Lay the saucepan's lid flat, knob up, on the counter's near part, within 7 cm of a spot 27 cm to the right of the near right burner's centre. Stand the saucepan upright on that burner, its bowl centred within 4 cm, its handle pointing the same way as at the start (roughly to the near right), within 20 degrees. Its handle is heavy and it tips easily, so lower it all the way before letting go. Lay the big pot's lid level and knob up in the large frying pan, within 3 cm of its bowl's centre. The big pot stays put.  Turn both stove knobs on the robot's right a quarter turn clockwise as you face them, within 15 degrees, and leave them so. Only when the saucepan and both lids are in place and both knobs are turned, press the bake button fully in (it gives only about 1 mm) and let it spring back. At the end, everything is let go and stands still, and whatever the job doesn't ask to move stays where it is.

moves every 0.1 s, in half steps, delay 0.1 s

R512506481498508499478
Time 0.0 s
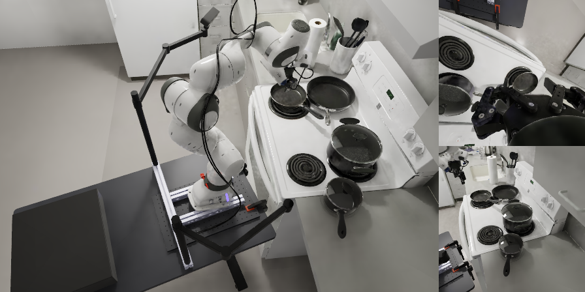C553 R568729512498597523448480583087e475669421

R526512461497518497478
R549522420492538494479
R572530386489552488492
R583534359486566485500
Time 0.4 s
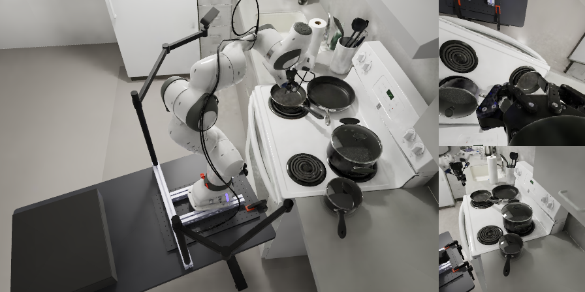C553 R574733505501598520460483590065e474669423

R585536346486572483500
R584536342485578481500
R582536343485580481500
R580536345485582479500
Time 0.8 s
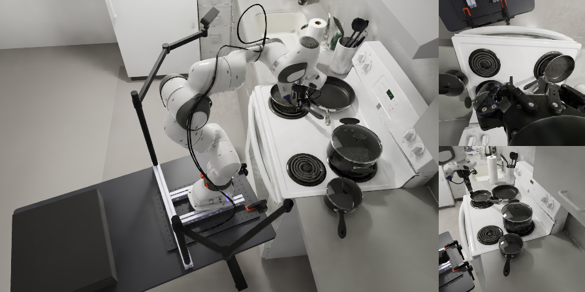C553 R588739483513599509495491599065e470670427

R580536345483582479500
R583536347481582480500
R584536350479582482500
R588538353480582484500
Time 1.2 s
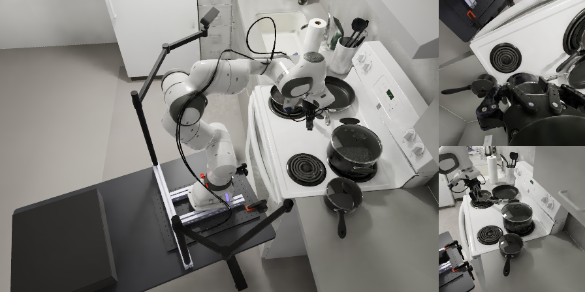C553 R600744459523597494536498593065e470670433

R595542354482580484500
R599544355482580486500
R601544355482578486500
R602544358485574487500
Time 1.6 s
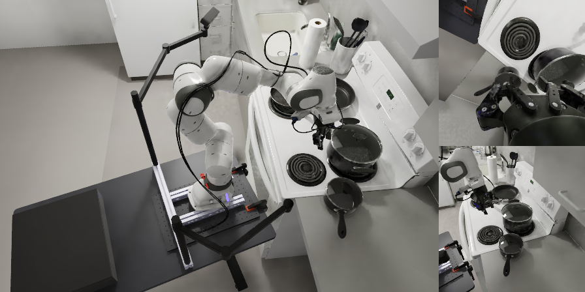C553 R612751436523594475571501570065e480667440

R605544362485570487500
R594554379489556490500
R586564395492544492500
R568574422495526495500
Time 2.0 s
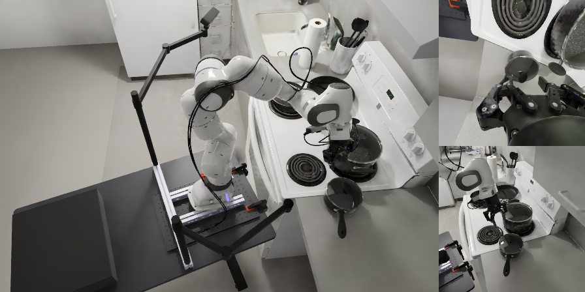C553 R623760416518591463590501544065e496665441

R554576442495516497500
R537552466497506497500
R527524483
R519498493
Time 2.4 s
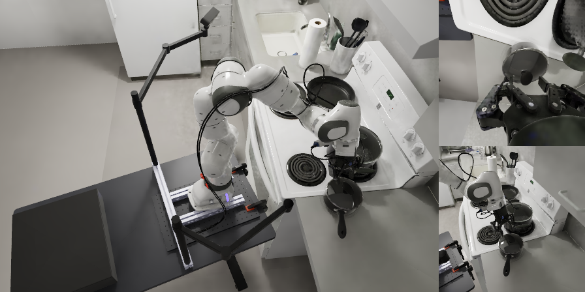C553 R628771409515591462592501539065e508665438

R514486497495502495500
R512484497495502495500
R509486496495500497500
R507490496
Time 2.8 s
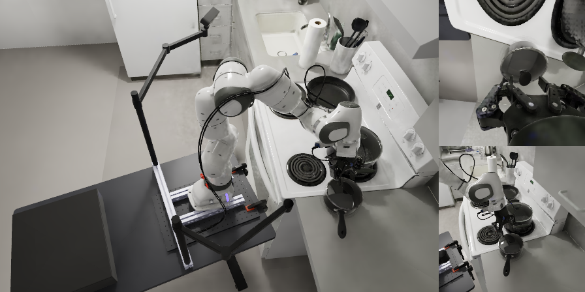C553 R630770409517591461592500539065e509665437

R503492495
R501496496
hold
hold
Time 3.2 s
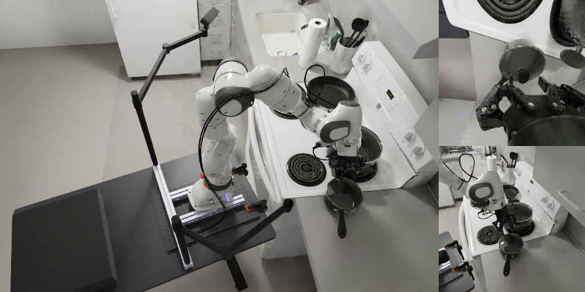C553 R631769408517590460592500539065e509665437

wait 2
R501514494
R502526489
R505540485
R508550484
R510558483
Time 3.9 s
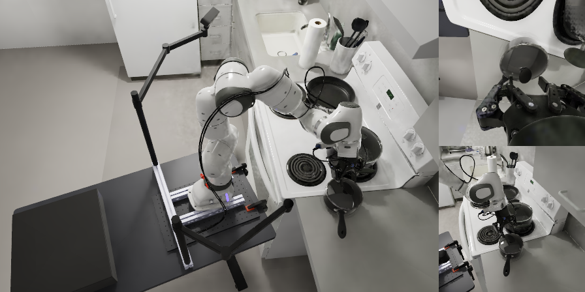C553 R630771406516590459592501538065e511665436

R513560485
R510546489
R507532496
R506518501
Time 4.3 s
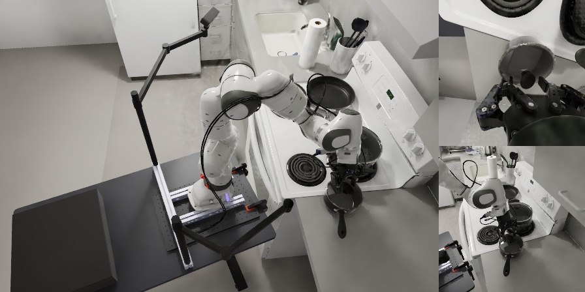C553 R631778404515590459592502538065e515666435

R504508501
R504506501
R504506501
R504506501
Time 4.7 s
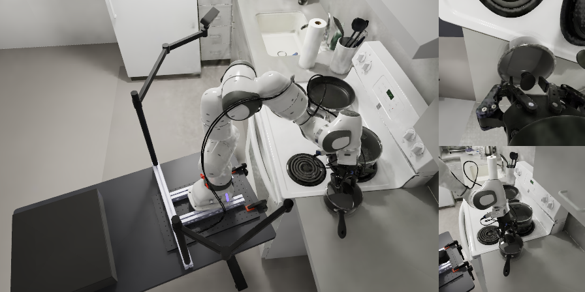C553 R632778404516590459592501538065e516666434

R500508500
R498508500
R498506500
R499504502
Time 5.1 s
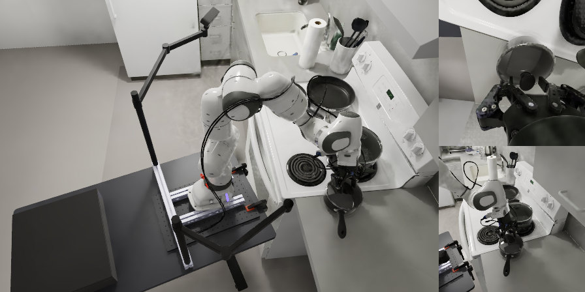C553 R632779404517590460592500539065e516666434

hold
hold
hold
hold
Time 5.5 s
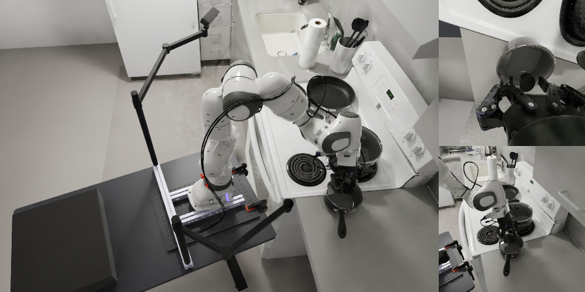C553 R632779404517590460592500539065e516666434

hold
hold
R500498500500502500460
R500498500500502500460
R500498500500502500460
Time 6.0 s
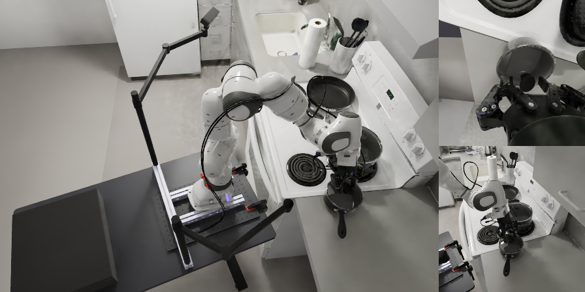C553 R632779404517590460592500539051e516666434

R500498500500500500460
R500498500500500500462
R500498500500500500463
R500498500500500500463
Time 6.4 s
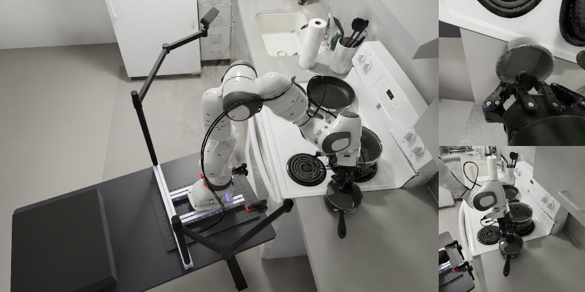C553 R632779404517590460592500539037e516666434

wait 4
R500476500
R500454500
R488434493500506500490
R474420486500510500490
R437432470500524502490
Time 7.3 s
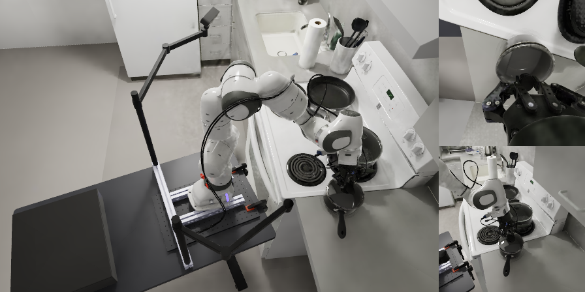C553 R632774403516590459593499536037e513665435

R407452456500536502490
R382472446502546501490
R369488441504552499490
R364492438504556499490
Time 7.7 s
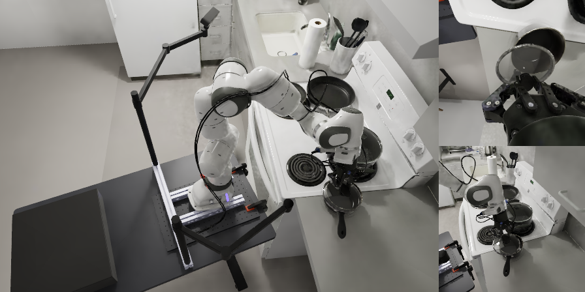C553 R620769394507589456599501517037e506665437

R362492438504556499490
R369496443503554497490
R379500449503550497490
R408520467503538497490
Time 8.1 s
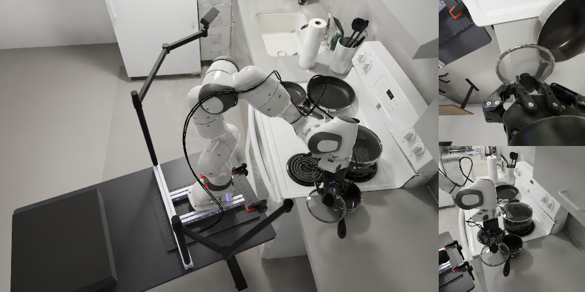C553 R602770384495589455599501490036e499664439

R434536481503526497490
R464550496503516497490
R484558504503508497490
R499564502
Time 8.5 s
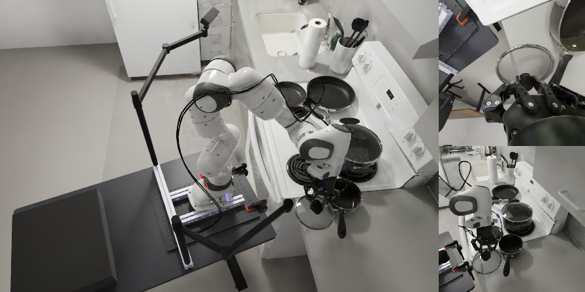C553 R594776381490590457598500479036e497664440

R506568499
R515568492
R522568489
R530562487
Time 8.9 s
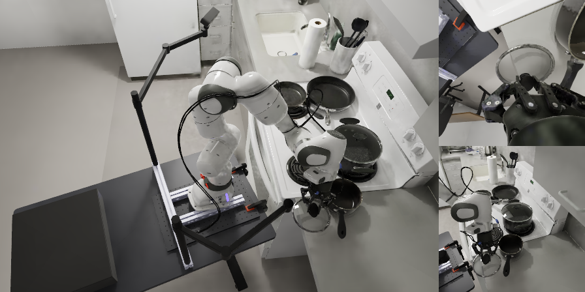C553 R594785382490590458598500478036e502664437

R536558485
R534544486
R530530489
R524520490
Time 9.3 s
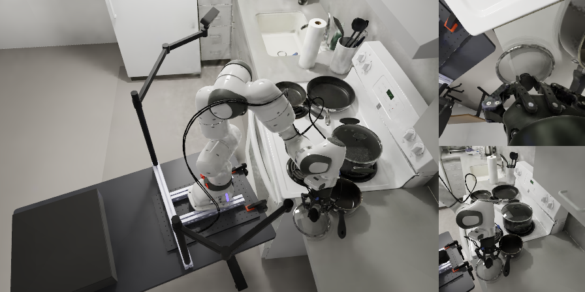C553 R596793380490590458597501478036e509665433

R519514491
R515506494
R513502495
R513500495
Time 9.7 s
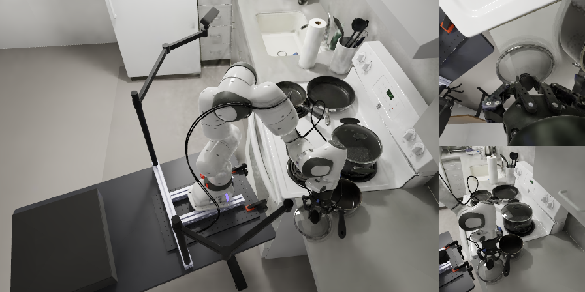C553 R597795380490590458597501478036e512665432

R513500495
R511500495
R511500495
R507500496
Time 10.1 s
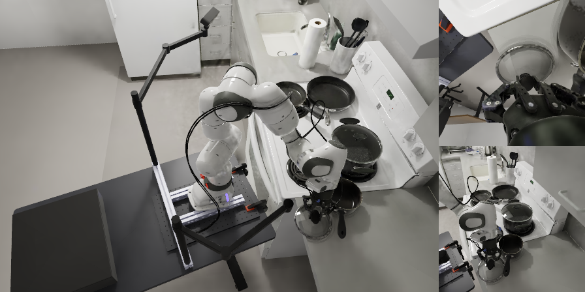C553 R598795380490590458598500478036e513665432

R503500497
hold
hold
hold
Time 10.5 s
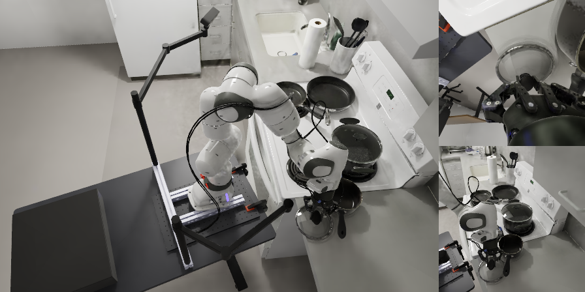C553 R599795379491590458598500478036e513665431

hold
R498500500500500500521
R498500500500500500521
R498500500500500500521
R498500500500500500517
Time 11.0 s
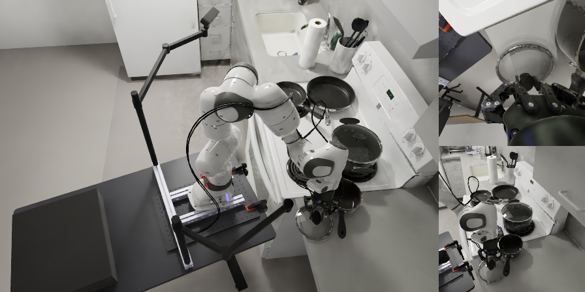C553 R599795379491590458598500478052e513665431

R499500502500500500505
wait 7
R497476503
R497452503
R504422507502490501500
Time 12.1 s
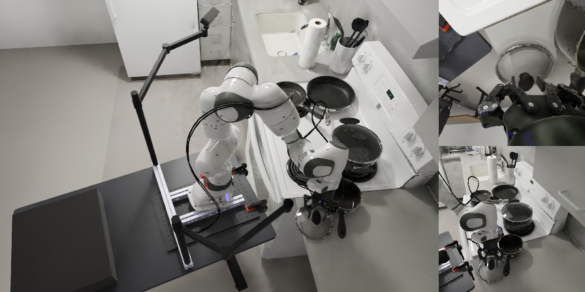C553 R599794379491590457598499478057e512665432

R508398517505480503500
R516404531512458505500
R522422542518442506500
R526450549520432507500
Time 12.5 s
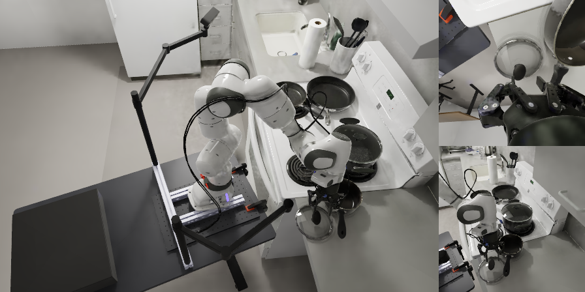C553 R604782382498591458600500495057e506664436

R529474553522428507500
R536492557524424505500
R542502562526424504500
R544510564523432503500
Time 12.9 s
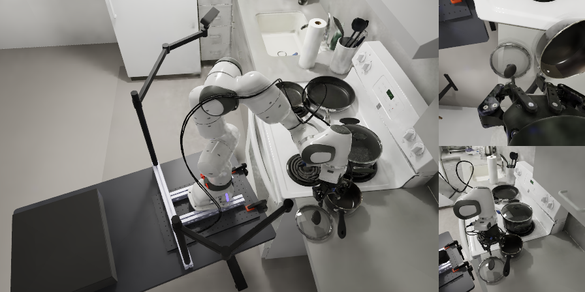C553 R610778389508594468595503532057e501664437

R546518565519442504500
R534518547515462503500
R522518530511478502500
R513514511509490502500
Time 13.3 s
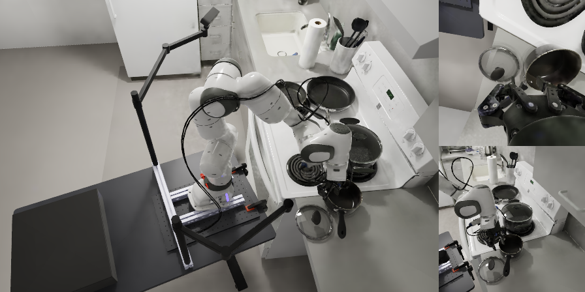C553 R614779397514596475585502553057e502664435

R509508504508494500500
R509506502508496500500
R509504502508496500500
R509504502506498501500
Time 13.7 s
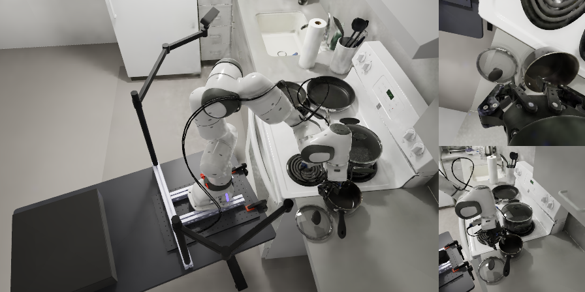C553 R615780397514596477584501555057e502664435

R508504500
R507502502
R504502501
R502500501
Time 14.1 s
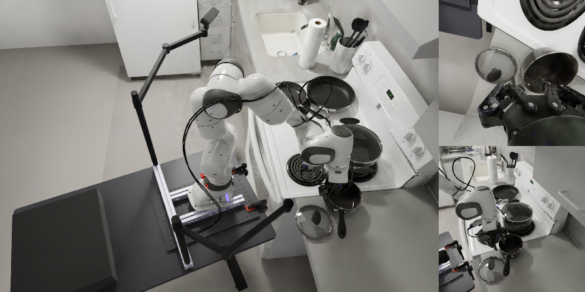C553 R616780397514597479583500555057e503664434

hold
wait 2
R501514496
R502528493
R505544488
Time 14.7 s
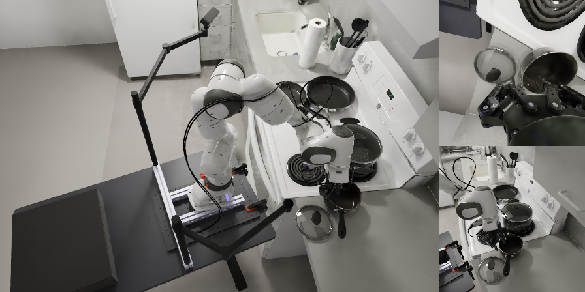C553 R616781397514597479583500555057e505664434

R507554486
R506558482
R504558481
R502540481
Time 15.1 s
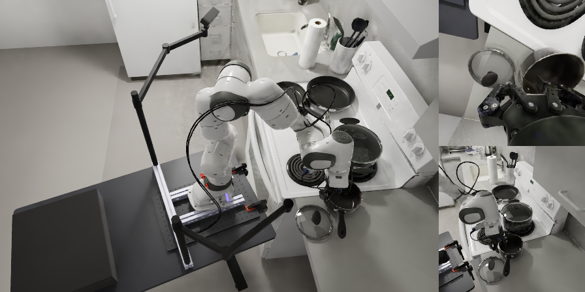C553 R618789397514597481583499555057e510665432

R498524484
R497508486
R497498486494500499500
R497494486494500499500
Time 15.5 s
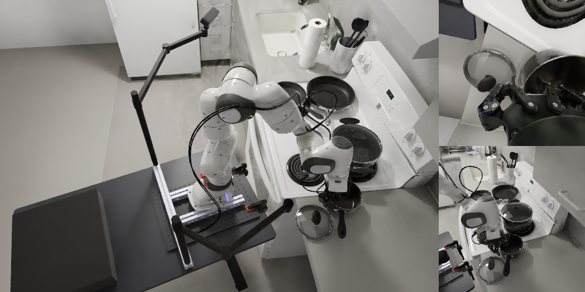C553 R618792396514597482583499555057e513665431

R497496486494500499500
R497496488
R497498495
hold
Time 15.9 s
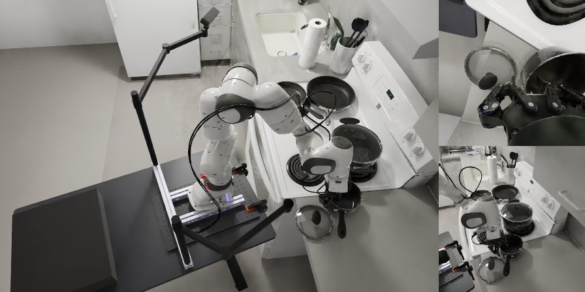C553 R618792394514597479583500556057e513665431

R497498503
R497498505
R497498505
R497498503
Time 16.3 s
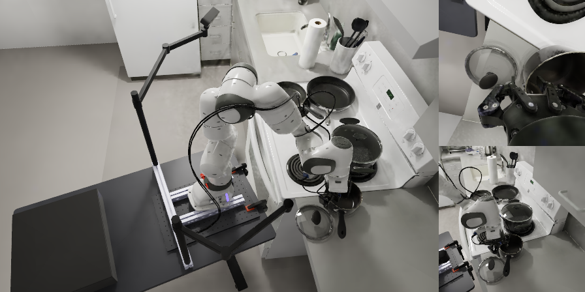C553 R618792394514597479583500555057e513665431

R497498503
hold
hold
hold
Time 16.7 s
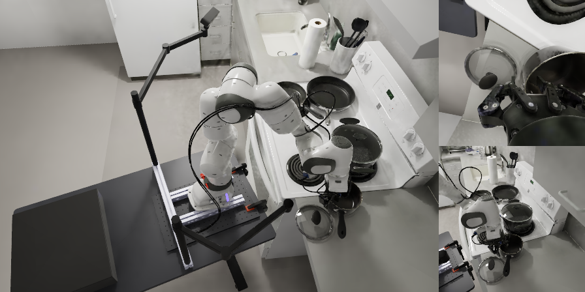C553 R618792395514597479583500555057e513665431

hold
R496500501
hold
hold
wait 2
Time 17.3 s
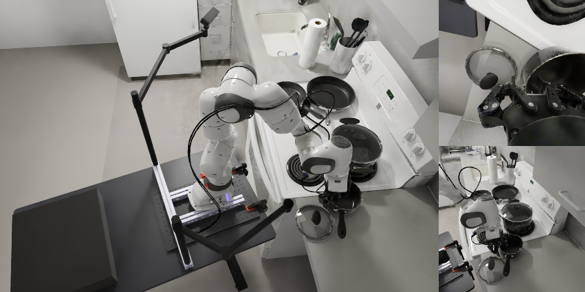C553 R617792395514597479583500555057e513665431

hold
R500500500500500500460
R500500500500500500460
R500500500500500500460
R500500500500500500460
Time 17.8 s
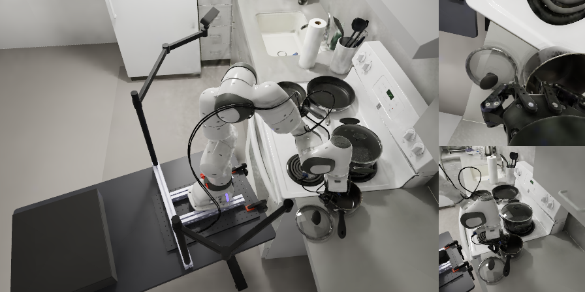C553 R617792395514597479583500555028e513665431

R500500500500500500471
R500500500500500500483
R500500500500500500490
R500500500500500500495
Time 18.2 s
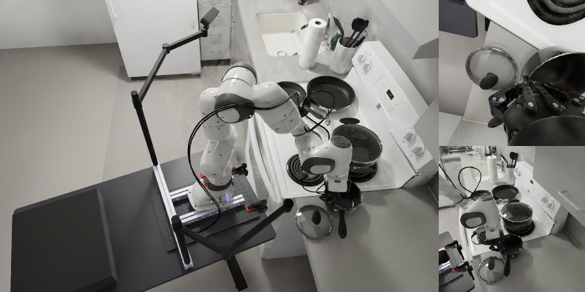C553 R617792395514597479583500555005e513665431

R500500500500500500495
R500500500500500500495
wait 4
R500472500
R500442502
R488414517
R475390535
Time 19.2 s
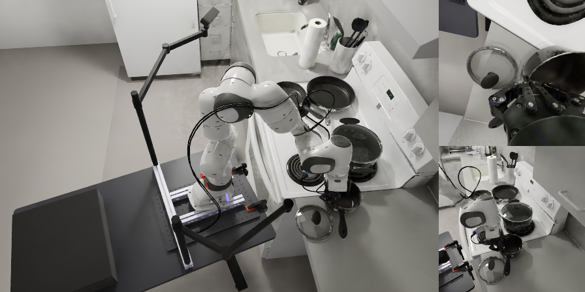C553 R617789394513597478584501555005e509665432

R449394578
R423410615
R401440647505498497495
R388464660
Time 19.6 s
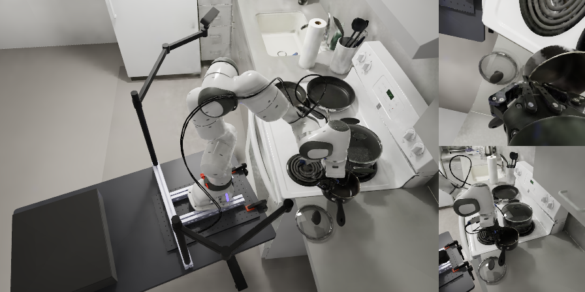C553 R609776406513596477583502555005e494665437

R391488664
R399504662
R420522638
R439534613
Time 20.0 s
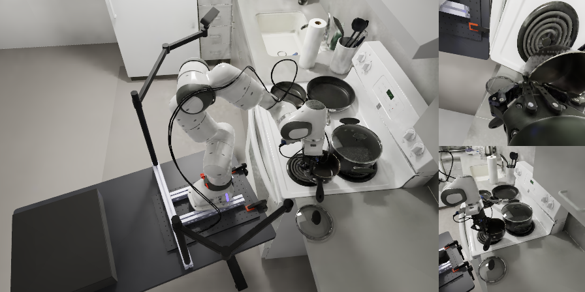C553 R594778429514596476583502555005e477668442

R466548574506500499495
R488558546508500498495
R505548528508500498495
R511538522510500498495
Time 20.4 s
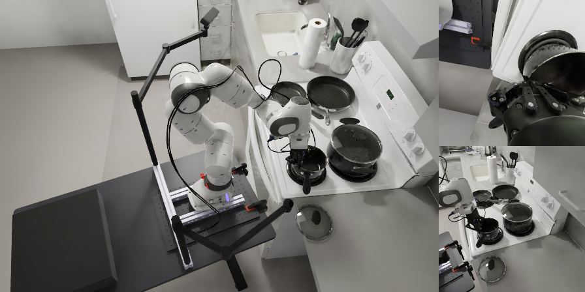C553 R587786436514596475583502556005e473669443

R517526519508500500495
R521516518508500498495
R520510516506502501495
R516508517
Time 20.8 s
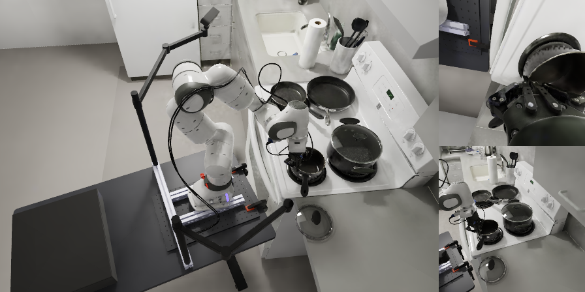C553 R587789436515596477583501556005e475669443

R514508515
R514506515
R514506515
R514506515
R512506516
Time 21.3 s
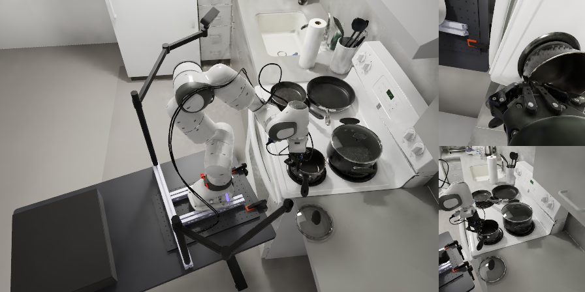C553 R588789436515596477583500555005e476668443

R511506514
R507504511
R504504507
R499504502
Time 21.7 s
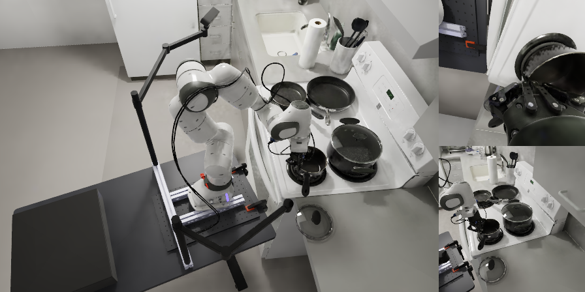C553 R590790438514597479584500555005e478667443

R496504501
R494504499
R494504499
R494504499
R494504499
R494504499
R494504499
R494504499
R494504499500498500540
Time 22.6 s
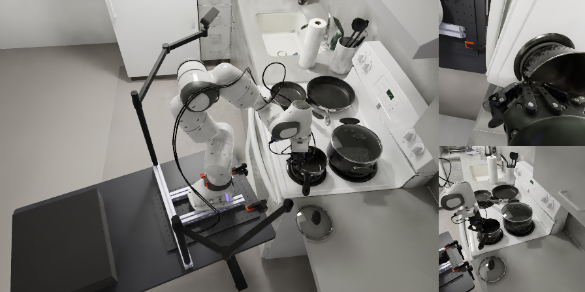C553 R590790438514597479584500555005e479667443

R494504499500498500540
R494504499500498500540
R500498498500498498540
R506488499499498496540
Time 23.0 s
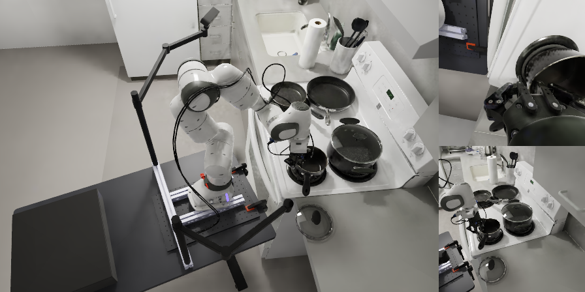C553 R588792438513597479584501555038e479667443

R508486498499498496529
R506486499500498498518
R506486499500500498506
R503486497
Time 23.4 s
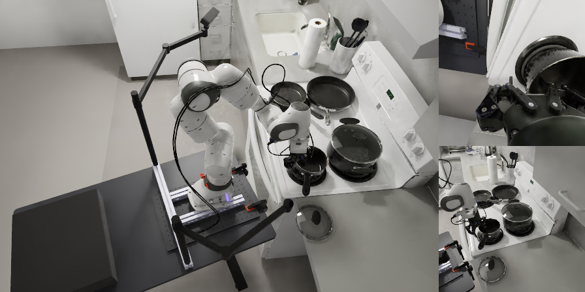C553 R589792438514597479583500555067e479667443

R501488498
R499492496
R497494497
R495498497
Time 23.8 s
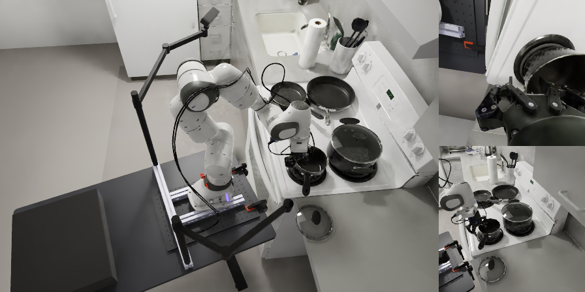C553 R590790438515597479583499555067e479667443

R495500497
R495502497
R498470499
R498440500
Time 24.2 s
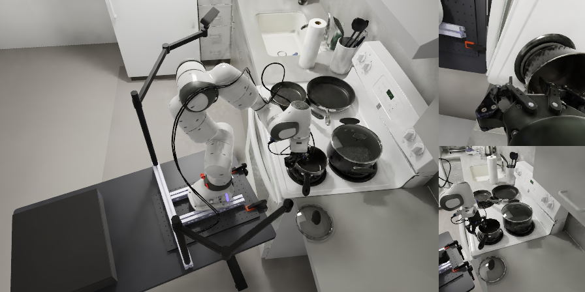C553 R589790438514597479584500555067e477668443

R514402509500492500500
R531374517500484498500
R572378534501462498500
R609394550501444498500
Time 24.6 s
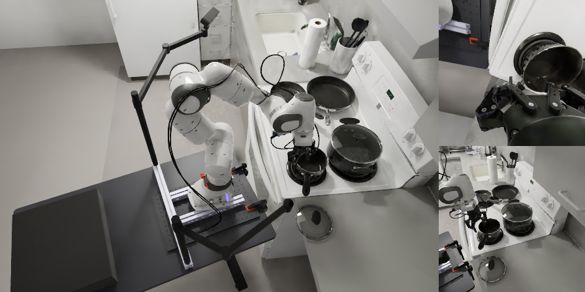C553 R593774439516596479579500561067e473669441

R640420561502430501500
R659442565501424506500
R677462569500422508500
R689474570500420508500
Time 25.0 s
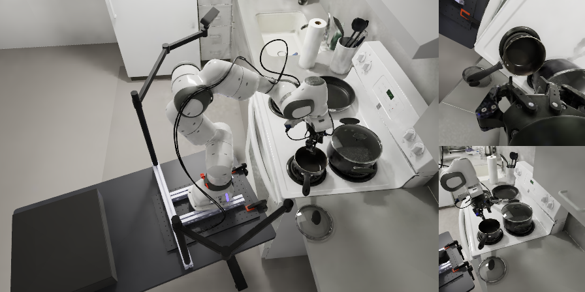C553 R610758447525596487550499586067e479667438

R691488569500426508500
R687500570501430506500
R681512568501436504500
R674520567501440504500
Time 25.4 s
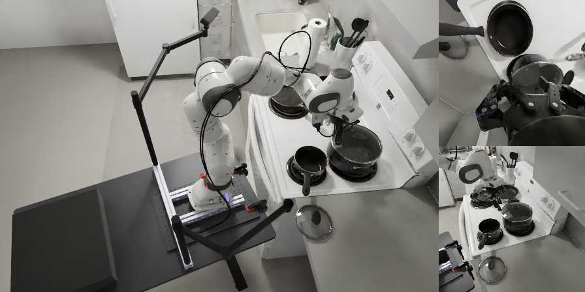C553 R633753456526596496514500599067e501665437

R658526561500446502500
R645530558500454502500
R604532541500470502500
R568528527500484502500
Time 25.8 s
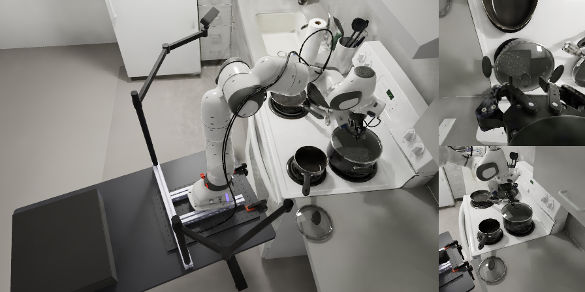C553 R651754463526596502489501599067e517666438

R539526515501494504500
R521520511
R514518509
R514520509
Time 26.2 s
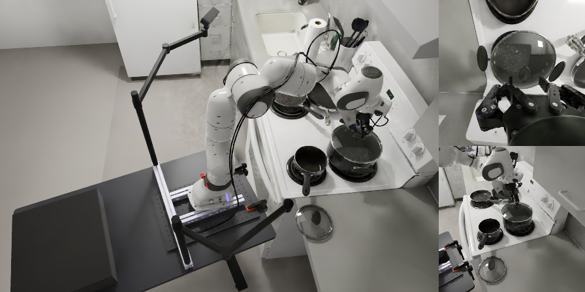C553 R654754464526597503486501599067e523668439

R514520507
R514518505
R511512502
R506504501
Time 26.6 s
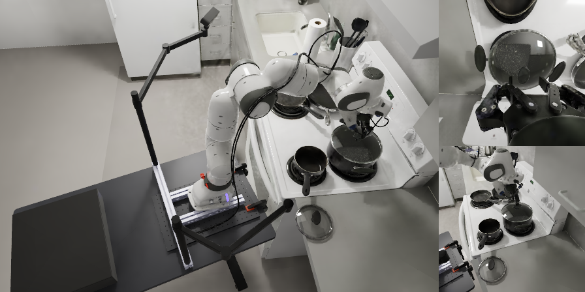C553 R656757465524597503486500599067e525668439

hold
R498494500
R496494501
R496496499
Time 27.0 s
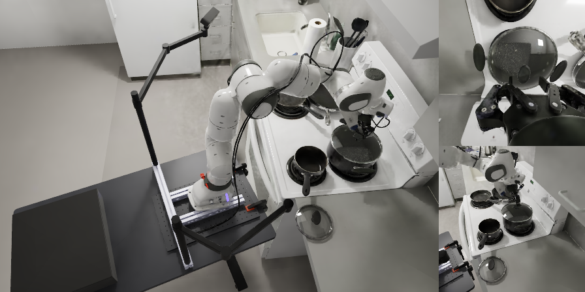C553 R657757465524597503486500599067e526669439

R494498499
R493498498
R493498498
R493498498
R493498498
R493500498
R493500498
R493502498
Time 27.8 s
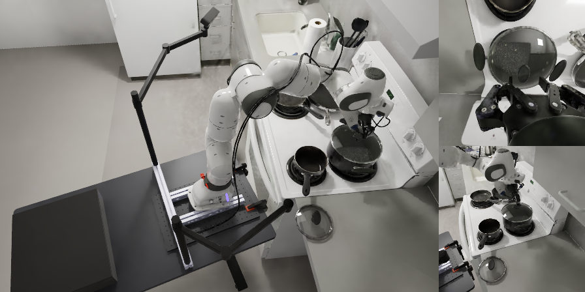C553 R657757465525597503486500599067e526669439

R496502499
R500516500
R504528499
R506540501501502498500
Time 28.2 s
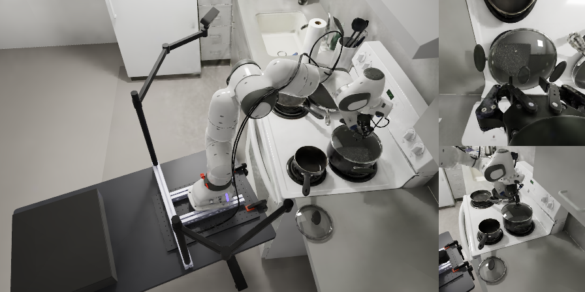C553 R656758465524597503486500599067e526669439

R513548501
R519552504
R522554505501504498500
R524542507
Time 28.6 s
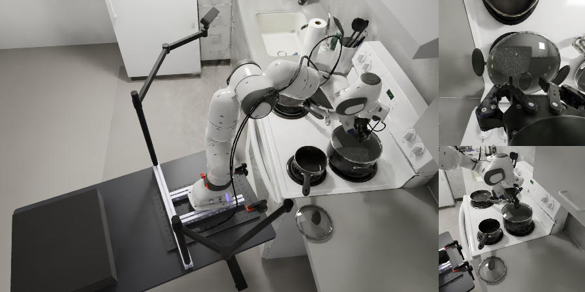C553 R655764464524597503487500599067e526669439

R524528507
R524516507
R522508507
R522506507
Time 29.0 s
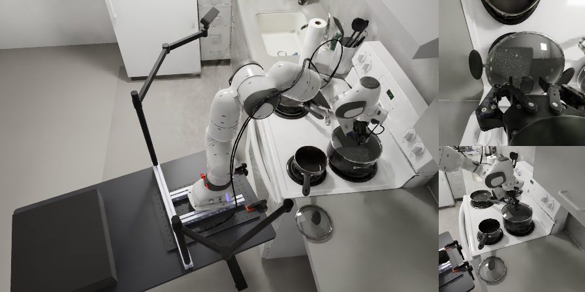C553 R655766464524597503487500599067e528669439

R520506506
R515506505
R513504503
R509500502
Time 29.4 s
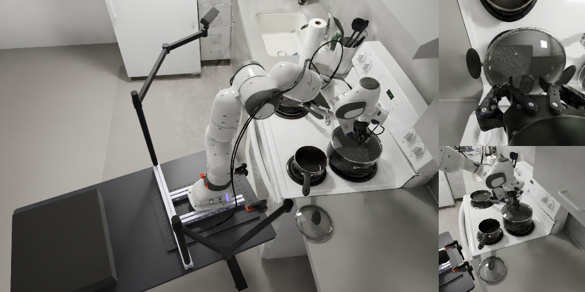C553 R657767465525597504488499599067e529670439

R506498499
hold
R499498496
R497498497
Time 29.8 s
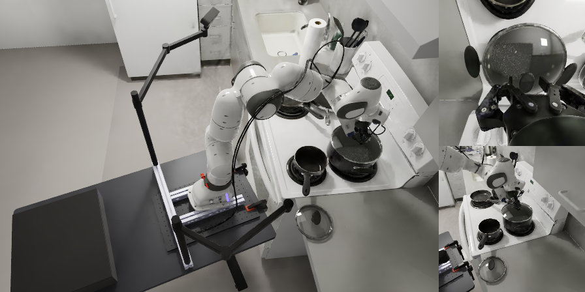C553 R658767465525597504488499599067e530670439

R495500497
R495500497
R495500497
R495500497
R495500497
R495500497
R495500497498500500460
R496500499498500500460
R496500499498500500460
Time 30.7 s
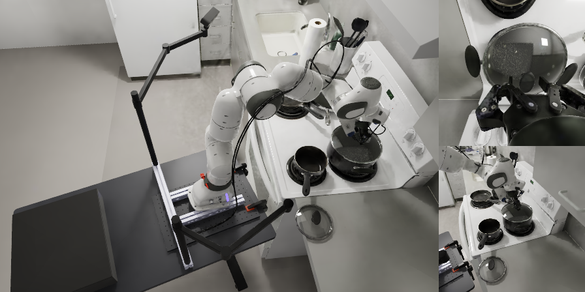C553 R658767465525597503488500599053e530670439

R496500499500500500460
R496500499500500500461
R496500499500500500462
R496500499500500500462
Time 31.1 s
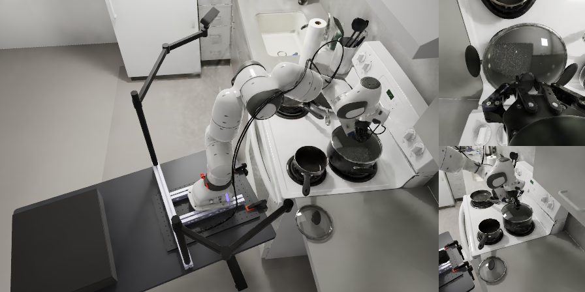C553 R658767465525597503488500599037e530670439

R496500499500500500462
R496500499
R496500499
R496500499
hold
R496470499
R496442499
R496410507
R500380516
R503390565501494498490
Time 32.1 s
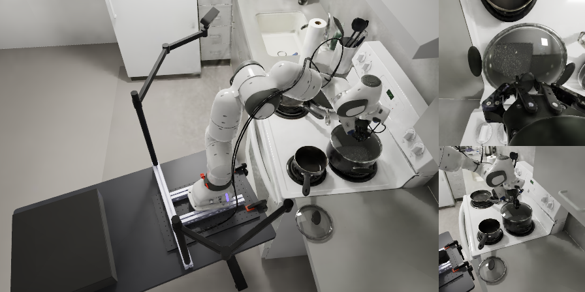C553 R656762465523597502488500599037e528669440

R509410613501492496490
R511444658503490495490
R513470684501488498490
R517484693501486498490
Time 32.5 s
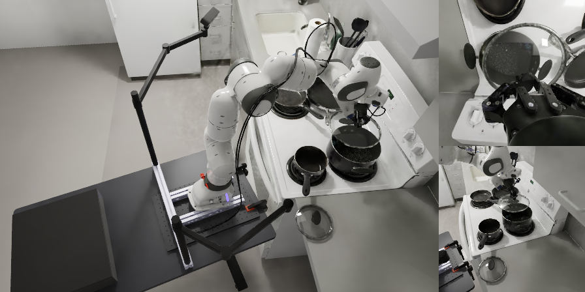C553 R653752482524597503483501599037e526669442

R525490691501486498490
R533490690503488497490
R534490687503488497490
R535488689504488499490
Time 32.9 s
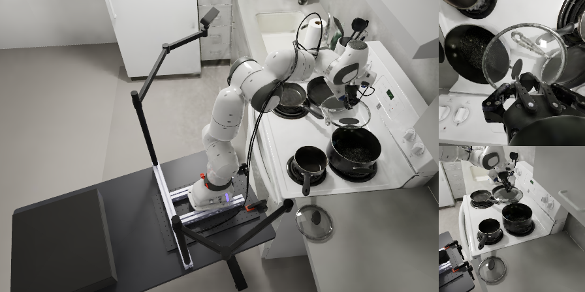C553 R650754509524597504476501597037e531672449

R533486691504488499490
R534490693504488499490
R534494695506488499490
R536512687506488499490
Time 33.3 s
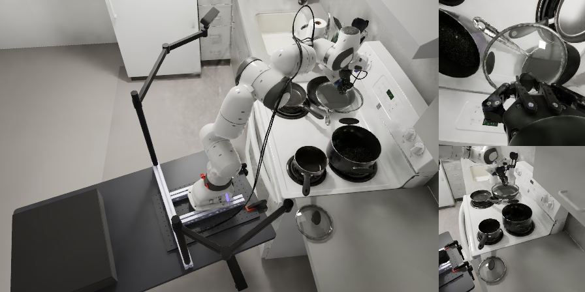C553 R650754536523597505469502595037e540680458

R538528678506490499490
R545558656506492499490
R549580638506494499490
R550592607506496499490
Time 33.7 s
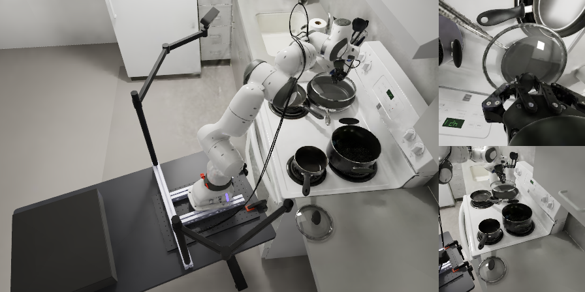C553 R650763558523597507464502593037e548692470

R549594585506498499490
R544584555508500498490
R540574538507500496490
R537564526509502494490
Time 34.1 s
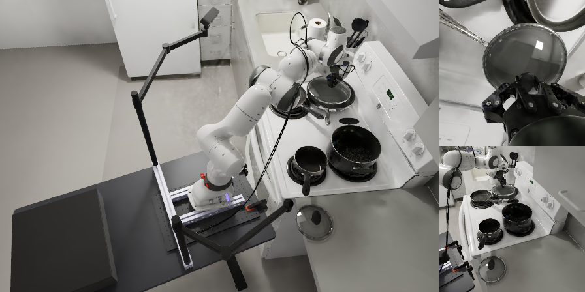C553 R652780567521598506462502593037e554703477

R531562519507502494490
R527544518507502494490
R518534516507502496490
R500500500500500500490
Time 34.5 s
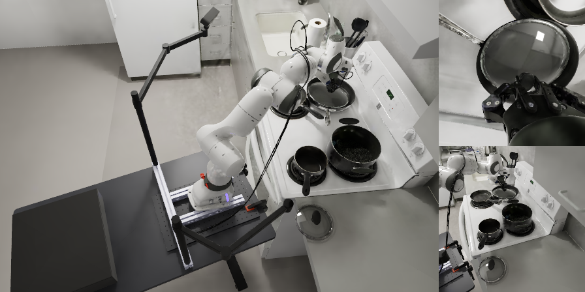C553 R654787568523597507462502592037e556707478

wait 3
R503502503503500495490
R507502504506500490490
R510504508509500486490
R513504509512500481490
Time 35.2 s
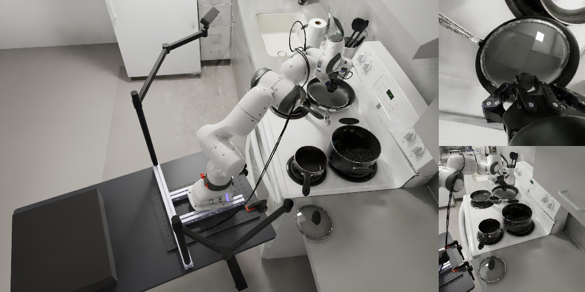C553 R655787568525596508462502592037e555706478

R513502509512500481490
R512500507512502481490
R510500506509502487490
R507500502506502490490
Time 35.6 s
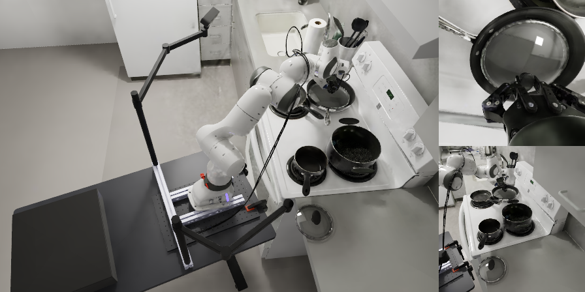C553 R656790570533594513462501592037e554704477

R507502502505500495490
R507508502503500495490
R507506502
R507506502
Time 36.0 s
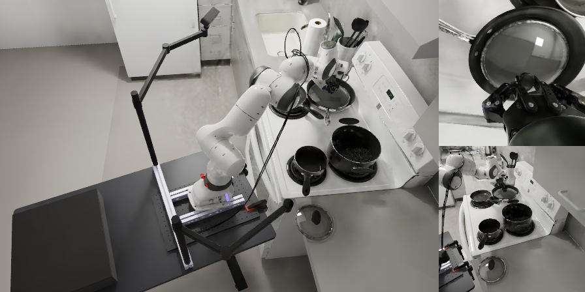C553 R656790570534593513462501592037e553703477

R507506502
R507506502
R507506502
R505506503
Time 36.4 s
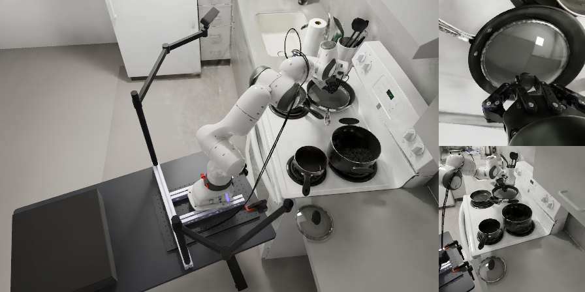C553 R656790570534593514462500592037e554703477

R504506501
R502504500
R502504500
R500504500
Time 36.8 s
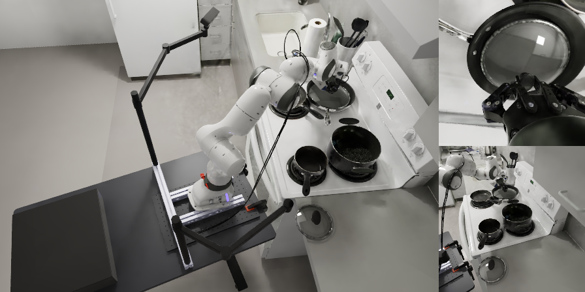C553 R657790570535592514462500592037e553703477

R500504500
R500504500
R500504500
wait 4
R500504500500500500518
R500504500500500500518
R500504500500500500518
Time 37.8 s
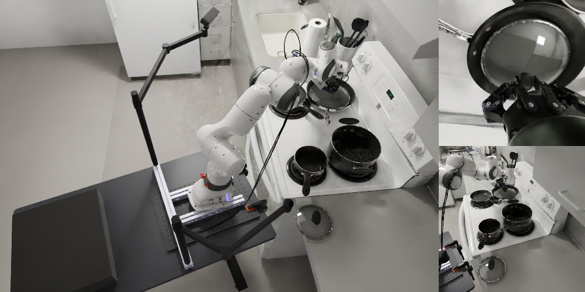C553 R657790570536592514462501593040e554703477

R500502500500500500515
R501494506
R504488507
R504486507
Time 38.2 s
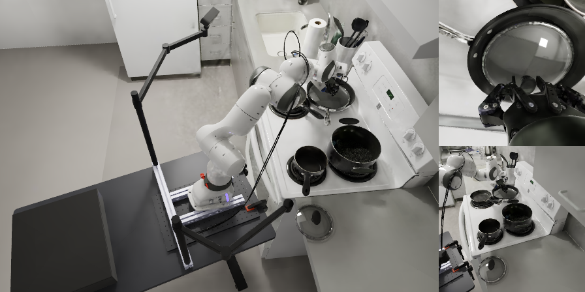C553 R656792569535593513462501592055e554703477

R503486505
R503488503
R500492502
hold
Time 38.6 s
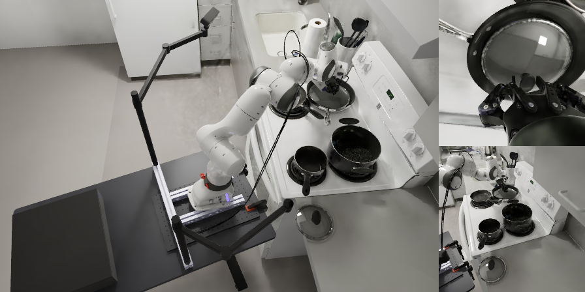C553 R657791570536592514462501592055e554703477

hold
R496470499
R496438499
R496400484502500500500
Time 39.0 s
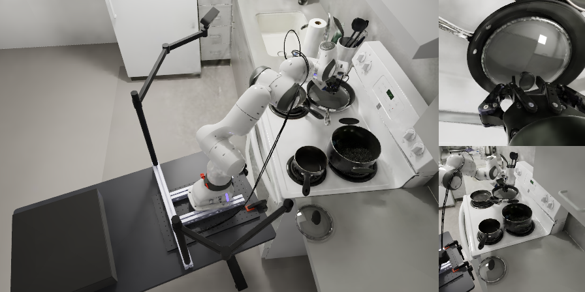C553 R658788570537592515462501593055e553702477

R495374468502498500500
R495364429502498493500
R495366394501498487500
R495386357500500484500
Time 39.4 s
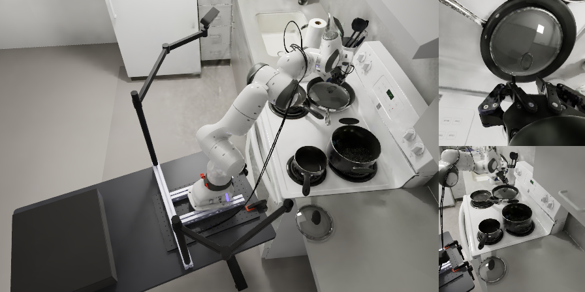C553 R661767566543589516464501593055e548693472

R496400338499500480500
R502426321501502477500
R507444313501504477500
R512466308503506477500
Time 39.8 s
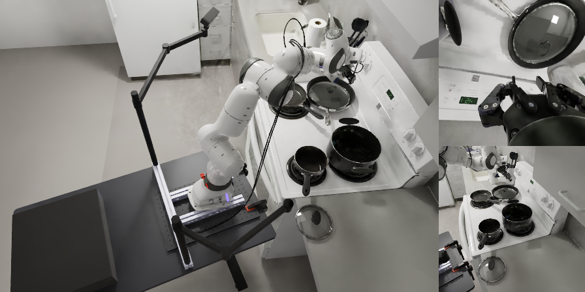C553 R665751543554583517468502595055e540680460

R514480308505506478500
R516492309505508478500
R518496311505508478500
R519496314505508478500
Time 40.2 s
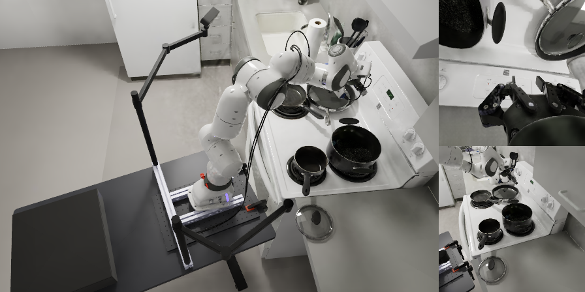C553 R671747515564575516474501597055e533673450

R520496318507510480500
R523494320507510478500
R523492322505510478500
R526492323505510478500
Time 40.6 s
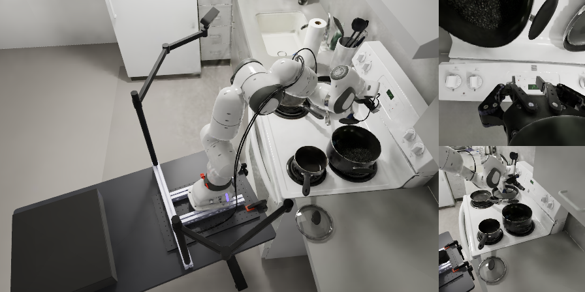C553 R678745488574566515482498598055e531671443

R526490323503510479500
R530492326503510477500
R537496329503510477500
R546504347503508477500
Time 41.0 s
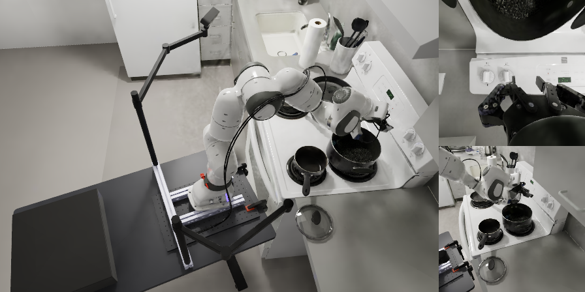C553 R683743460582556511489497599055e532671438

R554516364501504477500
R560524389497500478500
R564526407495498479500
R554520444494496485500
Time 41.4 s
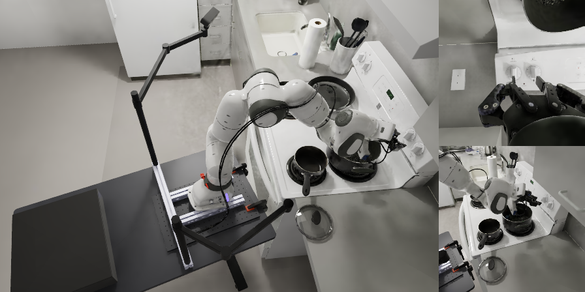C553 R689744440588547508493497600055e538674433

R539512474494494491500
R525504494495494495500
R515496501495496495500
R511494502
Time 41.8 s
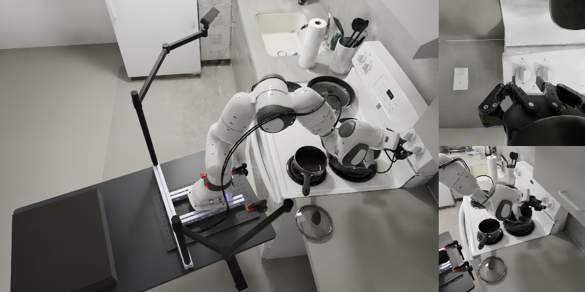C553 R693746436589544508492498600055e543677431

R508498500
R506502501
R506504499
R506504499
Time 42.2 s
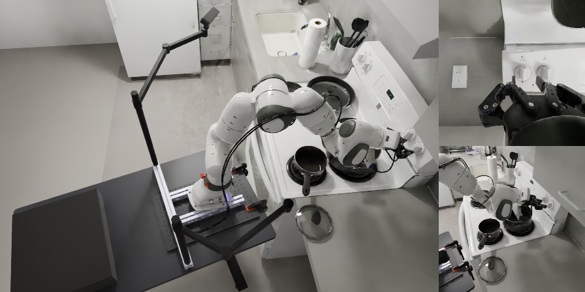C553 R693745437590543509491500600055e544677431

R504502499
hold
hold
hold
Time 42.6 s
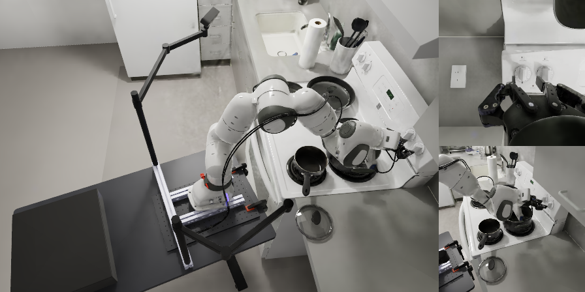C553 R694746437590543509490500600055e544678431

hold
hold
R511506502502500500486
R524512505501500498486
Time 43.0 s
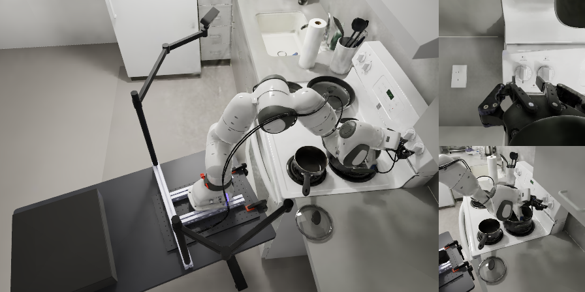C553 R694746436590543509491500600055e545678431

R536518506501500498486
R545524508
R549524509501500496500
R552524510501500494500
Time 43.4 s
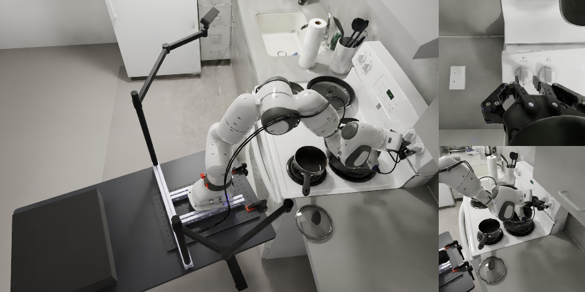C553 R699748437590542508491499600041e549681431

R539516509
R526510506
R515502503
R508496498
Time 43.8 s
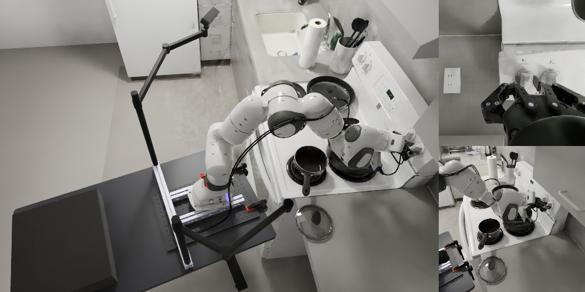C553 R703751438591540509491499600041e553684432

R501494498
hold
hold
hold
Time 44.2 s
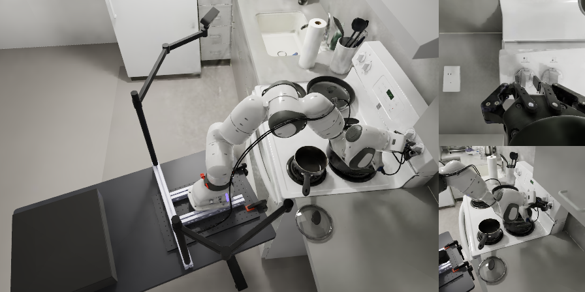C553 R704750438592539509491500600041e554685432

hold
hold
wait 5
R496502499500500502460
R494500499500500502460
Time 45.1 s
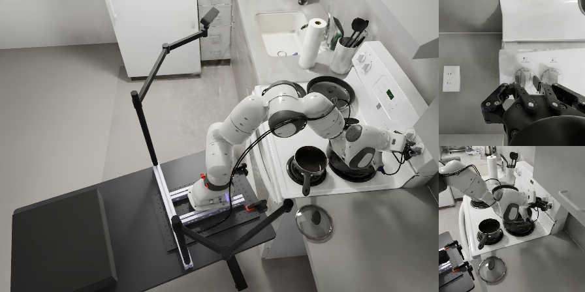C553 R704750438591539509491500600041e554685432

R496500499500500502460
R496500499500500502472
R495500497528510504480
R495500497553522506480
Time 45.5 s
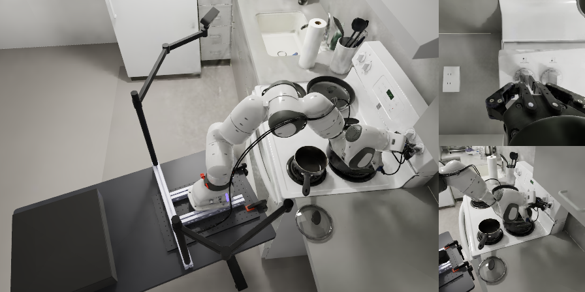C553 R704750438591540509492497600019e554685432

R495500497589538510480
R495500497612548512490
R497500495627554515490
R497500495635558515490
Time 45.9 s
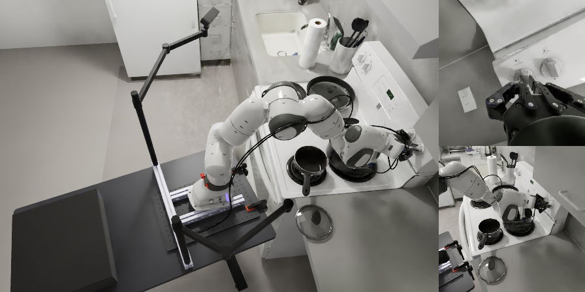C553 R704750438592539509513449585019e553684429

R497500495633558515490
R497500495631556514490
R496502493612548512490
R496502493597540510490
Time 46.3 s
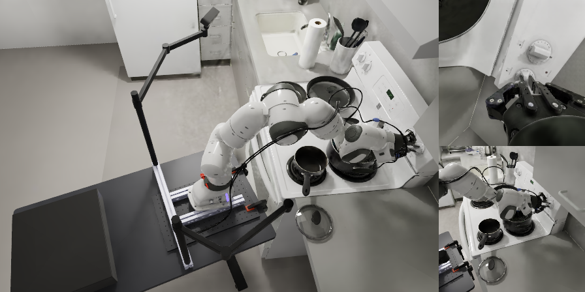C553 R704750438592539509535411528018e553685425

R496502493562526508490
R496502493534514504490
R496504493515508503490
R496504493509504502490
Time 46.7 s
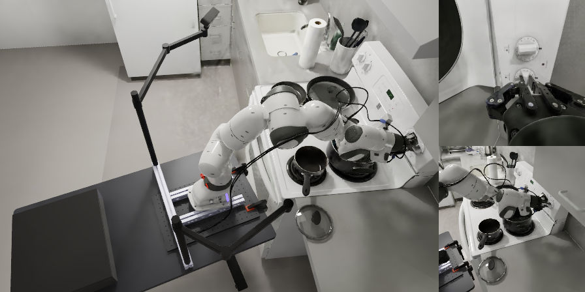C553 R704750438592539510539408502018e553685422

R496504493507504502490
R496504493
R496504493
R496504493
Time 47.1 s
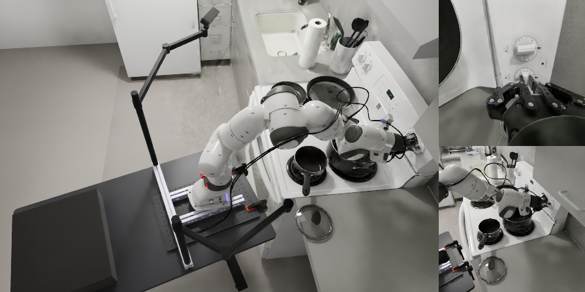C553 R704750438592539510539408499018e553685422

R496504493
R496504493
R496504493
R496504493
R496504493
R496504493500500500523
R496504493500500500523
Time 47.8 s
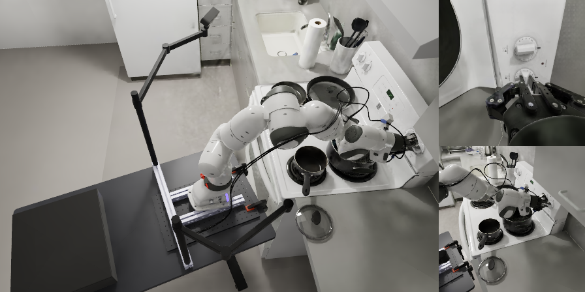C553 R704750438592539510539408499018e553685422

R496504493500500500523
R499502494498500500517
R502494501500500498505
R504488509
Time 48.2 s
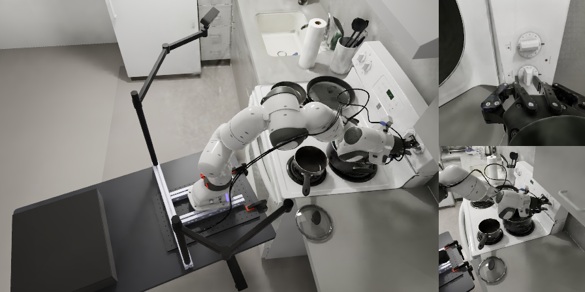C553 R703752436591540509541409498041e553685421

R504488509
R503490505
R504492501
R504494499
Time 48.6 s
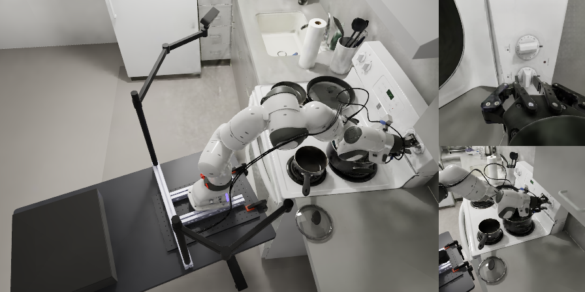C553 R703751437591539509540408498041e553685421

R504496499
R504498499
R486492501481492498500
R470486505467486498500
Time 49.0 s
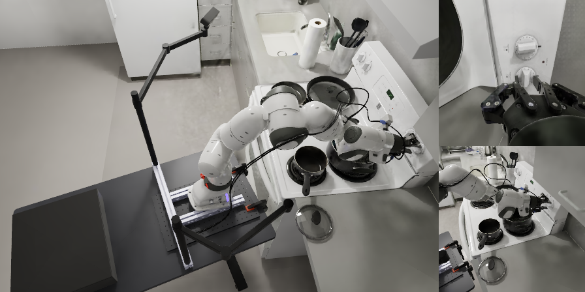C553 R703750437592539509539408500041e552684422

R452482516437474494500
R438482523416464493500
R441488537400456493500
R449496545391454493500
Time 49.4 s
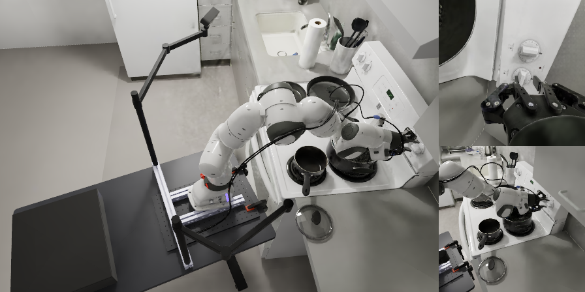C553 R699746440592538509532413537041e549681426

R461502551387452492500
R472506554385450492500
R482510554389452492500
R491514547391454491500
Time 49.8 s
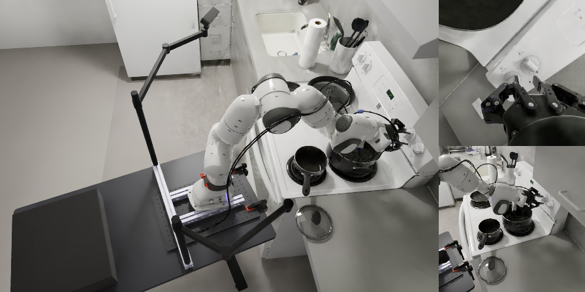C553 R695745449592539509513449585041e546679434

R506520535410462493500
R521524528425470495500
R539528515446478497500
R554534510458484498500
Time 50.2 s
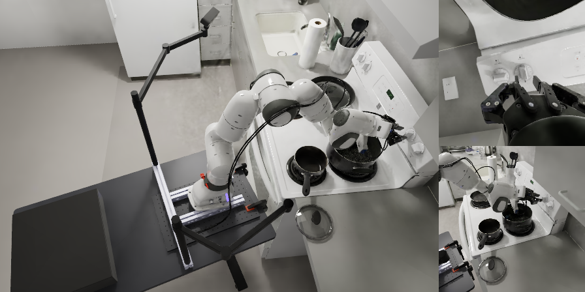C553 R695746456592539509495488599041e547679440

R550534502473490500500
R541530498484494500500
R528524497490496500500
R518518498494498501500
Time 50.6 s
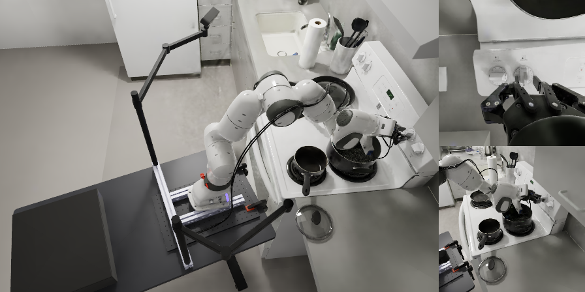C553 R700748456592539509491497600041e550682441

R512514499494498501500
R510514500
R510514500
R508512500
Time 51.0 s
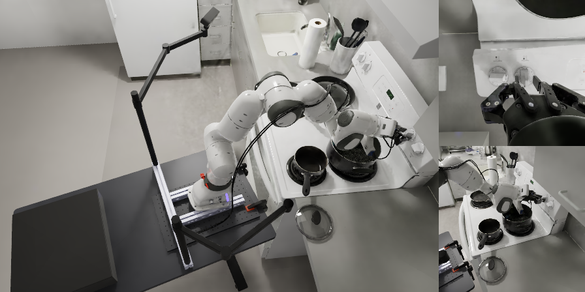C553 R701749456592539509491499600041e551683442

R504508501
R502504501
hold
hold
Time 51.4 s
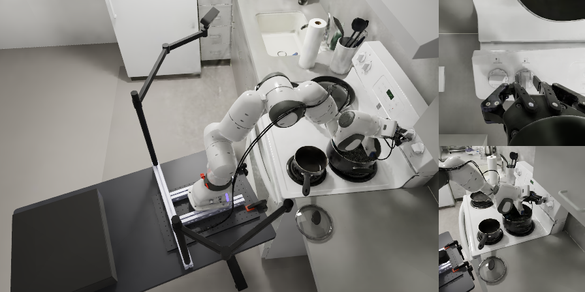C553 R702750456591540509491500600041e552684442

hold
hold
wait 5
R498498499502500501460
R498498499502500501460
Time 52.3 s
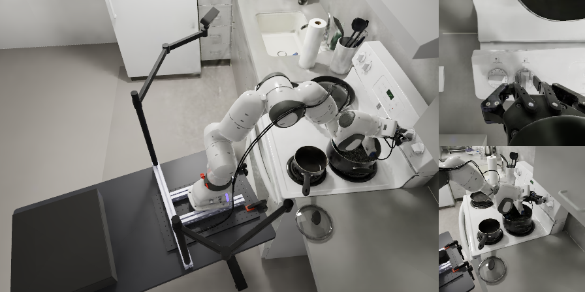C553 R702750456591540509490500600041e552684442

R498498499500500500460
R499496496500500500472
R499496496525512502480
R499496496550522504480
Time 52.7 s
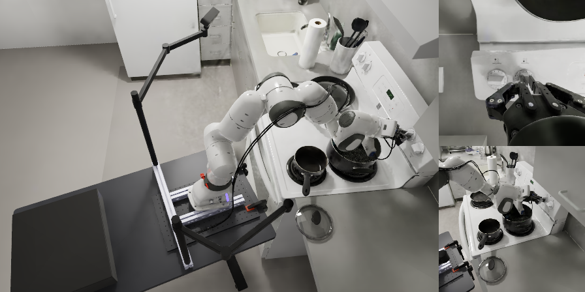C553 R702751457591540509491497600019e552684442

R499496496584536509480
R499496496608548511490
R499496494625556513490
R499498494633560514490
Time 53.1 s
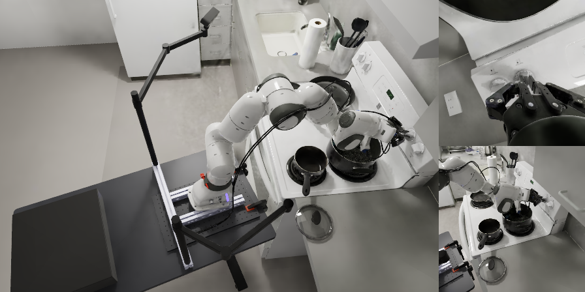C553 R702750457591540510512452587019e552684439

R500498492631558514490
R500500492626558513490
R500500490610550511490
R500502490595544508490
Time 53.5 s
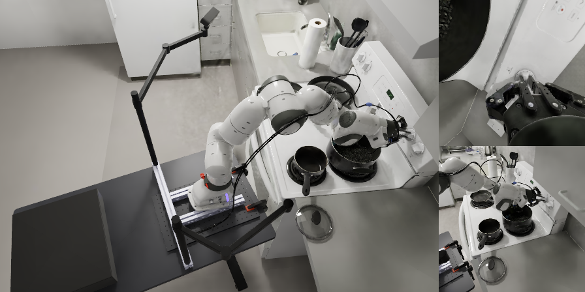C553 R702750457591541511535413535018e552684435

R500502490563530504490
R500504490535520502490
R500504490518512500490
R500504490510510500490
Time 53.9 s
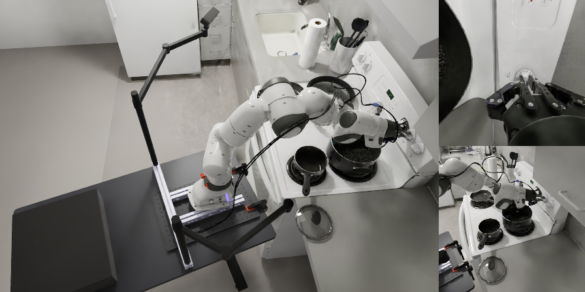C553 R702750457591541511540409510018e553684433

R500504490508508498490
R500504490506508499490
R500504490503506497490
R500504490
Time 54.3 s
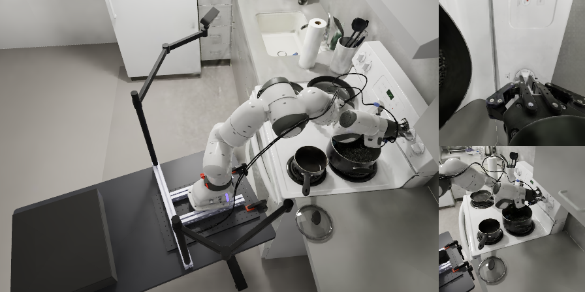C553 R702750457591540511540408505018e553684433

R500504490
R500504490
R500504490
R500504490
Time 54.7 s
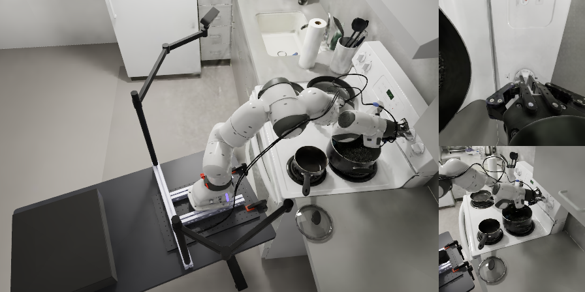C553 R702750457592539510539408505018e553684432

R500504490
R500504490498500500519
R500504490498500500519
R500504490498500500519
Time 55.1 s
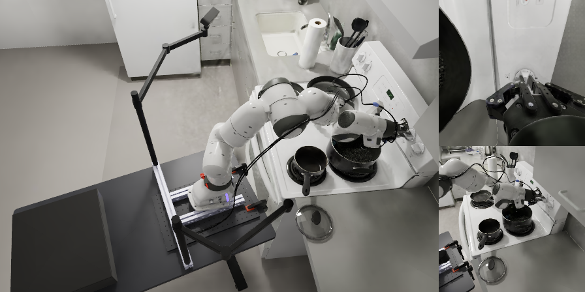C553 R702750456592539510539408505023e553684432

R499504494499500502514
R498502511
R497500523
R498500525
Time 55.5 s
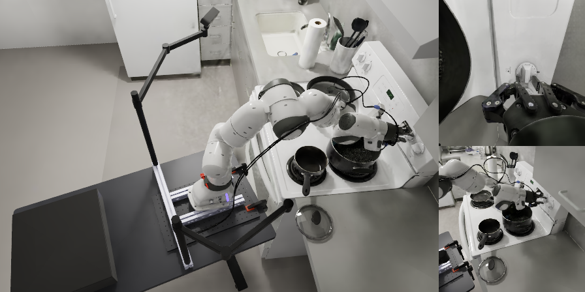C553 R702750453592539508539408506037e553684431

R498500519
R500500510
hold
R501500496
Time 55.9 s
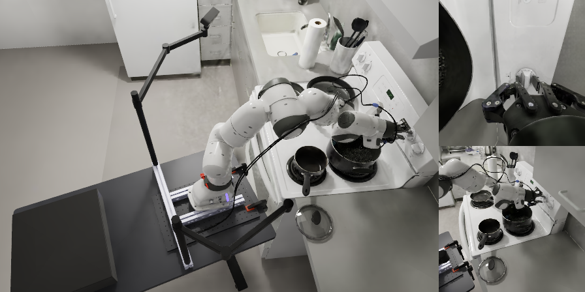C553 R702750456591539510539408506037e553684432

R502498493
R480492513500498502500
R460486532500496502500
R450480576500490508500
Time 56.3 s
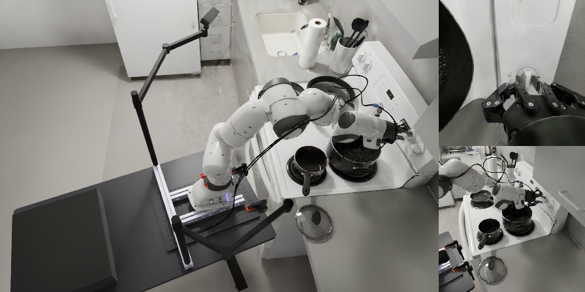C553 R701751456591540510539408506037e552684433

R444478610501484512500
R452476645500478516500
R464476659498476517500
R478482649496476517500
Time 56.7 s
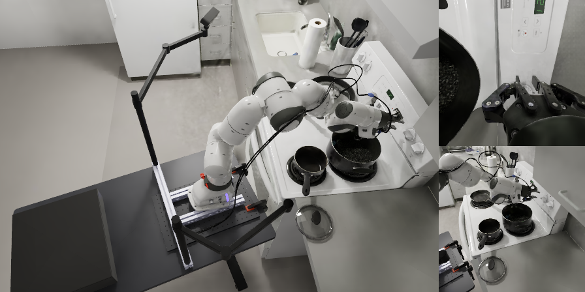C553 R695748475586547519546412509037e548681439

R494484639495478514500
R512490612496484509500
R525498589498488507500
R529502551497494503500
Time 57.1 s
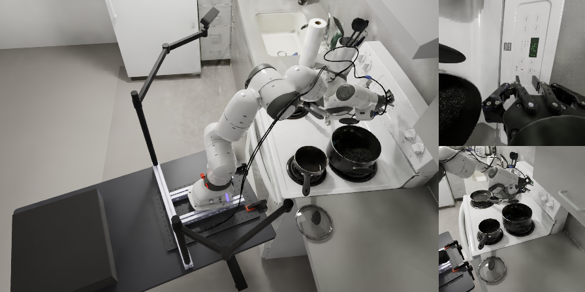C553 R693746496580553527551415515037e545679448

R528508522
R525510502
R522512497
R518510498
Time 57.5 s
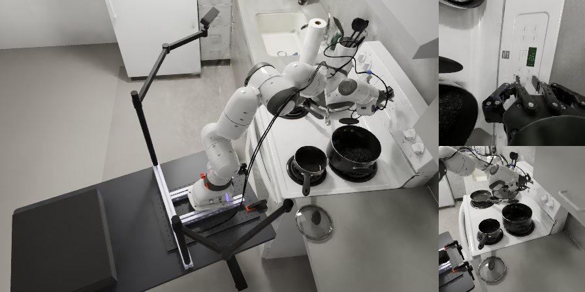C553 R694746499580554527551416517037e545681451

R516506500
R513506503
R509504502
R505502503
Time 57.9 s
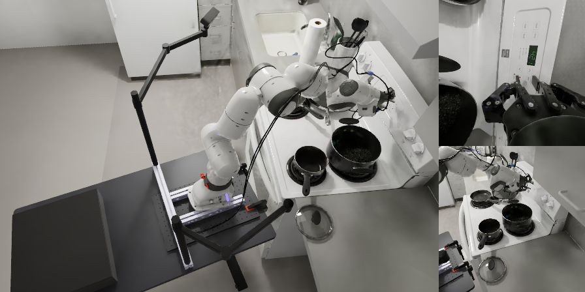C553 R696747499580554527551416516037e546681452

hold
hold
hold
hold
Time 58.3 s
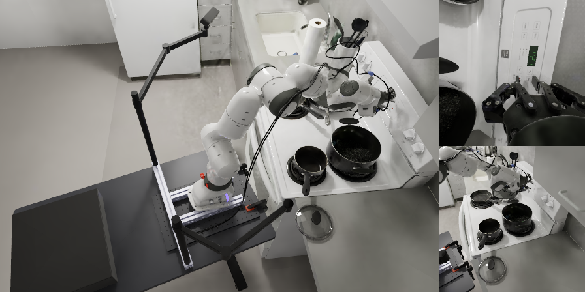C553 R696747499580554527551416516037e547682452

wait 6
R504500499500500500462
R511500502500500500462
R515502503500500500462
R520502506500500500476
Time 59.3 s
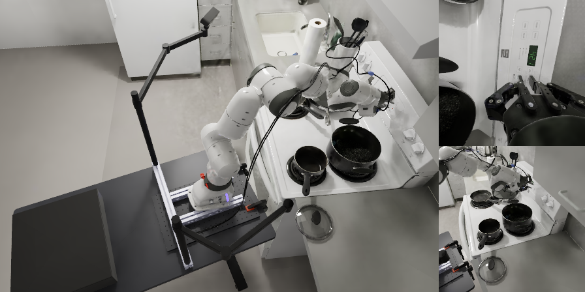C553 R697747499580553527551415516009e547682452

R520506507500500500491
R523508509
R523510509
R520510507
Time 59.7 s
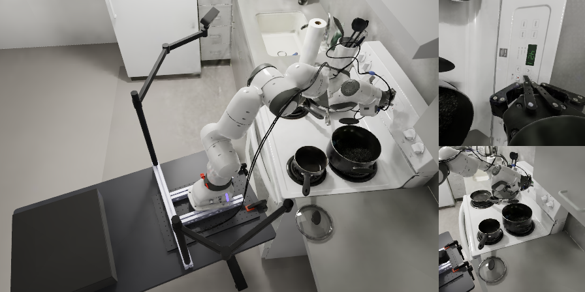C553 R698747499580553527550415517000e548683453

R520510506
R520508506
R520508506
R520508506
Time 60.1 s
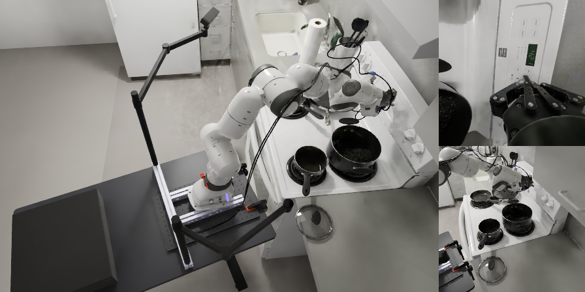C553 R700747499581553527550415517000e549684454

R518508506
R514508507
R512506505
R510506506
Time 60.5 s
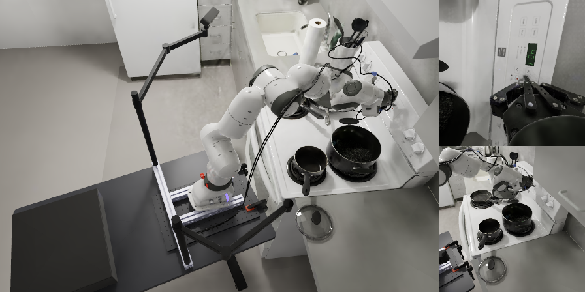C553 R701747499581553527550415517000e550685454

R509506504
R509506504
R507504502
R507504502
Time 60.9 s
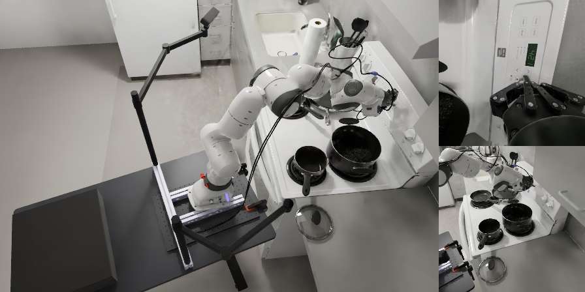C553 R701747499580553527551415517000e550685454

R507504502
R507504502
R507504502
R507504502
R507504502
R507504502
R507504502
R507504502
R491494496
R475484491
R451468483
R428452476
R413448471
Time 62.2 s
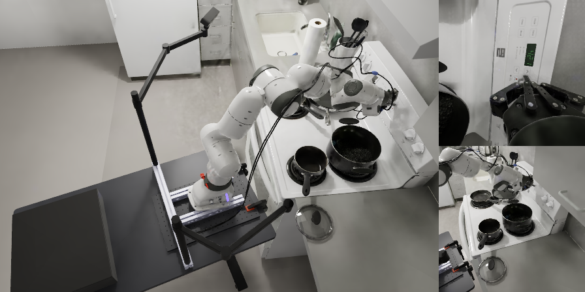C553 R700745499581553527550415516000e548683453

R404448467
R417466472
R435484478
R451498485
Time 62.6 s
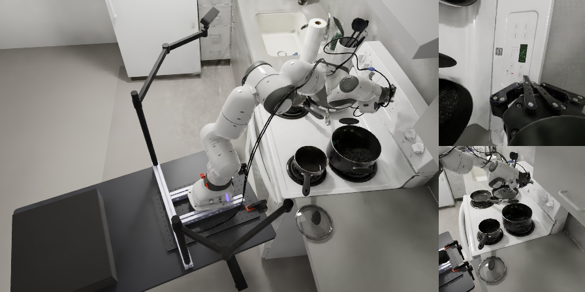C553 R692738496581552527550415516000e542678451

R465506490
R470506493
R472504494
R474500494
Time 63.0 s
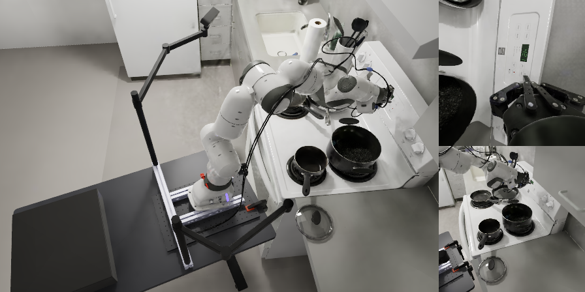C553 R691739496580553527551415517000e539676450

R479496497
R487494497
R495494495
R503498495
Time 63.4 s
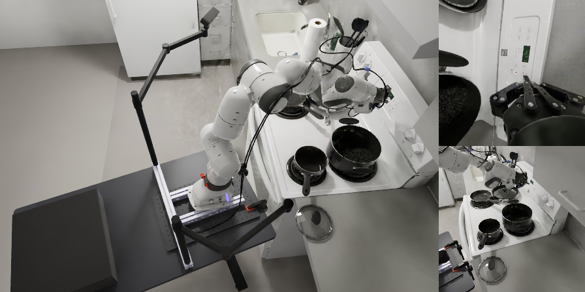C553 R687739495580554527552416516000e537675449

R507502496
R508502500
R507502502
R507502504
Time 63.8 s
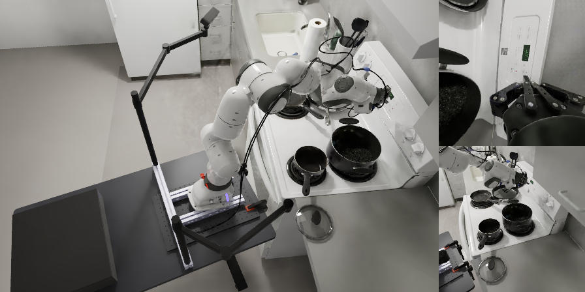C553 R687738495580554527551416516000e537675449

R507504504
R507504504
R507502504
R507502502
R507498502
R505496505
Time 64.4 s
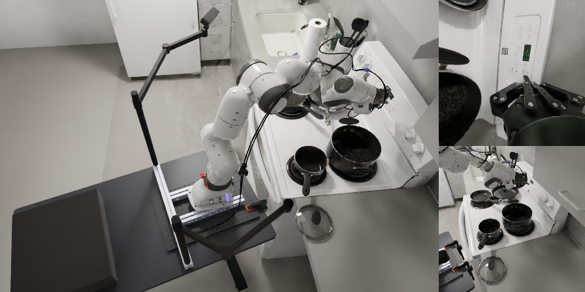C553 R687739495580554527551416517000e537675449

R505496503
R503496503502498500540
R500498500500500500540
R501498498500500500540
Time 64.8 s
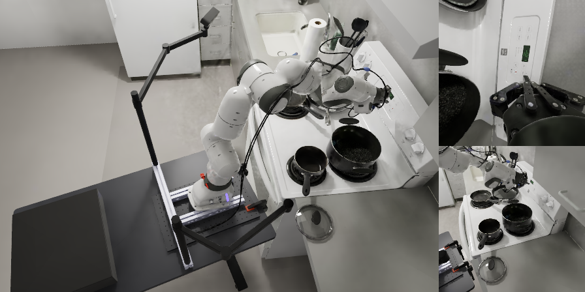C553 R688739496580553527551415517011e537675449

R501500496500500500540
R501500496500500500540
R499500496500500500540
R500500498500500500540
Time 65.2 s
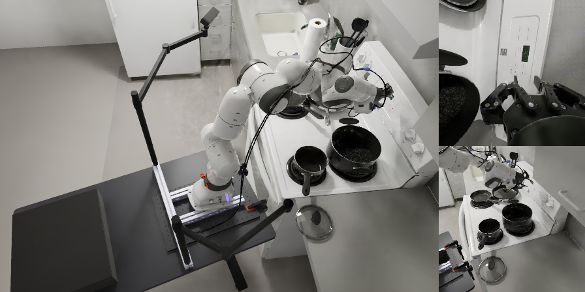C553 R688739495580553527551415516058e538675449

R498500500500500500529
R499500502500500500518
R499500502500500500506
hold
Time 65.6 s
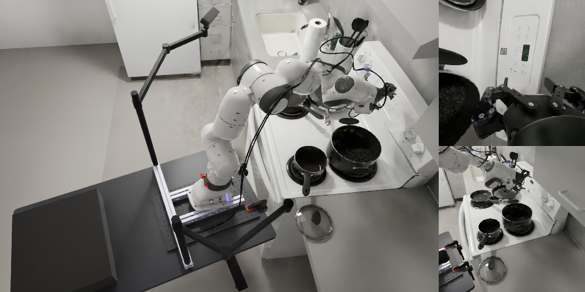C553 R688739495580553527551415516086e538675449

hold
hold
hold
hold
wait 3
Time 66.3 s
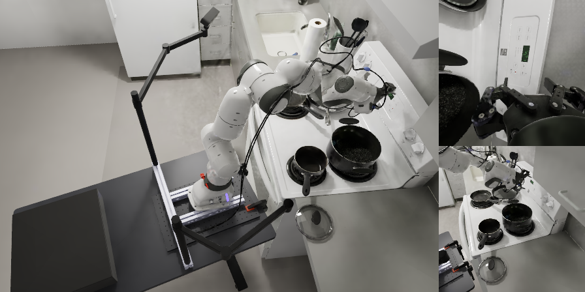C553 R688739495580553527551415517086e538675449

hold
R499500496
hold
hold
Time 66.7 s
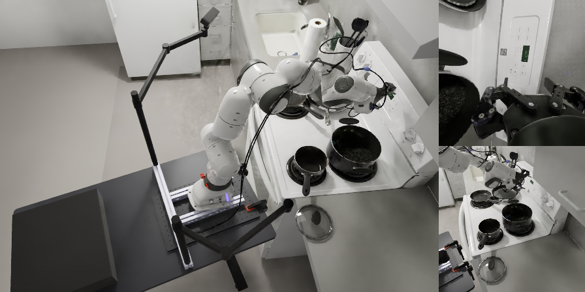C553 R688738495580553527550415516086e538675449

done
